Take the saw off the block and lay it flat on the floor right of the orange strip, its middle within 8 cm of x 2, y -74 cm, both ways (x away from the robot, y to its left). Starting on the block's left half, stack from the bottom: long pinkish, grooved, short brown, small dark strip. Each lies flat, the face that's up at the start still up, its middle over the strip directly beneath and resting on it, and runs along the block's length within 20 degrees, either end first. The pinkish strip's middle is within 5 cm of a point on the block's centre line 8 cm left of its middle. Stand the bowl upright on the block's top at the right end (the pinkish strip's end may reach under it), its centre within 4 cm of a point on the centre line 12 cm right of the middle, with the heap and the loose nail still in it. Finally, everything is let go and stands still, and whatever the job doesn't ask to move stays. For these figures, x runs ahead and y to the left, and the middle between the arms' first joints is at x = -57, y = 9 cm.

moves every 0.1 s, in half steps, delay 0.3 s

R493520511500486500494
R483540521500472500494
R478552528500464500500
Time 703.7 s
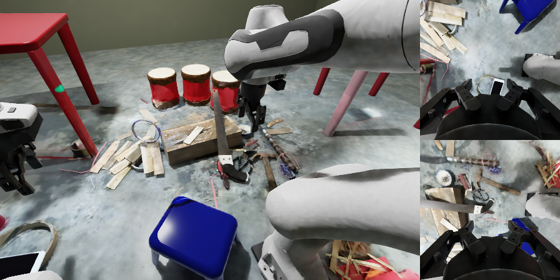C542 R536604385499600500536500407084e576517277 L391606326502600498541497409085e435518219

R482548527500464500500
R486536523500464500500
R486538523500464500500
R484538523500464500500
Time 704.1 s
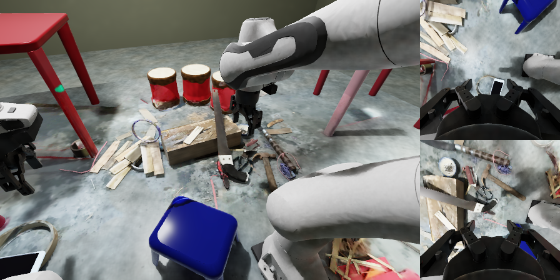C542 R532612390499600500556500417079e576515283 L391606326502600498541497409085e435518219

R486536523500464500500
R487532521500464500500
R487534521500464500500
R487536519500464500500
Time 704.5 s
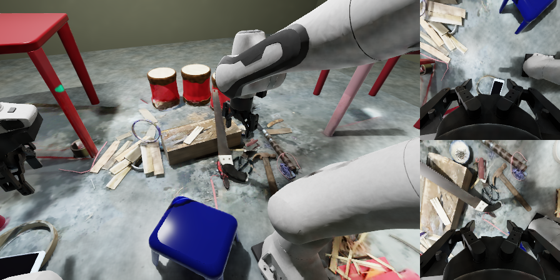C542 R529620394499600499578500438079e574512293 L391606326502600498541497409085e435518219

R487536519500466500500
R487534519502466500500
R487534519502464500500
R489538517500464500500
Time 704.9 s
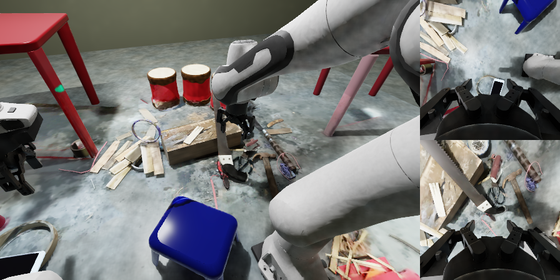C542 R526627397500600499591500457079e571511301 L391606326502600498541497409085e435518219

R489540517500464500500
R489542517500464500500
R489544515500464500500
R493546513500466500500
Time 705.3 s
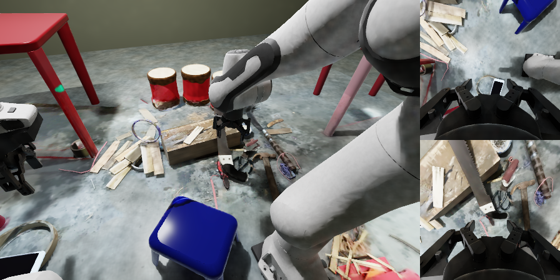C542 R524634400500600500599500483079e568510308 L391606326502600498541497409085e435518219

R493542513500472502500
R494532506500478502500
R496524504500484500500
R498520502500490500500
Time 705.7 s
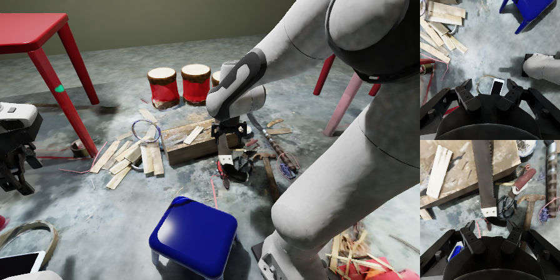C542 R522643403500600500600500508079e563511316 L391606326502600498541497409085e435518219

R498520502500494500500
R500520502500494500500
R500516502500494500500
R498516502500494500500
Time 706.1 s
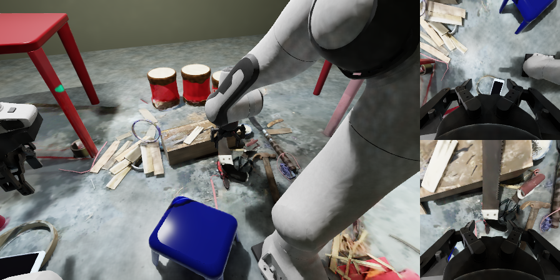C542 R522647403500600500599500516079e560511320 L391606326502600498541497409085e435518219

R498516502500494500500
R498514500
R500506500
hold
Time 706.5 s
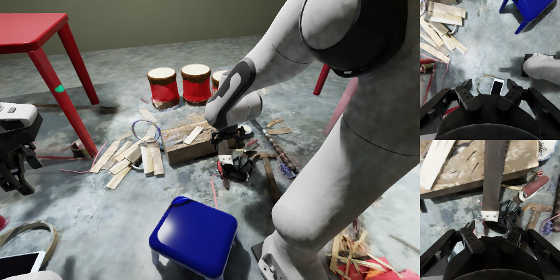C542 R522650403500600500598500521079e559512322 L391606326502600498541497409085e435518219

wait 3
R500524500
R498546500
R498560502
R498550504
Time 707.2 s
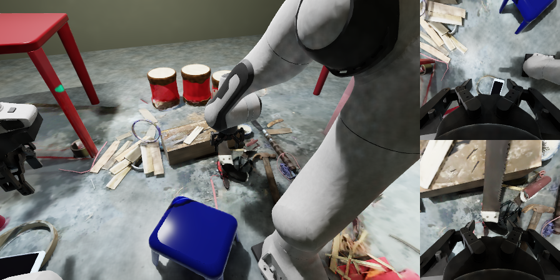C542 R522652403500600500598500521079e557513325 L391606326502600498541497409085e435518219

R498532504
R498518504
R498518502
R498518502
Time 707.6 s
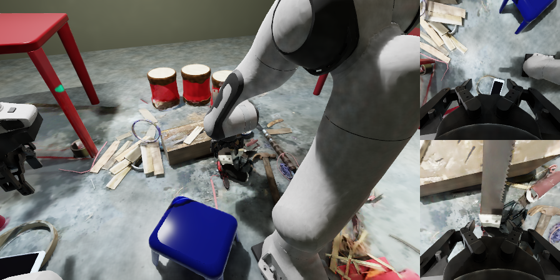C542 R522662403500600500598500521079e552515331 L391606326502600498541497409085e435518219

R498520502
R498518502
R498516502
R500516502
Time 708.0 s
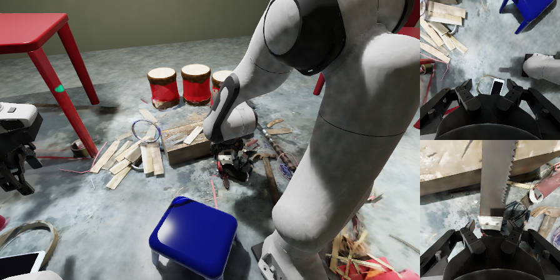C542 R522666403500600500598500521079e550516334 L391606326502600498541497409085e435518219

R500518504
R498510504
R498504502
hold
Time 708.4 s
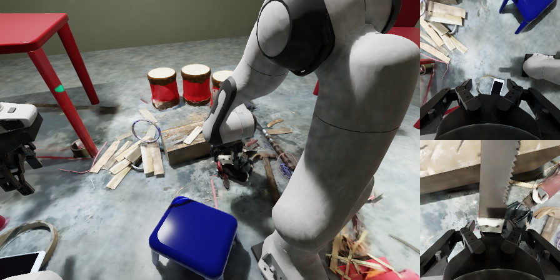C542 R522668403500600500598500521079e548517336 L391606326502600498541497409085e435518219

hold
hold
R500500500500498500460
R500500500500498500460
R500500500500500500460
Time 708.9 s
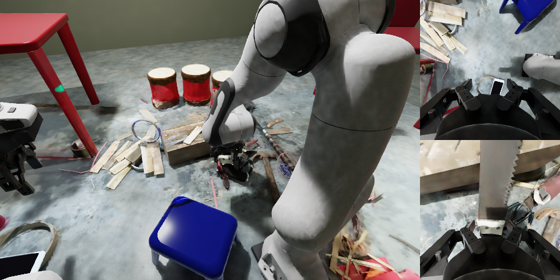C542 R522669404500600500598500521079e548518337 L391606326502600498541497409085e435518219

R500500500500500500460
R500500500500500500460
R500500500500500500460
R500482498500500500460
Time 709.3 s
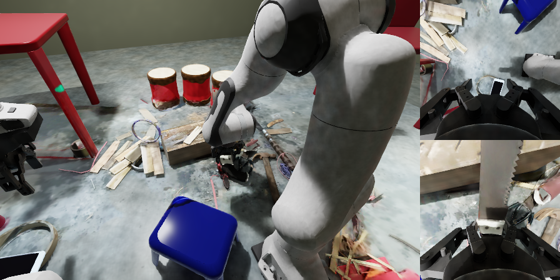C542 R522669404500600500598500522060e548518337 L391606326502600498541497409085e435518219

R502464494
R503440490
R507432487
R504458494
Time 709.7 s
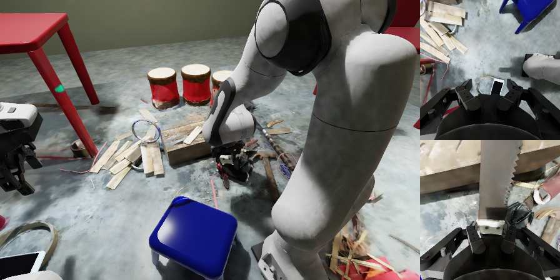C542 R522665403500600500598500522060e551516332 L391606326502600498541497409085e435518219

R502486498
R500506502
R498504504
R498498504
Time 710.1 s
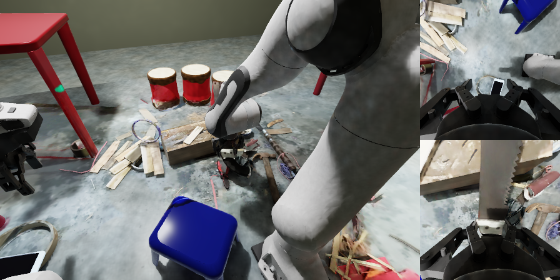C542 R522657401500600500598500522060e556513326 L391606326502600498541497409085e435518219

hold
hold
hold
R516474501
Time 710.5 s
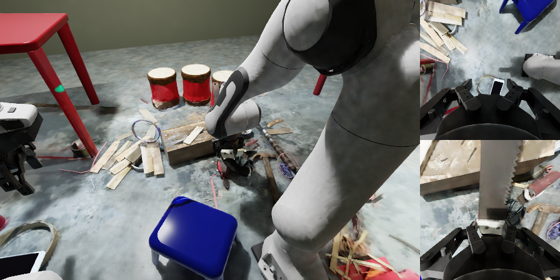C542 R522658402500600500598500522060e555513327 L391606326502600498541497409085e435518219

R532450500
R554438502
R565448506
R563470514
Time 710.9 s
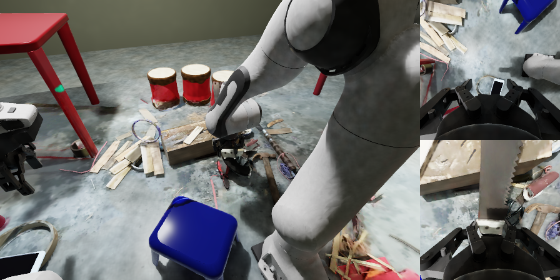C542 R525653402500600500598500522060e558513324 L391606326502600498541497409085e435518219

R559478518
R555486518
R560492520
R560498522
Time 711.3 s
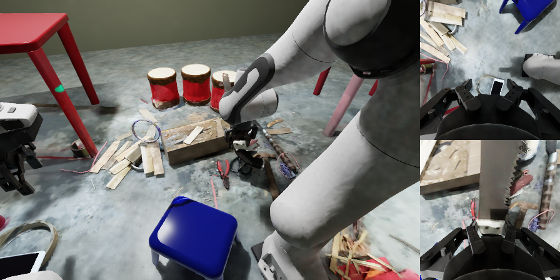C542 R538645404500600500598500521060e566511316 L391606326502600498541497409085e435518219

R560500524498498500490
R558504524496498500490
R558504526494498498490
R558504526494496498490
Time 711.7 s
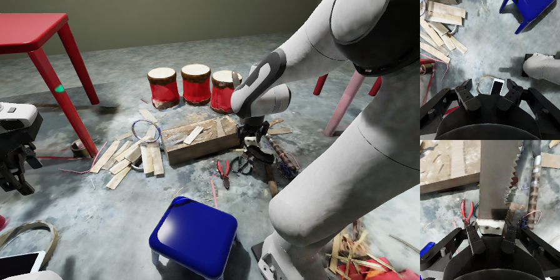C542 R551644409500600500598500522060e568511317 L391606326502600498541497409085e435518219

R556504524494496498490
R558504524
R558504524494498500490
R558504526494498500490
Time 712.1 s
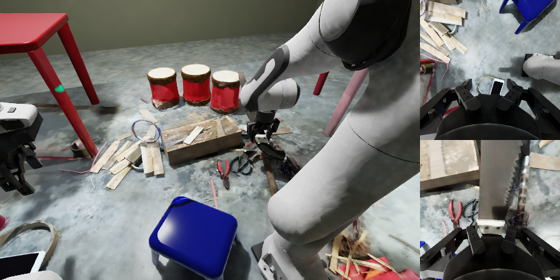C542 R562645413501600496597500524060e567512321 L391606326502600498541497409085e435518219

R556504526492496499490
R556504526494496498490
R556504524492498501490
R558504526494498500490
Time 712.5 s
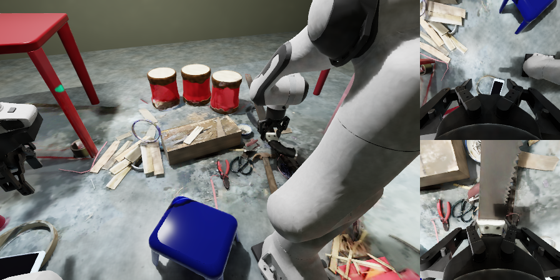C542 R574646418502600492597500525060e566513328 L391606326502600498541497409085e435518219

R558506526494496498490
R556506524494496498490
R556504524492496501490
R560504526492496501490
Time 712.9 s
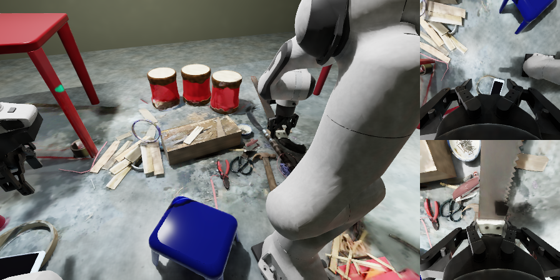C542 R586646423504599488596500527060e565516335 L391606326502600498541497409085e435518219

R558504526492496501490
R556506526492498499490
R556504526492498499490
R558504526494496498490
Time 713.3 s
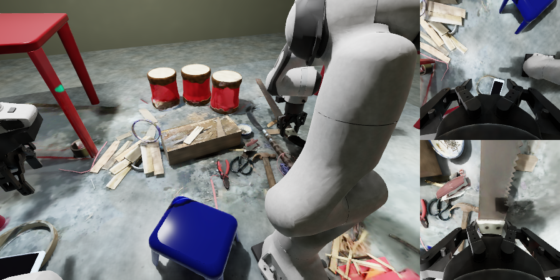C542 R599647428505598483595501530060e565519344 L391606326502600498541497409085e435518219

R558504524494496500490
R558506524494498500490
R556506526492498501490
R556506528492496501490
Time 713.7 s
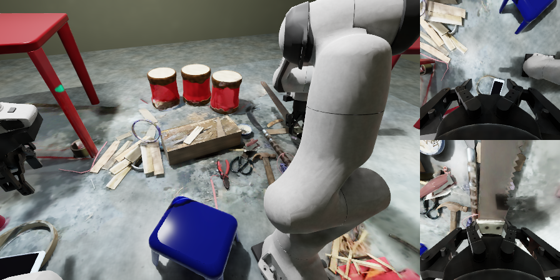C542 R611648432507597478595501532060e566524352 L391606326502600498541497409085e435518219

R556506526494496500490
R556506526494498500490
R556506524494498500490
R556510526494496500490
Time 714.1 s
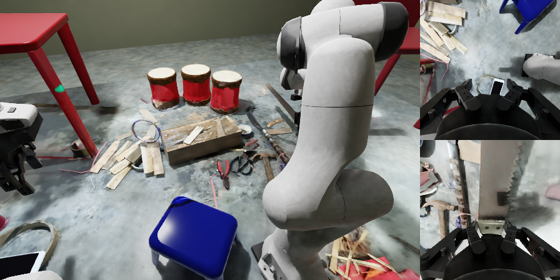C542 R624649438508596473594501534060e569532361 L391606326502600498541497409085e435518219

R556514528494496500490
R554520526494498500490
R552524527494498500490
R546532527
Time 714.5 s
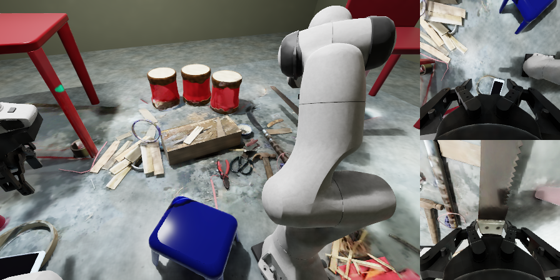C542 R635650442510595470593502536060e573539368 L391606326502600498541497409085e435518219

R540540525496498502490
R526554522
R515560517
R505560514
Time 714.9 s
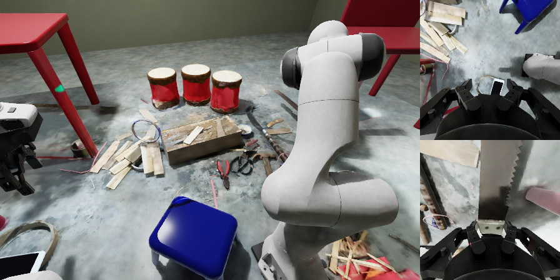C542 R645656447510594467593503537060e578549374 L391606326502600498541497409085e435518219

R505548510
R505538508
R502522504
R500520504
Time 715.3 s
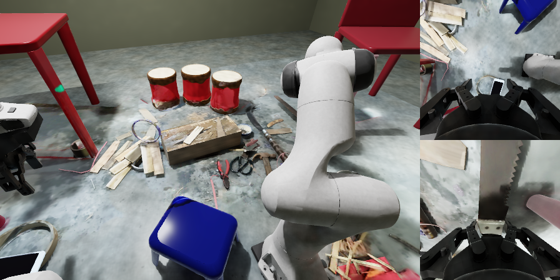C542 R647668449510594466593503537060e581557378 L391606326502600498541497409085e435518219

R500520502
R500524502
R502522502
R500516504
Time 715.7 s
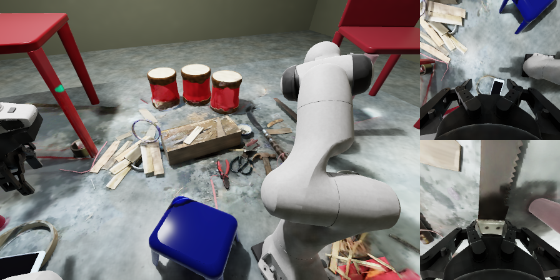C542 R647672450510594466593503537060e582560380 L391606326502600498541497409085e435518219

R500516504
R500518500
R502518500
R502510502
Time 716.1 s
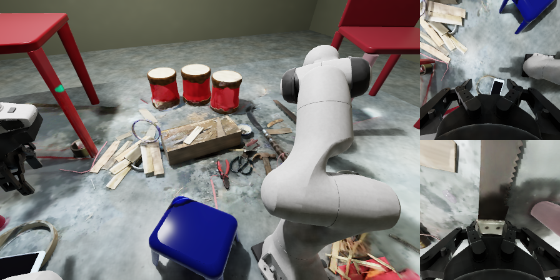C542 R647675450510594466593503537060e583562380 L391606326502600498541497409085e435518219

R500504502
hold
hold
hold
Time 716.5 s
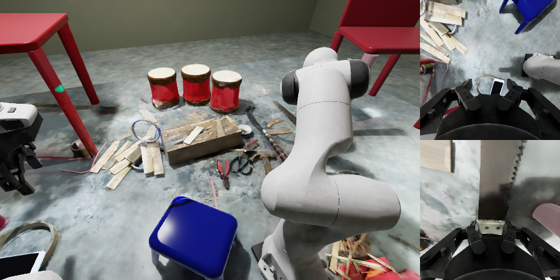C542 R647677451510594466593503537060e583563381 L391606326502600498541497409085e435518219

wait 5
R500500500500500500515 L500500500500500500466
R500500500500500500515 L500500500500500500466
R500498500500500500515 L500500500500500500469
R500496500500500500509 L500500500500500500479
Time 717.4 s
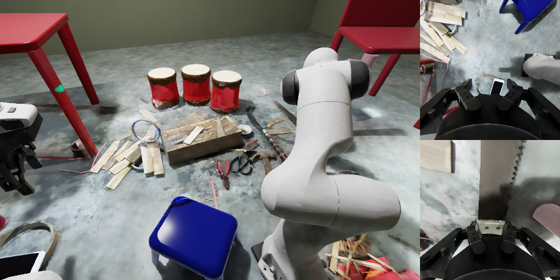C542 R647677450510594466593504537060e583563381 L391606326502600498541497409082e435518219

R496472500 L500500500500500500488
R492450501
R478432500500502498500
R468434496
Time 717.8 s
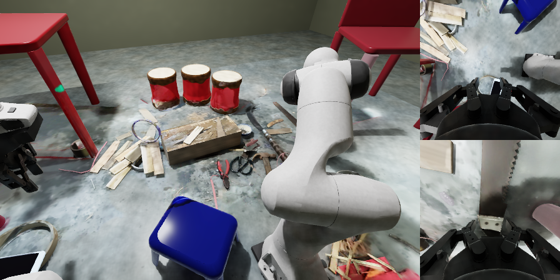C542 R647674451509594467593504537075e582560380 L391606326502600498541497409051e435518219

R466450494500502498500
R459456493502506500500
R453458493502508500500
R451462493502508500500
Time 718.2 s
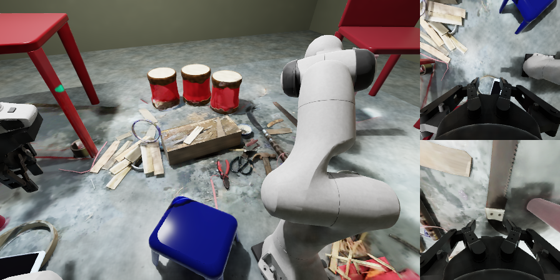C542 R641662451510594467593503536075e580554377 L391606326502600498541497409051e435518219

R446466496502508498500
R445468494504508498500
R461478493502506498500
R460476495504506498500
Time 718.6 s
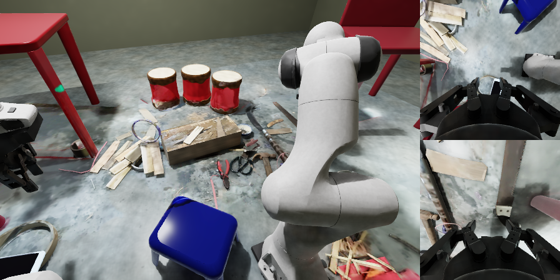C542 R632654451507595468595503530075e575546373 L391606326502600498541497409051e435518219

R455474493504508498500
R462478495504506500500
R458476495502506500500
R459482493502510498500
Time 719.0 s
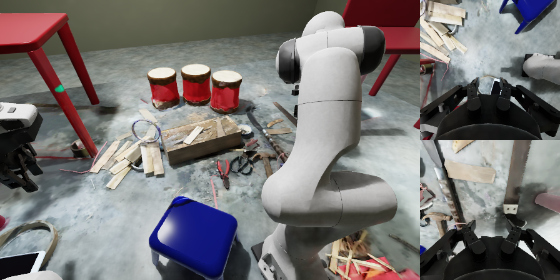C542 R623648450507595470597501525075e572540369 L391606326502600498541497409051e435518219

R439478492504510500500
R429474493506510500500
R439482492506510500500
R443488492504510498500
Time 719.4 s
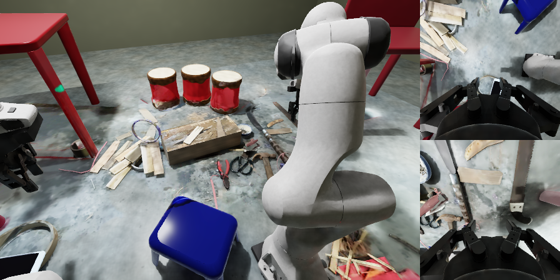C542 R612643449505596472598500520075e568535365 L391606326502600498541497409051e435518219

R437490492504510498500
R435490490506512498500
R439494490506512500500
R439496488506510500500
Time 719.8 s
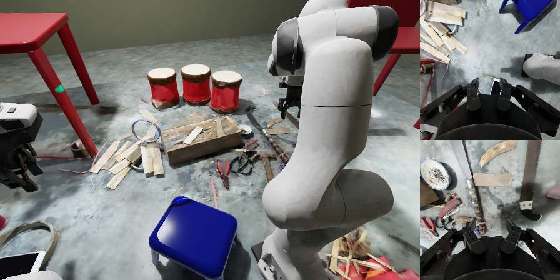C542 R598639448504597475599499511075e564529358 L391606326502600498541497409051e435518219

R437498490506510500500
R435500490506512498500
R435500488506512500500
R437500490506512500500
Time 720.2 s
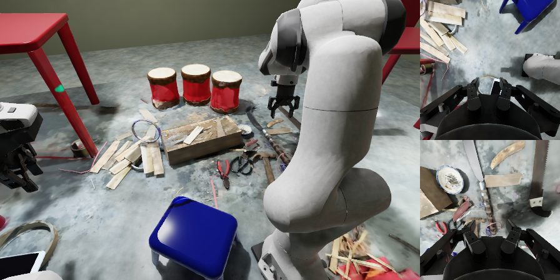C542 R587638446502598479600499504075e562525353 L391606326502600498541497409051e435518219

R437498490506512500500 L491516519502494500500
R437498490504510498500 L484532537502488498500
R435498490504510498500 L479544552504484498500
R437500490506512500500 L480542554504482498500
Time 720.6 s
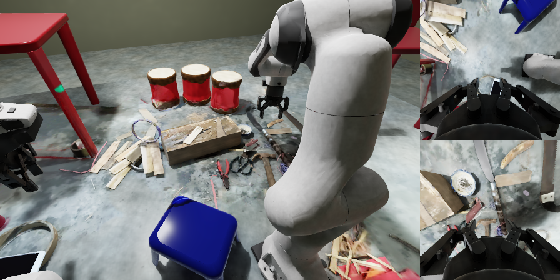C542 R573637445501598482600498495075e559522349 L391606327502600499542498409051e434517221

R439500490506512500500 L479534550506480498500
R439500488506512500500 L481538547504480496500
R435498490506510498500 L479540550504480496500
R435498490506510498500 L479538552504480498500
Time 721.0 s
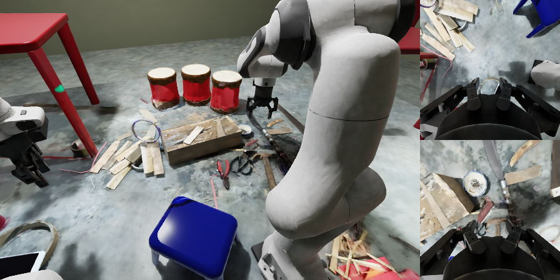C542 R560637443500599486599498487075e557520345 L387615337504600502554500416051e430513232

R437498488504512498500 L479536552506478498500
R439498490504512500500 L481538549506476498500
R439500490506510500500 L481540549506476498500
R437500490506510500500 L481540549504476498500
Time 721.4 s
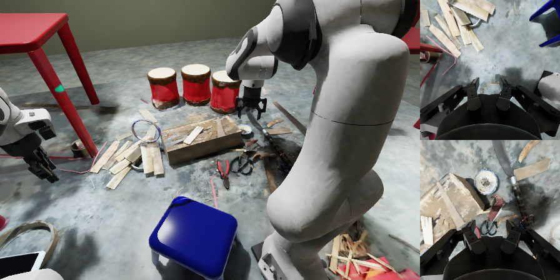C542 R546636441500599489598498479075e555519342 L382623346505600506566501425051e425511245

R437500488506510500500 L479538552504476496500
R437498490504510498500 L479538552506476496500
R439498490504510498500 L479538552506476498500
R439498492504508498500 L481540549506478498500
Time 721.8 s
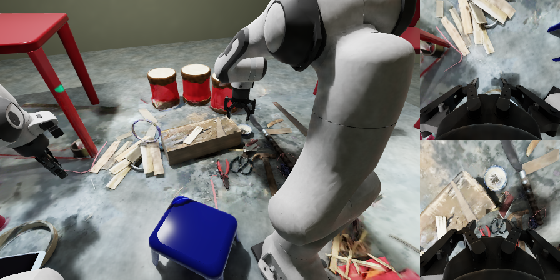C542 R533636439499600492596499472075e553518340 L379631356506599510579501438051e420511257

R437498492506508500500 L481540549506478496500
R437498492506510500500 L479540552506476496500
R437498490504510498500 L481540549504478498500
R439498490504508498500 L483540551504478498500
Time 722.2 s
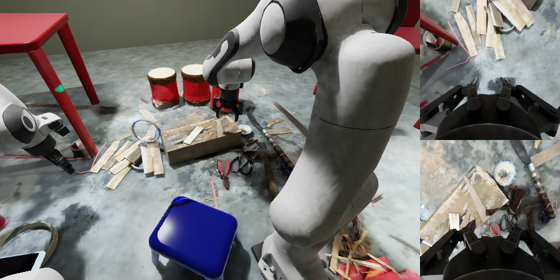C542 R520635438499600495594499466075e551518338 L374639366506599515588502453051e414513269

R439500494504508498500 L487542551506478498500
R437504494504508500500 L487544549506480498500
R437508494504506500500 L491546549504482498500
R437510494502504498500 L493544549504482498500
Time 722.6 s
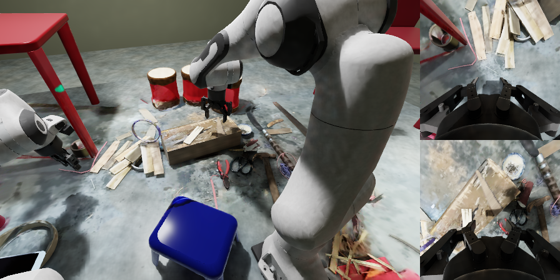C542 R505634435499600499591500459075e547519338 L370648376505598520595501470051e409518282

R464508496 L496526532504490498500
R470512498 L500524524502494498500
R472512500 L500522524502492498500
R462514497 L498532530502492500500
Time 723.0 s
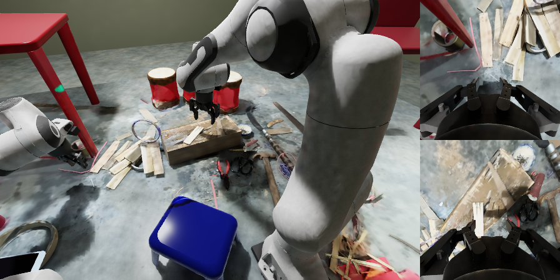C542 R495636434500600500590500457075e544520339 L369656384504597522598501479051e406522290

R474510498 L502524522
R486510501 L501514514
R488510501 L499508514
R482514499 L501516514
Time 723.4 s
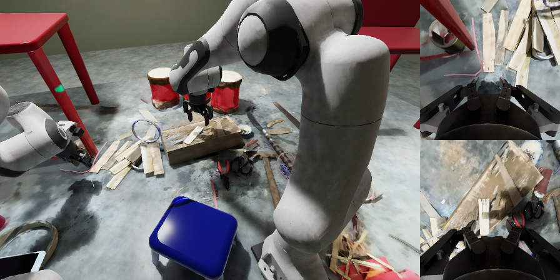C542 R489638433500600499590499457075e541521341 L370661388503597523599500483051e404525295

R482514497 L503518514
R486510501 L503512512
R486508501 L501510512
R486510499 L501512512
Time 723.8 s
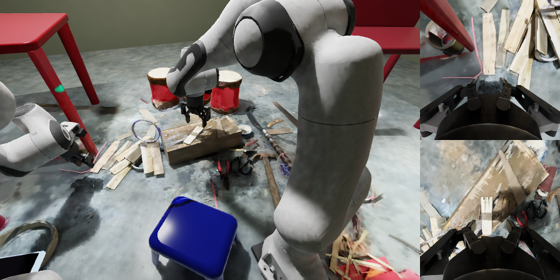C542 R487640433500600499590499457075e539523342 L370663390504597523599500483051e404527298

R488508499 L501512512
R494506500 L500506506
R496502500
hold
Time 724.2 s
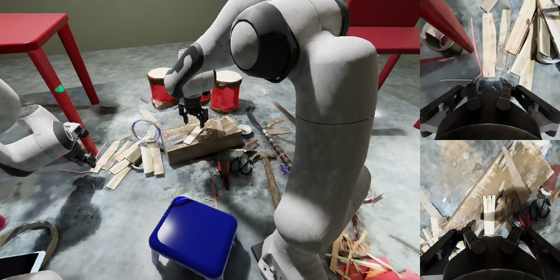C542 R484641433500600499590499457075e538523342 L370665392504597523599500483051e403529300

hold
R498522500500502502481 L501518508
R498538500500502502481 L501534512500498500500
R498544500502500500485 L499542514
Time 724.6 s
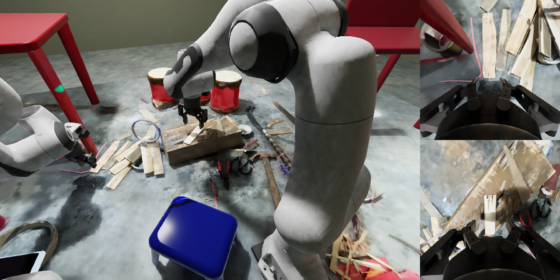C542 R484642433500600499590500457073e537524343 L370665392504597523599500483051e403531302

R498524500502500500493 L499524508
R498512500 L498512506
R500514500 L500512502
R500520500 L500520502
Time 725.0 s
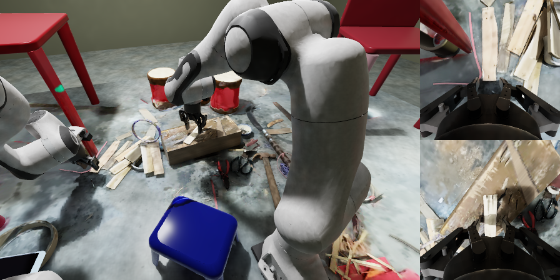C542 R484648433500600500590500456056e536526345 L370672394503597523599501484051e402533304

R498520500 L500520504
R500516498 L500514504
R500514498 L500514502
R500516500 L498516502
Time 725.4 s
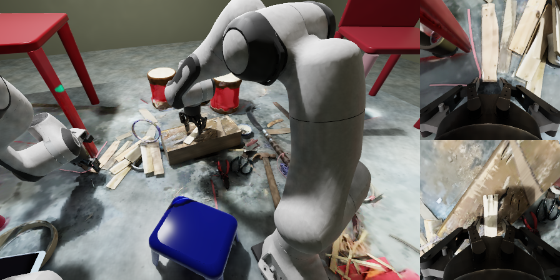C542 R484651433500600500590500456056e535526346 L370674394503597523599500484051e401535306

R498512502 L500512504
R498506500 L500506504
hold
hold
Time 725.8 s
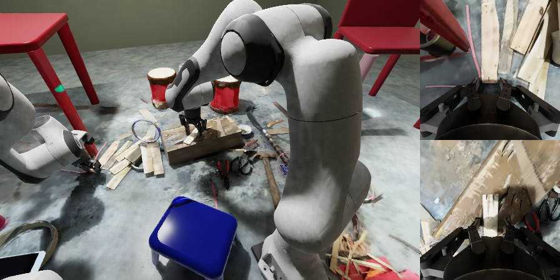C542 R484654433500600500590500456056e535527347 L370677394503597523599500484051e400536307

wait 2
R500500500500498500460 L500500500500500498460
R500500500500498500460 L500500500500500498460
R500500500500500500460 L500500500500500500460
R500500500500500500460 L500502500500500500460
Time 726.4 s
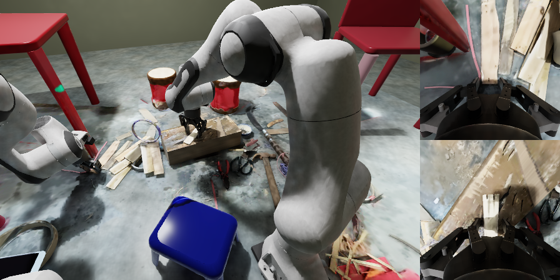C542 R484654433500600500590500456052e534527347 L370677394503597523599500484048e400537307

R500500500500500500465 L500502500500500500460
R500500500500500500466 L500500500500498500460
R500482500500500500466 L498482498
R500464500 L500462498
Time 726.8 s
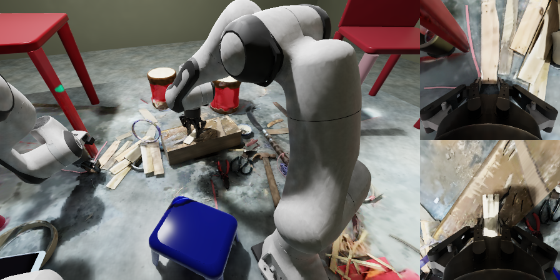C542 R484654433500600500590500456034e535527347 L370677395504597523599500484041e400536307

R502440500 L499440486
R502434500 L500432474
R502462500 L498462476
R502492500 L501490490
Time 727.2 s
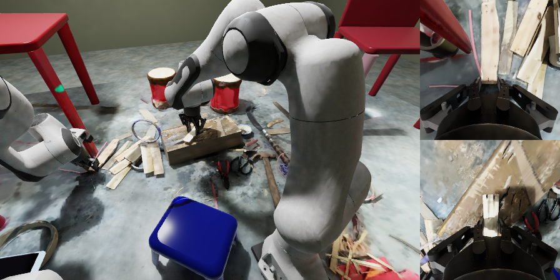C542 R483647433499600500590501456034e536526345 L370671394504597524599500485041e401534305

R502510500 L502508502
R500506502 L500502504
L500496502
hold
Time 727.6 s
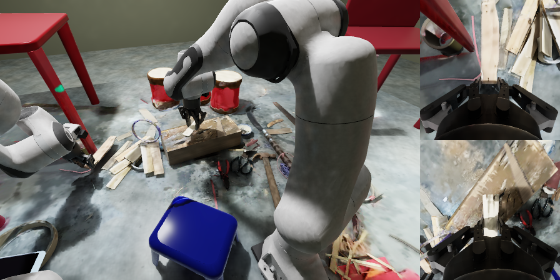C542 R484643433500600500590501456034e538524343 L369666391504597523599500485041e403529300

hold
hold
hold
hold
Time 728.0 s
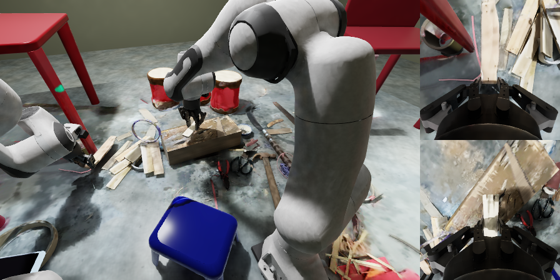C542 R484643433500600500590500456034e538524343 L369666391504597523599500485041e403528299

L509476483500502500490
L518454467500504500490
L527438452500516500490
L527442452500526500490
L520462465500524500490
R523496508500510500490 L526462470500526498490
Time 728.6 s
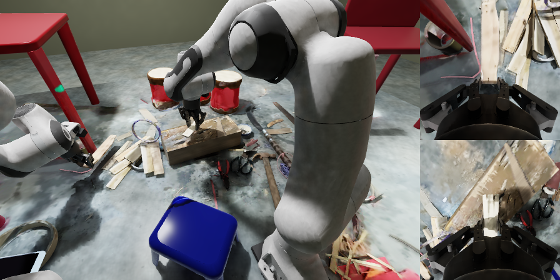C542 R484643433500600500590500456034e538524343 L372658386504597524598500480041e405525294

R543494519500522500490 L540456473500534498490
R537496516500516500490 L531468482500522498490
R531498512498518500490 L533474490500520500490
R531498512498528500490 L544482495500530500490
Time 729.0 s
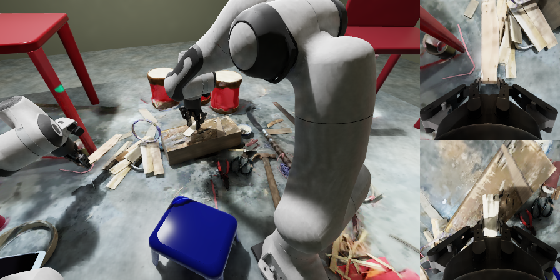C542 R488642435500600501586500449034e539523343 L378649380510597522591500459041e409518284

R552496523500534500490 L562476504500538498490
R554494524500534502490 L561474508500536498490
R545496517500534502490 L557490516500534498490
R543496517500534502490 L558498524500534498490
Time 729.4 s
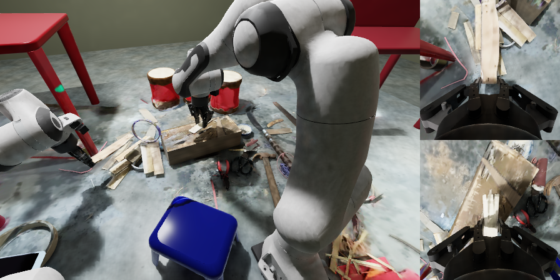C542 R496641439501600500575499434034e541523343 L387644379514597520581501441041e412516280

R547494519500532500490 L558498528500534498490
R550494521500532500490 L556500528500534500490
R545496519500528500490 L556498528500532500490
R539496517500524502490 L558500526498530500490
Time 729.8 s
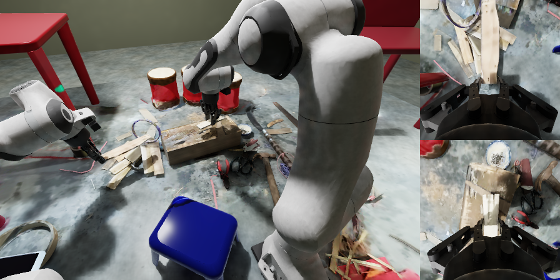C542 R507640443500600500556500417034e543522344 L399642383519597515563500422041e414516280

R527498512500516502490 L556498528498526498490
R519498509500508500490 L554498528500522498490
R504500504 L556498528500512498490
L558498528
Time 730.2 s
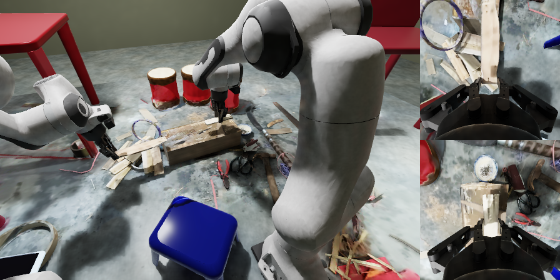C542 R515639446500600500541500409034e545522344 L411642388521597511545500410041e415517284

L558500528
L554500530
L552502533
L553502536
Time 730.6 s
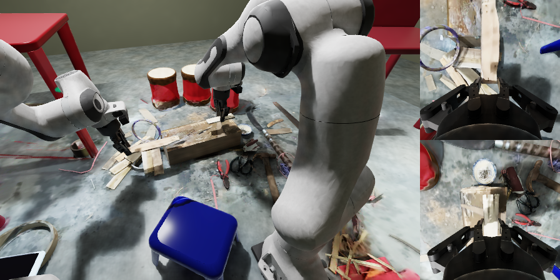C542 R516639446500600500540500408034e545522344 L423641394522597509540500408041e416519288

L553504536
L551506539
L549506543
L547508545
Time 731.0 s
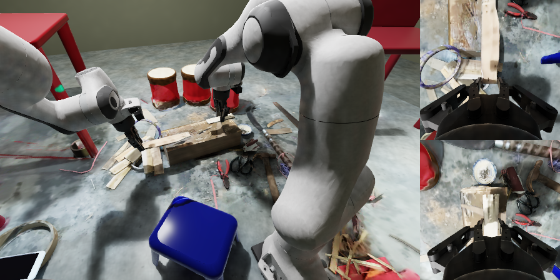C542 R516639447501600500540500408034e545522344 L434641400522597510540500408041e418522293

L543508545
L541510545
L541512547
L539514549
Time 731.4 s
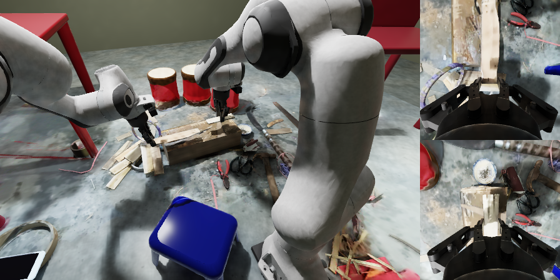C542 R516639447501600500540500408034e545522344 L444642409523597510540500408041e419526299

L522510531
L518512525
L517514521
L524520528
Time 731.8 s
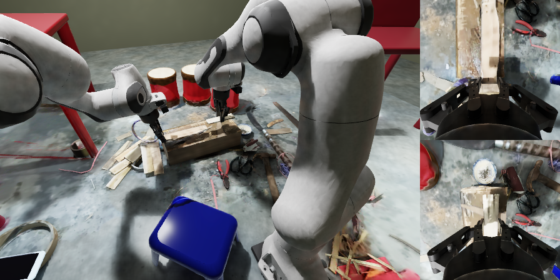C542 R516639447500600500540500408034e545522344 L452645418523597510540500408041e421531306

L515516519
L505514510
L502512506
L509518507
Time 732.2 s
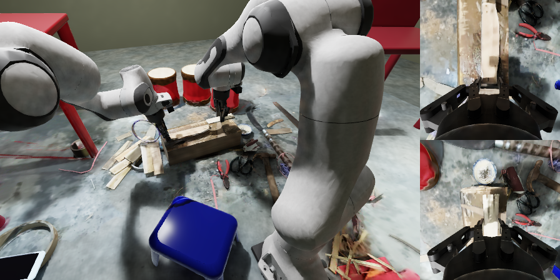C542 R516639447500600500540500408034e545522344 L455648422523597510540500408041e422536311

L507518510
L505516508
L504514506
L506514506
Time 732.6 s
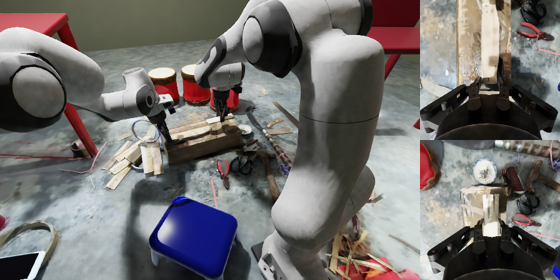C542 R516639447500600500540500408034e545522344 L456651423523597509540500408041e423537312

L504512506
L502506504
hold
hold
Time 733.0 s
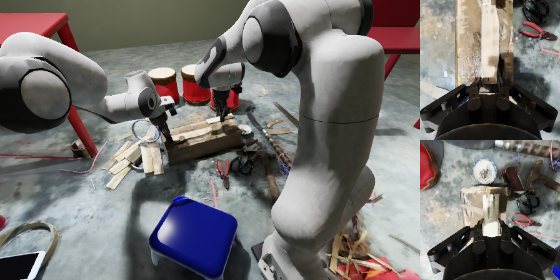C542 R516639447500600500540500408034e545522344 L457653423523597509540500408041e423539314

hold
hold
hold
hold
L500502500500500500515
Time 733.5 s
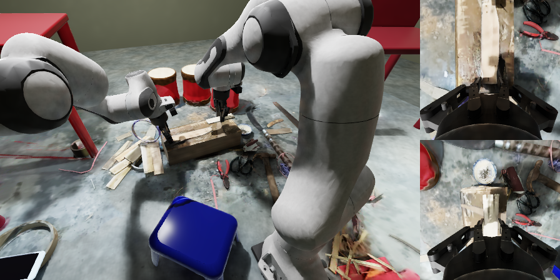C542 R516639447500600500540500408034e545522344 L457653424522597509540500408041e423539314

L500502500500500500515
L500500500500500500515
L500496500500500500509
L500466500
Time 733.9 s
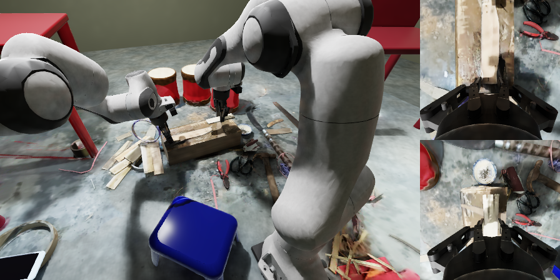C542 R516639447500600500540500408034e545522344 L457653424522597509540500408046e423539314

L500446496
L500428498
L498426498
L498440500
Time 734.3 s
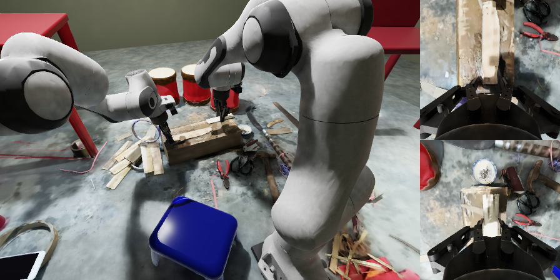C542 R516639447500600500540500408034e545522344 L457648424522597510540500408055e423538313

R481500491 L485444511500490500500
R463500484 L473446522500480500500
R459500483 L473454522500482500500
R459500483 L472468524498478500500
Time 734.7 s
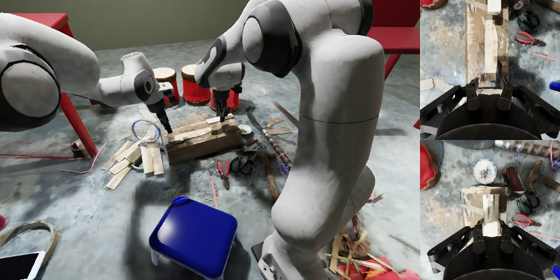C542 R515639446500600500540500408034e545522344 L456635425522597510542500409055e423534309

R457502481 L466480532500470500500
R444502476 L453490541500464500500
R440502476 L453494543500464500500
R446502480 L457498541500464500500
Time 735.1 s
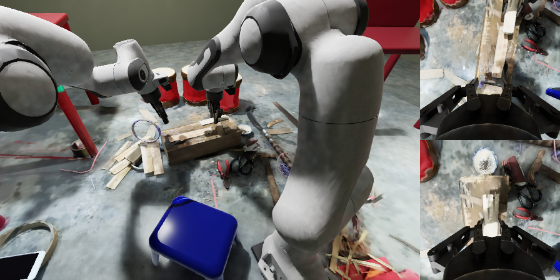C542 R506639443500600500540500408034e543522343 L449628432520597515558500419055e423534309

R447502482 L459500543500462502500
R444506478 L455500543500464502500
R444508478 L455500543500464502500
R457520483 L457498539500468500500
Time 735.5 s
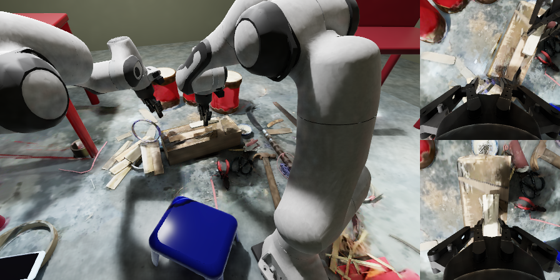C542 R493640438500600500540500408034e540523342 L440627440515597520579500438055e423538313

R469524490 L464498533500476500500
R480526493 L472498526500482500500
R488512497 L485500513500490500500
R492510499 L487498509500492502500
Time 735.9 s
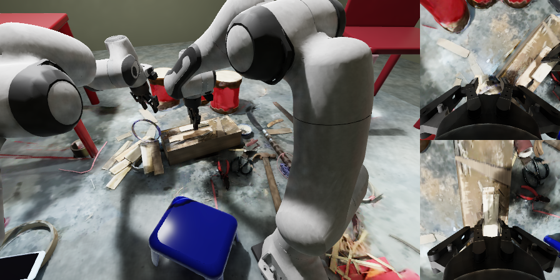C542 R484644434500600500540500408034e536524343 L431627449510597523591501458055e423543317

R498516500 L487496509500492500500
R498522500 L483498513500492500500
R498518498 L485500511498492500500
R498512498 L489500509498494500500
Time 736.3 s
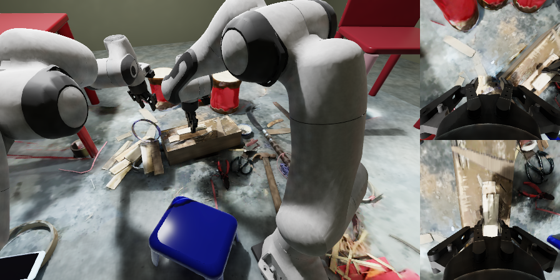C542 R482647433500600500540500408034e534526344 L428627452508597525593501465055e423546319

R498510498 L489496509500494500500
R498514498 L487498509500494500500
R498512500 L488500507
R500504500 L496500504
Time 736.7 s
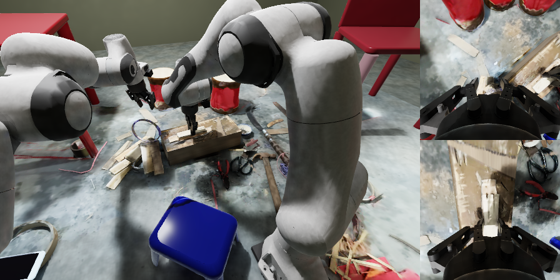C542 R481650433500600500540500408034e533527345 L426627454507597525595501469055e423548321

L498498500
L498496498
L498498496
L498498496
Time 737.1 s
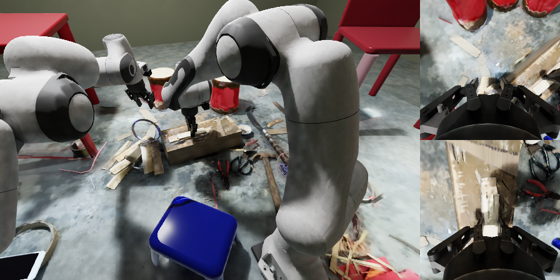C542 R481652433500600500540500408034e533528346 L425628455507597525596501470055e422549321

hold
hold
hold
hold
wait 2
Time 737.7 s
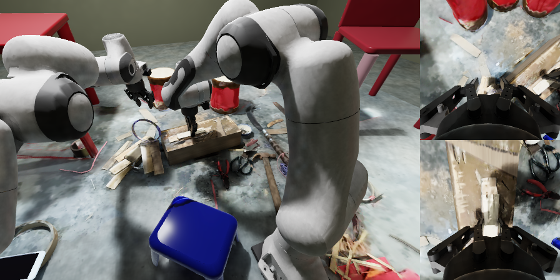C542 R481651433500600500540500408034e533528346 L425627455507597524596501471055e422549321

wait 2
R500500500500500500530 L500500502500498500530
R500500500500500500530 L500500502500498500530
R500498500500500500530 L500500502500500500527
R500496500500500500522 L500500502500500500518
R506474502500500500514 L500500500500500500509
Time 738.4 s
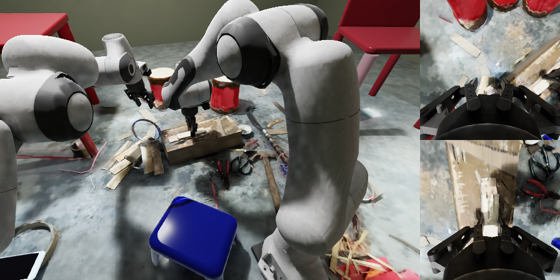C542 R481651433500600500540500408042e533527345 L425627455507597524596501471068e422549321

R512452503500500500506
R535444510
R553454514
R565480518500502500500
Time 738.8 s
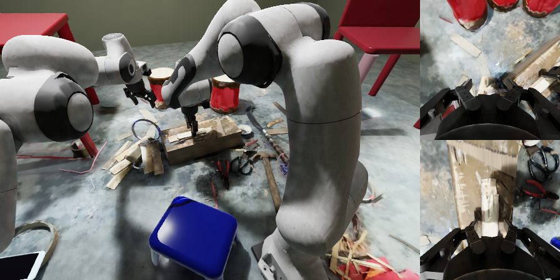C542 R483645434500600501540500408064e536525344 L425627455507597524596501471085e422549321

R561492518500504500500
R557500516
R559502518500502502500
R561502520500504502500
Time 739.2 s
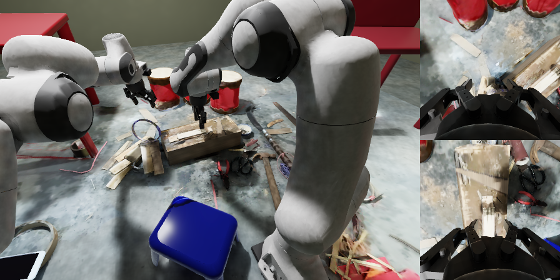C542 R494640436501600500538500407064e540522342 L425627455507597524596501471085e422549321

R561502518
R557502518500504500500
R557504518
R559504518500504502500
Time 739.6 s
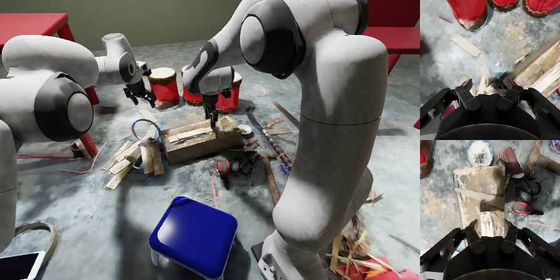C542 R507640440500600500536500407064e544521342 L425627455507597524596501471085e422549321

R559502518500504502500
R559502518500504502500
R558502520500504500500
R557504518500504500500
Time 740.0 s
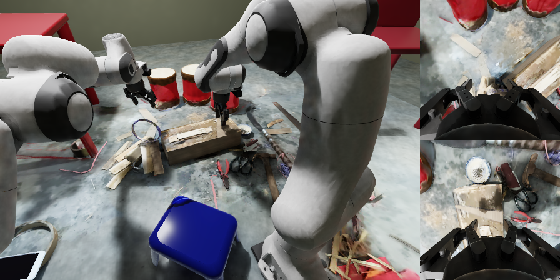C542 R521641444500600500532500405064e547521344 L425627455507597524596501471085e422549321

R560506520500504500500
R560506520500504502500
R560506522500506502500
R558508522 L480512503500486500500
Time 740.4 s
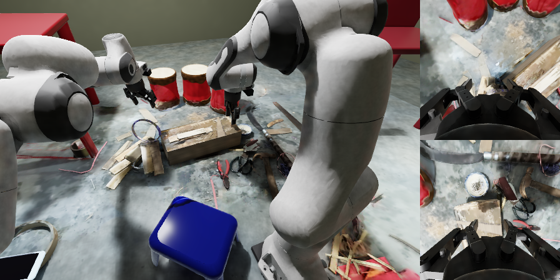C542 R532641447501600500529499404064e550521345 L425627455507597524596501471085e422549321

R556510522500504500500 L458524505500472500500
R556510522500504502500 L448532508500466500500
R560510524502504502500 L454530507500466500500
R560512524502504502500 L462522507500466500500
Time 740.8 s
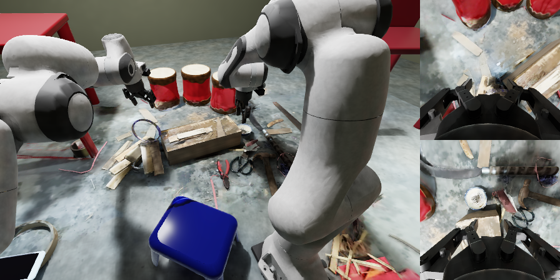C542 R544642451501600500525499403064e552522347 L420629455504597524598500481085e422550322

R558516524500506500500 L462520509500466500500
R554518524 L462524509500466500500
R556518524500504500500 L462524509502464500500
R558518522 L462522507502464502500
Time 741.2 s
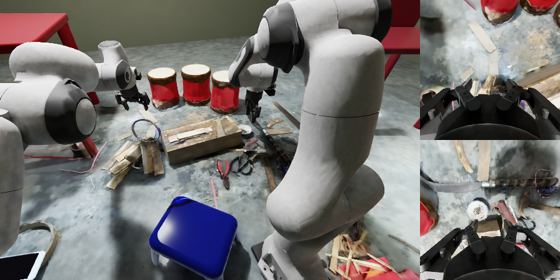C542 R557645455500600500522500402064e554524351 L411635455498597524600500507085e422553323

R558518522500504502500 L464520506500466500500
R556518526500504502500 L462524507498466500500
R556520524500504500500 L462526509500466500500
R556518524500504500500 L460528507500464500500
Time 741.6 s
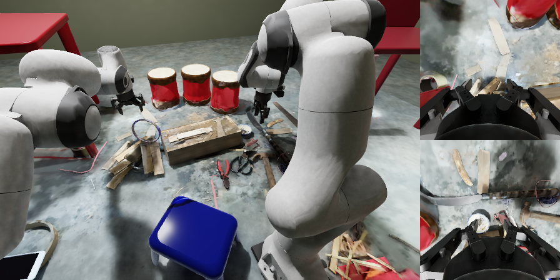C542 R569648459500600500519500402064e556527356 L403639456492597523594500533085e422557325

R556518522 L464530506500464500500
R558518524500504502500 L460536507500466500500
R558520524 L462540509500468500500
R554524524500502500500 L464546506500482500500
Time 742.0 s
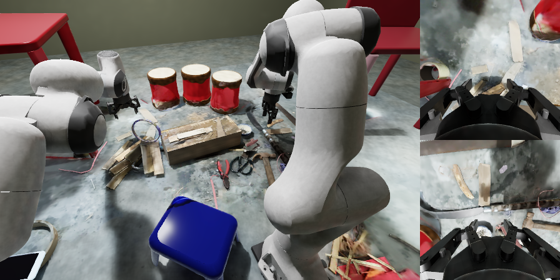C542 R581652463501600500516500401064e559532361 L395645457486597520582500557085e421563328

R552528525500504500500 L468548506
R529518516 L482530503
R525518514 L488528505
R521518513 L492526505
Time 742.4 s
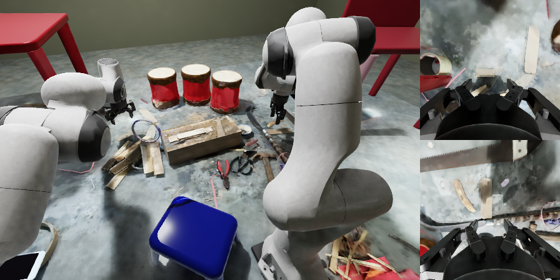C542 R593656467501600500512500401064e563536366 L387654457483597517573501568085e419571331

R531524514 L488536503
R521518511 L490526505
R509512509 L496514504
R505512508 L500512504
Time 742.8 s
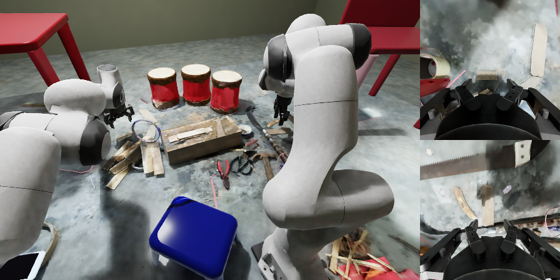C542 R599660469501600499512499401064e564540370 L385661457483597517573501568085e418575331

R513520507 L498520500
R515518509 L498520502
R509512507 L498514504
R507510508 L498512504
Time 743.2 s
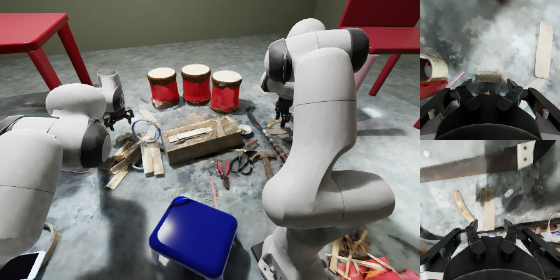C542 R601663470501600499512499401064e566542372 L384664457483597517573501568085e417578332

R509514507 L496516504
R509514507 L498514502
R504508506 L500508504
R500500504
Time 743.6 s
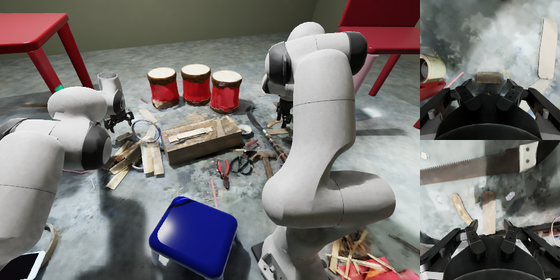C542 R602665471501600499512499401064e567544373 L383666457483597517573501568085e416579332

hold
hold
hold
hold
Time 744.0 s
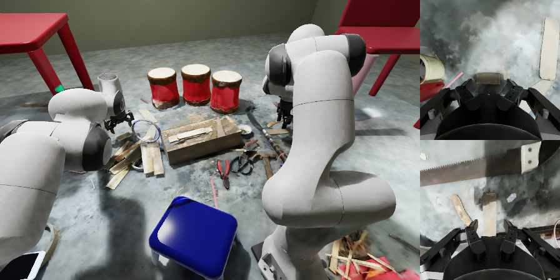C542 R603666471501600500512500401064e567545374 L383667458483597518573501568085e416580332

hold
hold
hold
R500520502 L496518500
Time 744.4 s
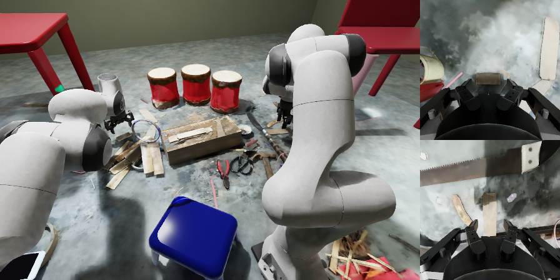C542 R603666471500600500512500401064e567546374 L383667458483597518573500568085e416581332

R500536502500498500500 L494532500502500502500
R500542504500496500500 L494538500504502504500
R500520506 L498520502
R500508504 L500510498
R500510502 L498508498
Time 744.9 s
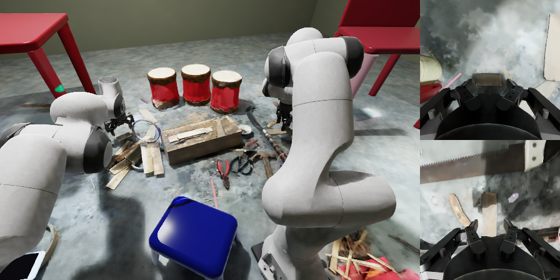C542 R603672471500600499514499401064e568548375 L382673458483597519574500567085e416583333

R500520498 L498516498
R500520502 L498518500
R500514504 L498514502
R500512504 L498512502
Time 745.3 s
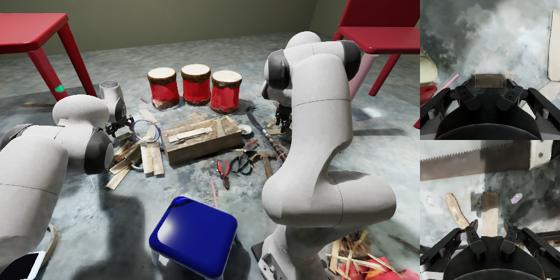C542 R603674471500600499514499401064e568550377 L382675458482597519574500567085e416584333

R500514502 L498512502
R500510502 L500508502
R500504502
hold
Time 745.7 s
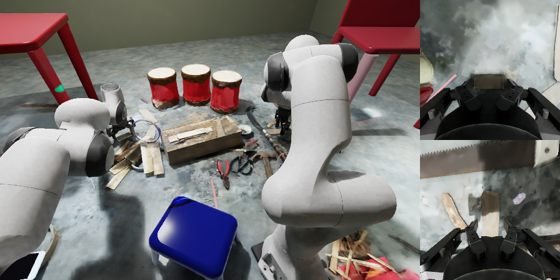C542 R603678471500600499514499401064e568552378 L382679458482597519574501567085e415587333

hold
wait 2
R500500500500500500460 L500500500502500502460
R500500500502500500460 L500500500502500502460
R500500500500500500460 L500500498500500502460
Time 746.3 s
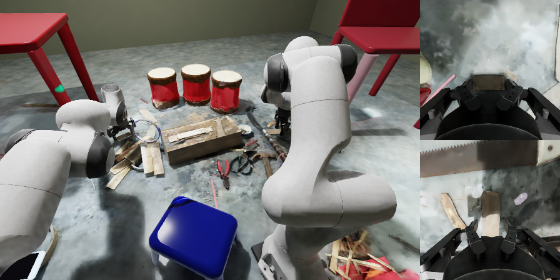C542 R603678472500600500514500401064e568552378 L382679458482596519574500567085e416587333

R500498500500500500460 L500502498500500500460
R500500498500500500460 L498502500500500500460
R500500500500500500460 L498502500500500500460
R506494502501500490460 L498484500
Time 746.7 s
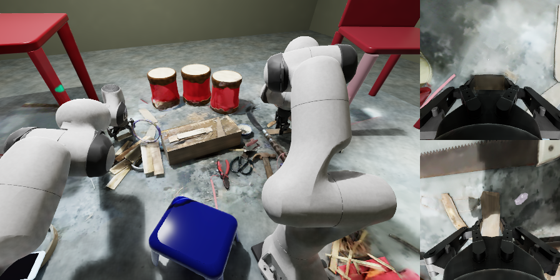C542 R603678472500600500514500401042e568552378 L382678458482596520574500567074e416586333

R512486501503500480490 L498464500
R516478503503500484490 L500446500
R514478499 L502446498
R524480500 L504460498
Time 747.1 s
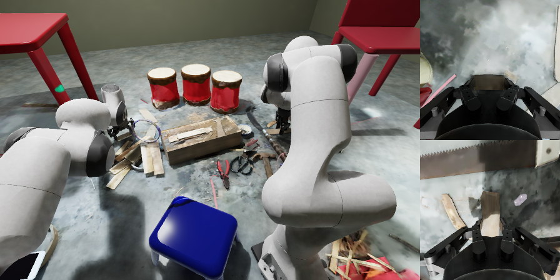C542 R605677472506600501514500401042e568551377 L382676458481596520574500567074e416585333

R516488501 L502480498
R498486502 L502492498
R496482502
R504476500
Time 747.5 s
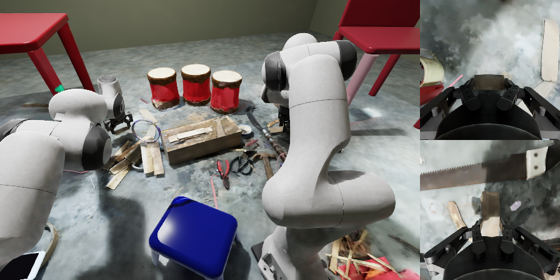C542 R608673472508600501514500401042e566550376 L382667458482596520574500567074e416579332

R506480498 L502496500
R502484500 L502496500
R502486500
R502482500
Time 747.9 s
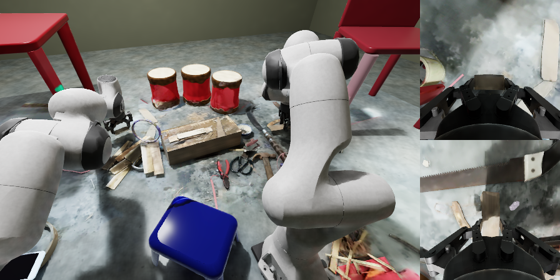C542 R608669473508600501514500401042e566548376 L382668458482596520574500567074e417579332

R502486500
R502492498
hold
hold
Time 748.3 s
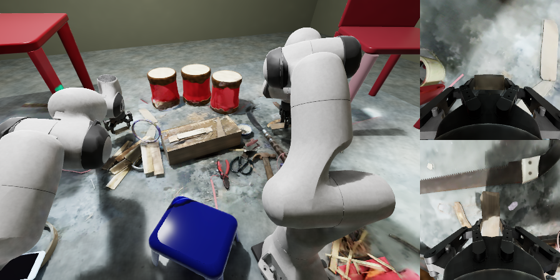C542 R608667473508600502514500401042e566547375 L382667458482596520574500567074e417578332

hold
hold
R484474495
R467450488500498500490
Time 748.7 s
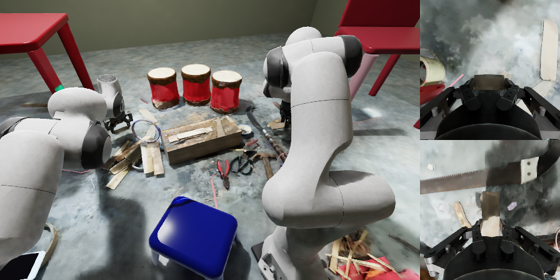C542 R608666473508600501514500401042e566545374 L382667458482596520574500567074e417578332

R471456488
R471464486498498500490
R469470484498496500490
R453458483
R444452480500496502490
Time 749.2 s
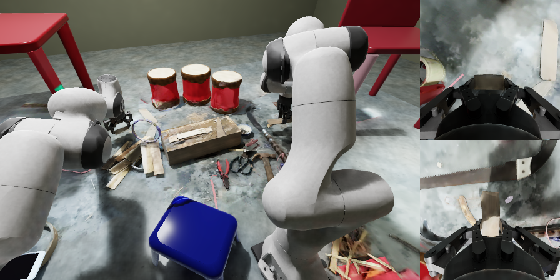C542 R603658471508600501516500401042e564539369 L382667458482596520574500567074e417578332

R450464479500496502490
R469482488
R463482488500498500490
R459482485498496500490
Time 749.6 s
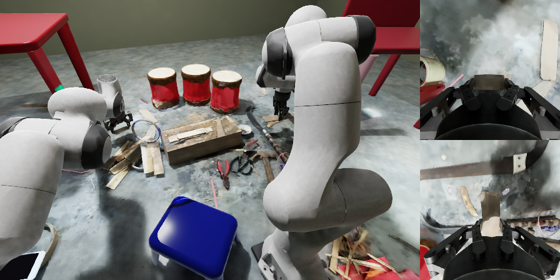C542 R592650467507600501519500402042e561534364 L382667458482596520574500567074e417578332

R439480480498494502490
R437480480
R442490480500496502490
R443494482500494500490
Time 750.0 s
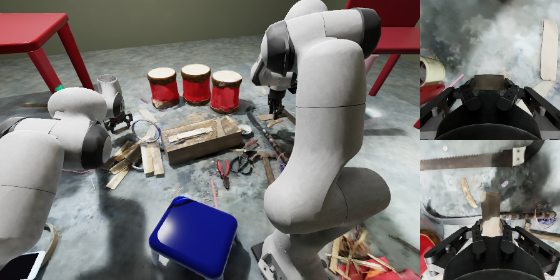C542 R583646465506600501522500402042e559530360 L382667458482596520574500567074e417578332

R439492484500494502490
R441492482
R441494482500496502490
R441494482
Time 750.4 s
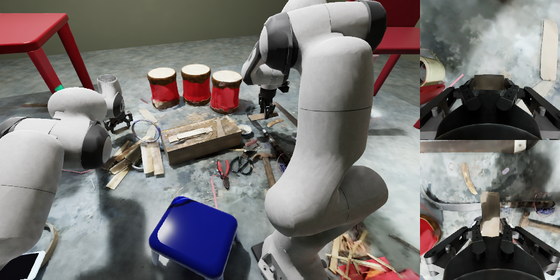C542 R570644461505600501526500403042e556527355 L382667458482596520574500567074e417578332

R439494484500496502490
R441492482500494502490
R441492482
R439492482500496502490
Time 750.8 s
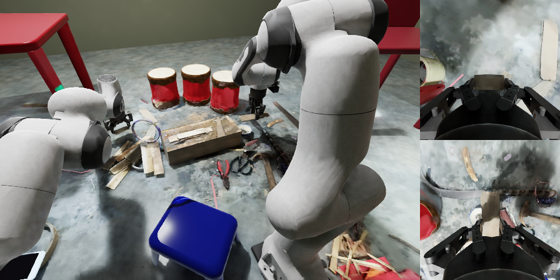C542 R557643457504600501529500404042e554524351 L382667458482596520574500567074e417578332

R439494484498494502490
R443494484
R443494482500496500490
R439492482500496500490
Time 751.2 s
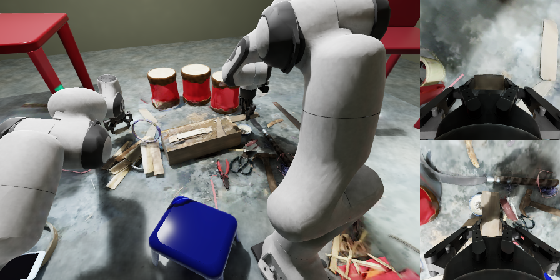C542 R544641454502600501533500406042e552523348 L382667458482596520574500567074e417578332

R439494482500496502490
R441492484
R441494484500496502490
R439494480
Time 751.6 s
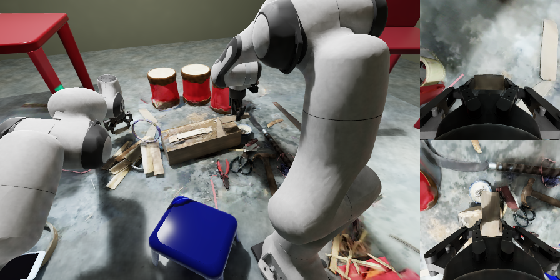C542 R532640450502600501536500407042e550522346 L382667458482596520574500567074e417578332

R441496482498496500490 L504472500
R443496482 L510446499
R447496486 L520426499
R451500487500498502490 L526430494
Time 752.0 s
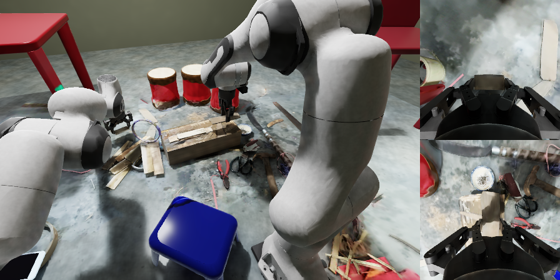C542 R518639446501600500539500408042e547522344 L382664458482596521574500567074e418575331

R463502488 L522448497
R463502490 L530454496498502500490
R457504489 L538450497498504500490
R455504489 L544454497500506500490
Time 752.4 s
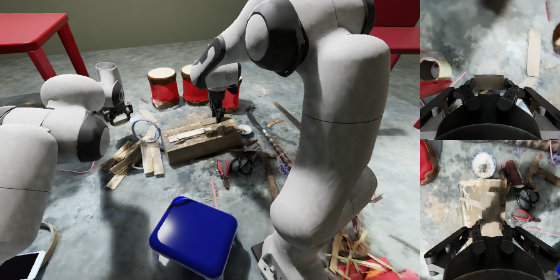C542 R509638443500600500540500408042e545522344 L387652458482596521574500567074e420569330

R453508487 L548458497500506500490
R451510485 L550466495500506500490
R463508490 L536478498
R461510489 L538480497498504500490
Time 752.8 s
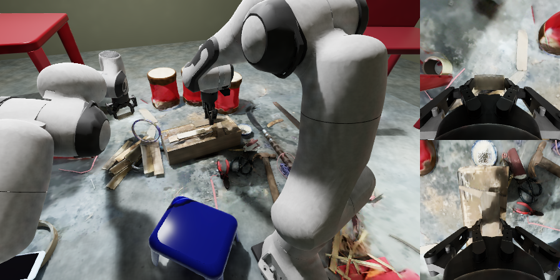C542 R501639440500600500540500408042e543522343 L395642458482596521577500564074e423563328

R459512489 L536480498498506500490
R463510490 L532484500
R465514490 L532482498
R476514494 L524488498500502500490
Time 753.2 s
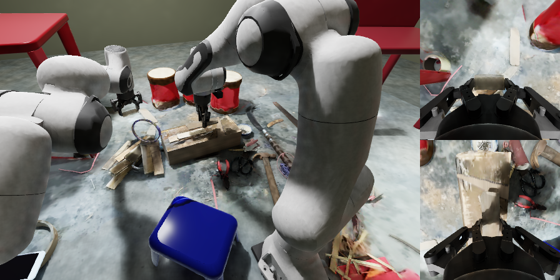C542 R492641437500600500540500408042e541523343 L403637458483596522580500561074e426559326

R467516490 L532486498
R474512494 L524488498500504500490
R488512501 L514492497
R494514502 L510494499
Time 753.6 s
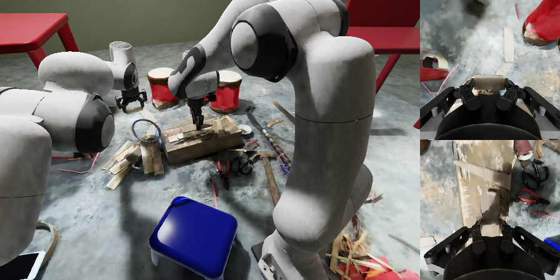C542 R485644434500600500540500408042e539524344 L410634458484596522581500559074e428557325

R490518499 L518492499
R486516497 L518492499
R490512499 L512494499498502500490
R492512501 L510494499
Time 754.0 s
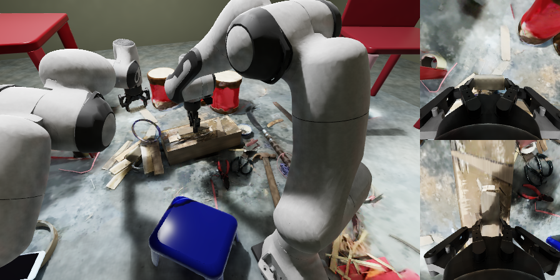C542 R483647434500600500540500408042e537525345 L414632457484596523582500558074e430556325

R490514501 L512492501
R490510501 L510494501
R494504500 L506498500
hold
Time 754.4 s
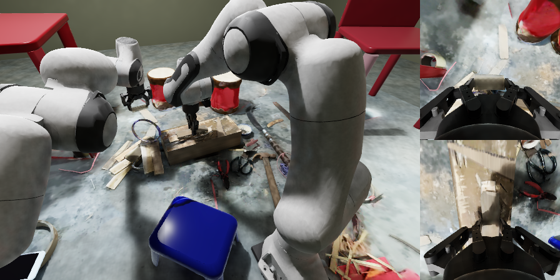C542 R482649433500600500540500408042e536526346 L416631457484596522582500557074e430556324

hold
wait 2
R498498502500500500516
R498498500500500500516
R500498500500500500516
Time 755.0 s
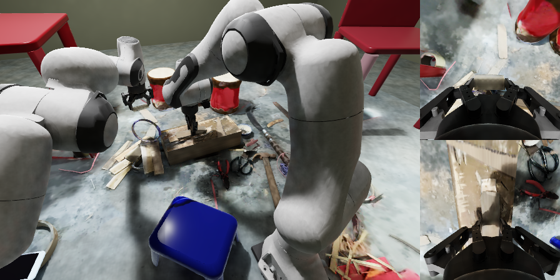C542 R481650433500600500540500408042e535527346 L417631457484596522582501557074e431556324

R500496498500500500510
R506474502
R512452503
R537446512
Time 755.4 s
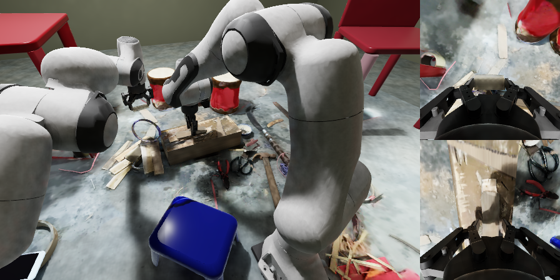C542 R481649433500600500540500408059e536526345 L417630457484596522582501557074e431556324

R553456518502496500500
R564480522504490502500
R560490520504486504500
R557496518504484506500
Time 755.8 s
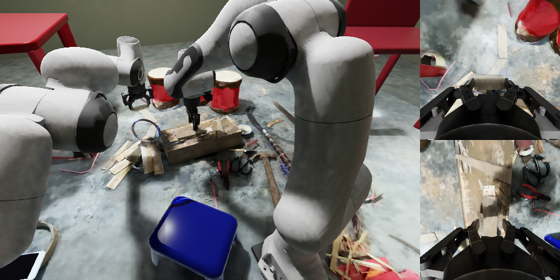C542 R487640436499600500540501408058e540523343 L417630457484596522582501557074e431556324

R558500522505484508500
R560500522507482510500 L524500492500502500490
R558500520507480508500 L549502485500504500490
R557500518507480508500 L567502477502506500490
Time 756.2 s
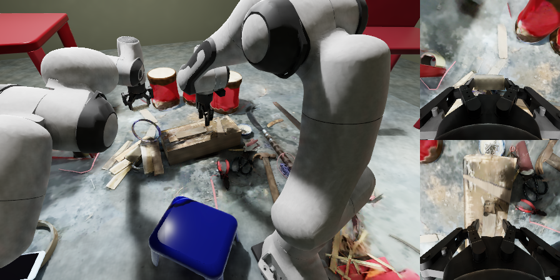C542 R501639441495600504551506414058e545521342 L417631457484596522582501557074e432555324

R556500520507480508500 L562502476502506500490
R556500520507480510500 L553502476500506500490
R558500520507478510500 L555502478500506500490
R556500520507478510500 L561502478502506500490
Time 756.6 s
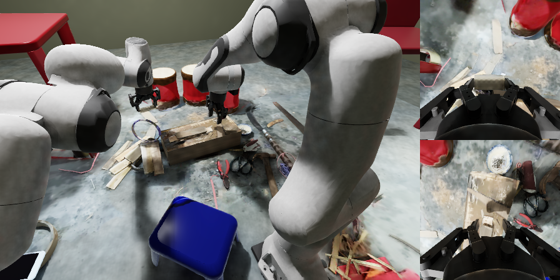C542 R512639445490599507562512422058e550520342 L428631454485596523584500554074e435552322

R556500520509478509500 L558502476502506502490
R556500520509478509500 L555502476500506502490
R556500520507478510500 L557502478500506500490
R556500520507478510500 L559502478500506500490
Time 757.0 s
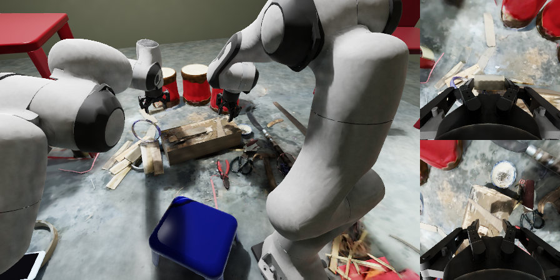C542 R524639449482598510572519434058e554520343 L441631450486596524587500550074e440548318

R554502522507478510500 L557502478500506500490
R554508522507478510500 L557502478500506500490
R556512522507478510500 L557502478502506500490
R556518522507480510500 L557504478502506500490
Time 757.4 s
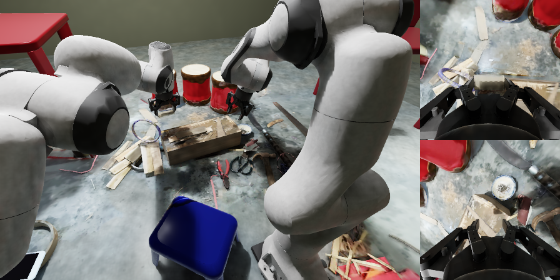C542 R536639454475596511580528447058e558520345 L453632446487596524589501546074e444545315

R554522520507480510500 L558504476500506500490
R549528519507480508500 L557506476500506500490
R547530519507482508500 L553510476
R545536517505484508500 L550520475
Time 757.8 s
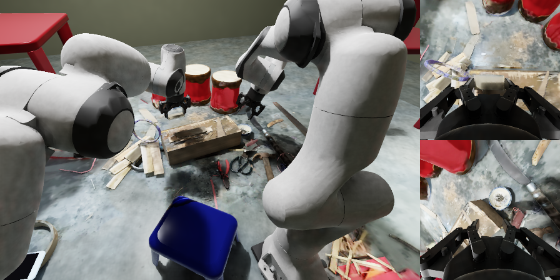C542 R548642457467594511585535461058e562523350 L466633441488596525591500541074e447544313

R543540515505484508500 L548528475
R537540516504488506500 L535538480
R529534512502492504500 L521538487
R519526509502494502500 L509534491
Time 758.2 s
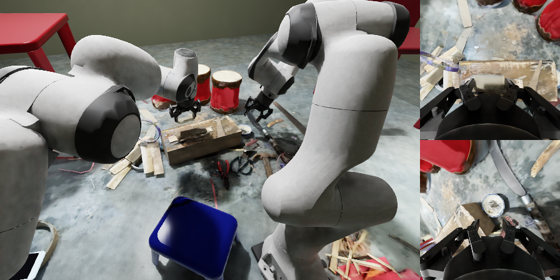C542 R558650460461592510588540473058e566527356 L477636436489596525592501540074e451544311

R510512505 L506516494
R510512503 L504514494
R510512505 L500516496
R512516505 L500522498
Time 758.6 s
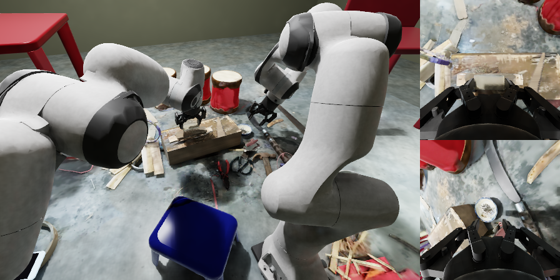C542 R563655462459591510588542478058e569531361 L480643434489596525592501540074e453545311

R512514505 L502518498
R508510505 L504514498
R508510505 L502512498
R508512505 L502514498
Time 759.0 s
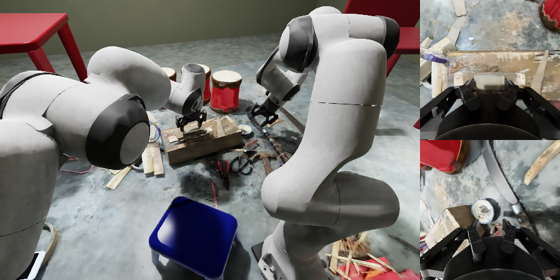C542 R566658462459591510588542478058e570532362 L481647434489596525592501540074e454546312

R508510503 L500512498
R504506504 L500506498
hold
hold
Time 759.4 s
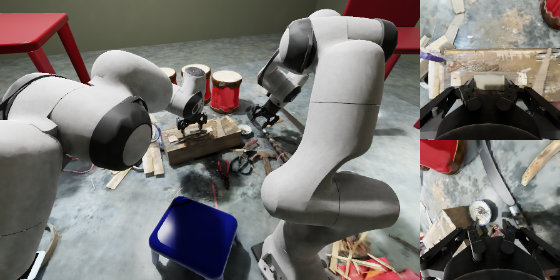C542 R567660463459591510588542478058e571533363 L481649433489596525592501540074e454547312

hold
hold
hold
hold
hold
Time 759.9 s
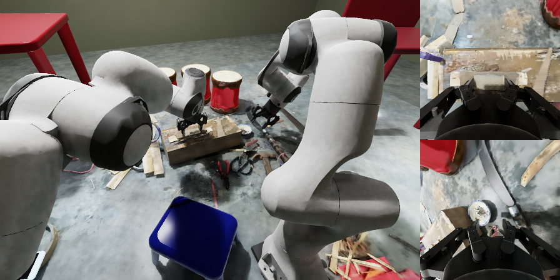C542 R567660463459591510588542478058e571534364 L481649433489596525592500540074e454547312

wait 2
R492516505500498500468 L500500500500502500514
R485532509500498500468 L500500500500502500511
R481544513500500500472 L502498500500500500511
R481542511500502500481 L502494500500500500506
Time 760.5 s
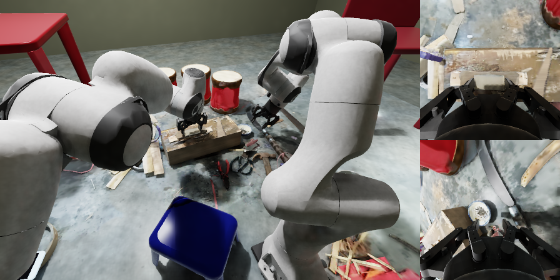C542 R567661463459591510588542478054e571535365 L481649433489596525592501540074e454547312

R483538509500500500489 L500476500
R482538507 L498462498
R488524505 L494442494
R496508502 L493434492
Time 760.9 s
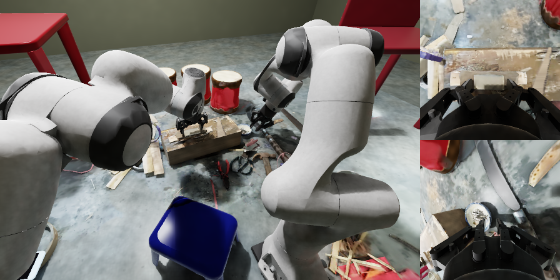C542 R563670465459591510588543478026e571539369 L481648433489596525592500540085e454546311

R500494500 L489436489
R502496498 L487446487
L487462487
L491474491
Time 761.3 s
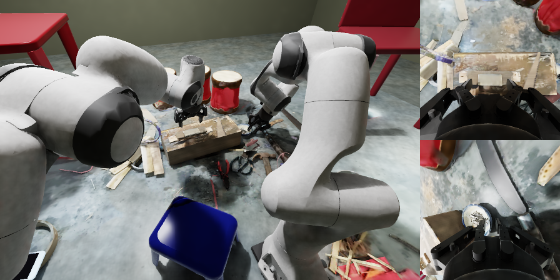C542 R562673466459591510588542478026e570542371 L480633432489596525592500540085e452540307

L493478492
L493480492
L491482493
L492486495
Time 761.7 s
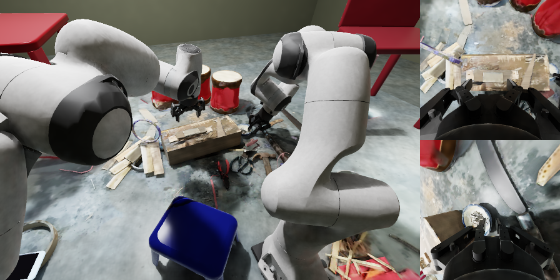C542 R562673466459591510588542478026e570542371 L478628430489596525592500540085e450536305

L494488496
L496486494
L496484494
L494488494
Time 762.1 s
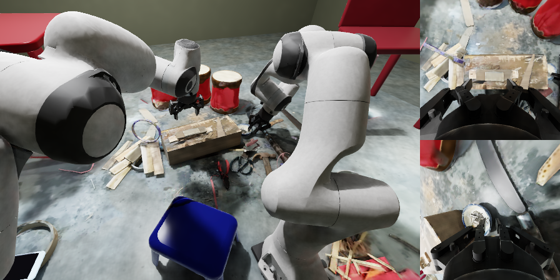C542 R562673466459591510588542478026e570541371 L477625429489596525592500540085e449534303

L496496498
hold
hold
hold
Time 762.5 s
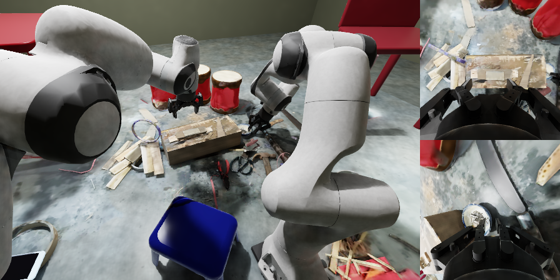C542 R562673466459591510588542478026e570541371 L476623428489596525592500540085e449533302

hold
R500500500500500500474
R500500500500500500474
R500500500500500500478
R500500500500500500487
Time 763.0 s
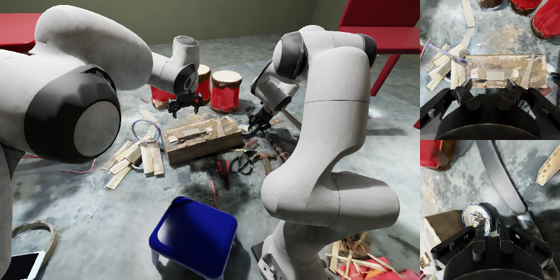C542 R562673466459591510588542478022e570541371 L476623428489596525592500539085e449533302

R500500500500500500491
R500500500500500500491
R500500500500500500491
hold
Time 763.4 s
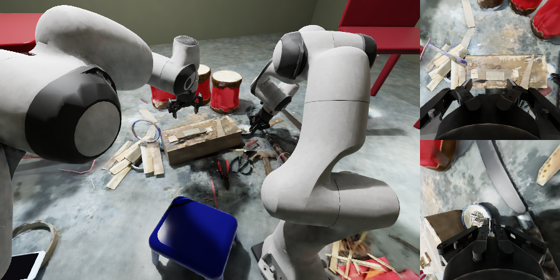C542 R562673466459591510588542478009e570541370 L476623428489596525592501539085e449533302

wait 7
R504482502
R508462505
R514440505
R516432505
R510462501
R502490500
R498510500
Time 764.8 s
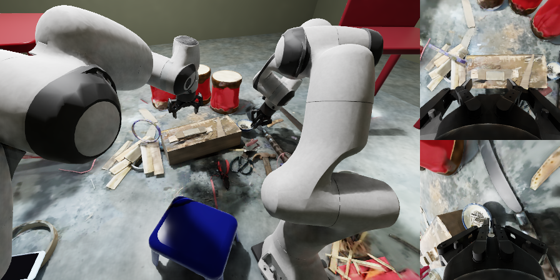C542 R564663467459591510588543478009e570538368 L476623428489596525592501539085e449533302

R498506502
R500496504
R500496500
hold
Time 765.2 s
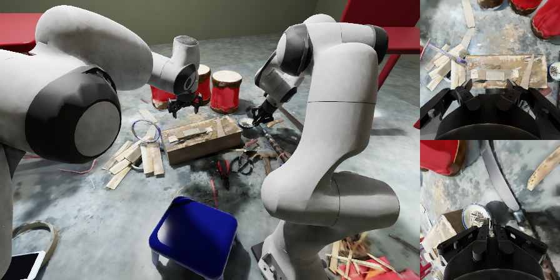C542 R564662467459591510588542478009e571536366 L476623428489596525592501539085e449533302

hold
hold
hold
R500472500
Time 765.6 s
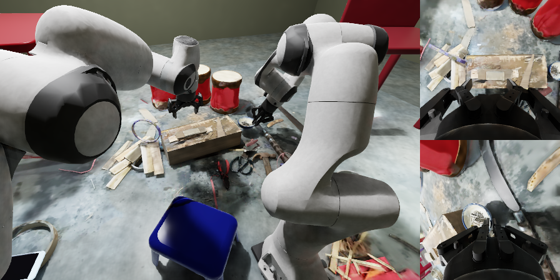C542 R564662467459591510588542478009e571535365 L476623428489596525592501539085e449533302

R502444500
R500412498
R500406496
R477428486
R456446477
R444478472
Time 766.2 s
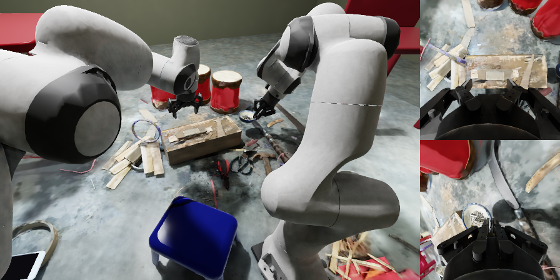C542 R564646467459590510588543479009e570530360 L476623428489596525592501539085e449533302

R446492474
R452506475
R448506475
R446502476
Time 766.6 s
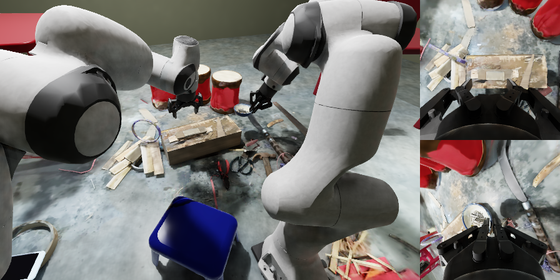C542 R553639462459591509588542479009e566525353 L476623428489596525592501539085e449533302

R446502474
R448504473
R448506475
R469504486
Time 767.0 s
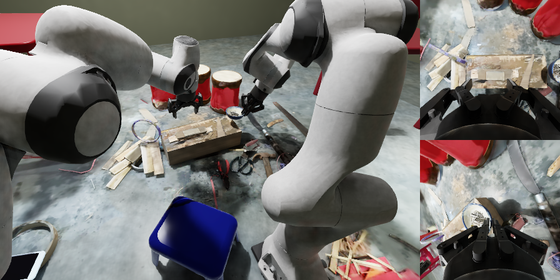C542 R544640457459591509588542479009e564523350 L476623428489596525592501539085e449533302

R475508490
R477512490
R469516486
R480510493
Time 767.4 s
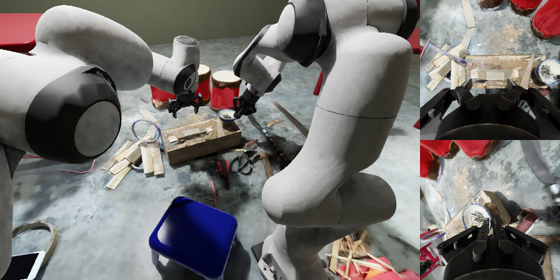C542 R536641453459591510588542478009e562521348 L476623428489596525592501539085e449533302

R496512500
R502516504
R498520502
R494518502
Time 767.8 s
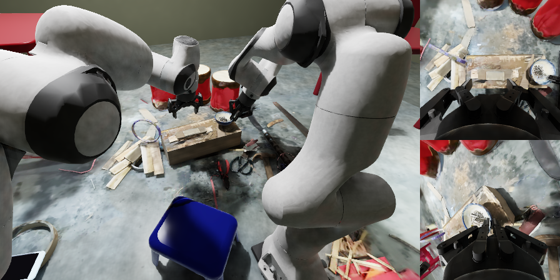C542 R532644451459591510588542478009e561522348 L476623428489596525592501539085e449533302

R496514502
R498514502
R498518502
R496510502
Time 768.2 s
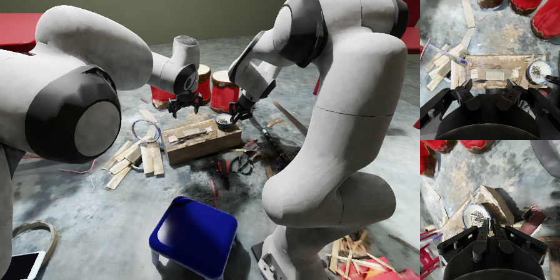C542 R532647451459591509588542478009e561523349 L476623428489596525592501539085e449533302

R498504502
hold
hold
hold
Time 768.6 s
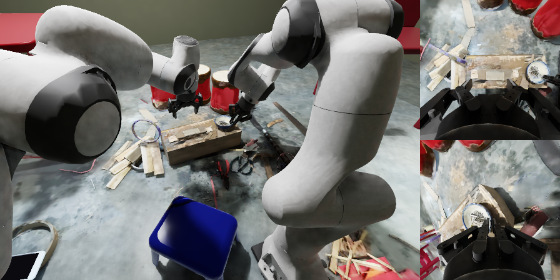C542 R532649451459591509588542478009e561523351 L476623428489596525592501539085e449533302

R500500502500500502519
R500500502500500500519
R500498500500500500518
R500498498500500500510
R512476495
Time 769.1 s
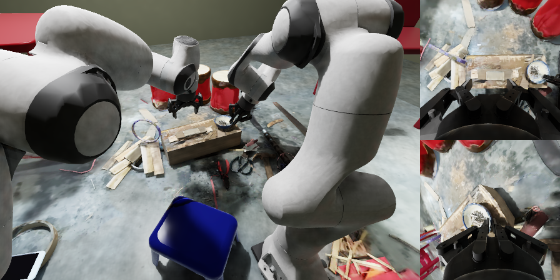C542 R532649452459590510588543478018e561523350 L476623428489596525592501539085e449533302

R522456495
R533426490
R537418487
R537418485
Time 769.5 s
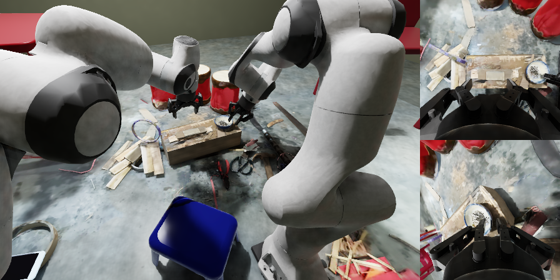C542 R534642451458590510588543479028e562521346 L476623428489596525592501539085e449533302

R537424487
R522462493
R506492498
R496510500
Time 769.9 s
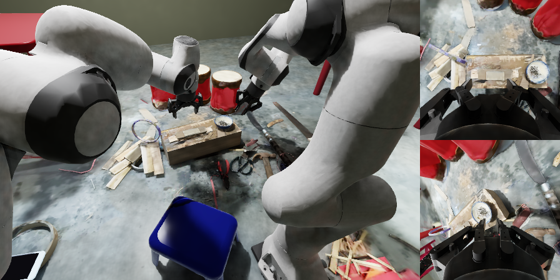C542 R541627449458590510588543479028e563517339 L476623428489596525592501539085e449533302

R498506502
hold
hold
hold
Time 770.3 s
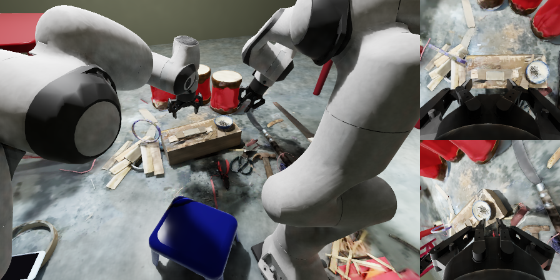C542 R542626449459590510588543478028e564516337 L476623428489596525592501539085e449533302

hold
hold
hold
hold
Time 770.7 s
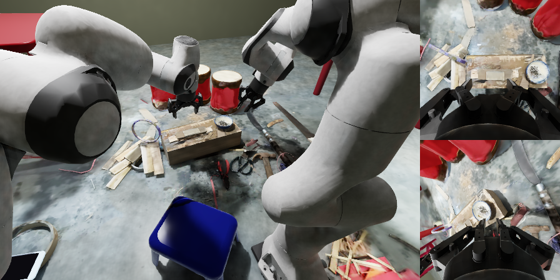C542 R542626449459590510588543478028e564516337 L476623428489596525592501539085e449533302

hold
hold
hold
hold
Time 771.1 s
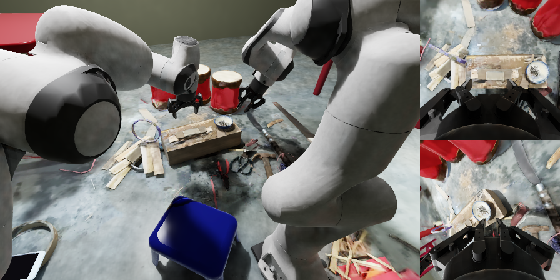C542 R542626449459590510588543478028e564516337 L476623428489596525592501539085e449533302

hold
hold
hold
hold
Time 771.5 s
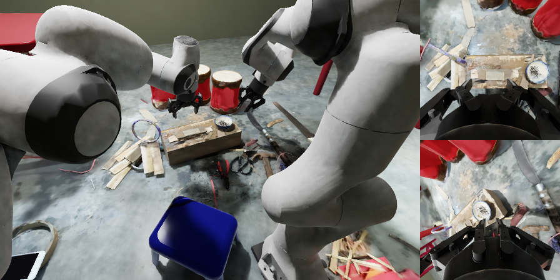C542 R542626449459590510588543478028e564516337 L476623428489596525592501539085e449533302

done
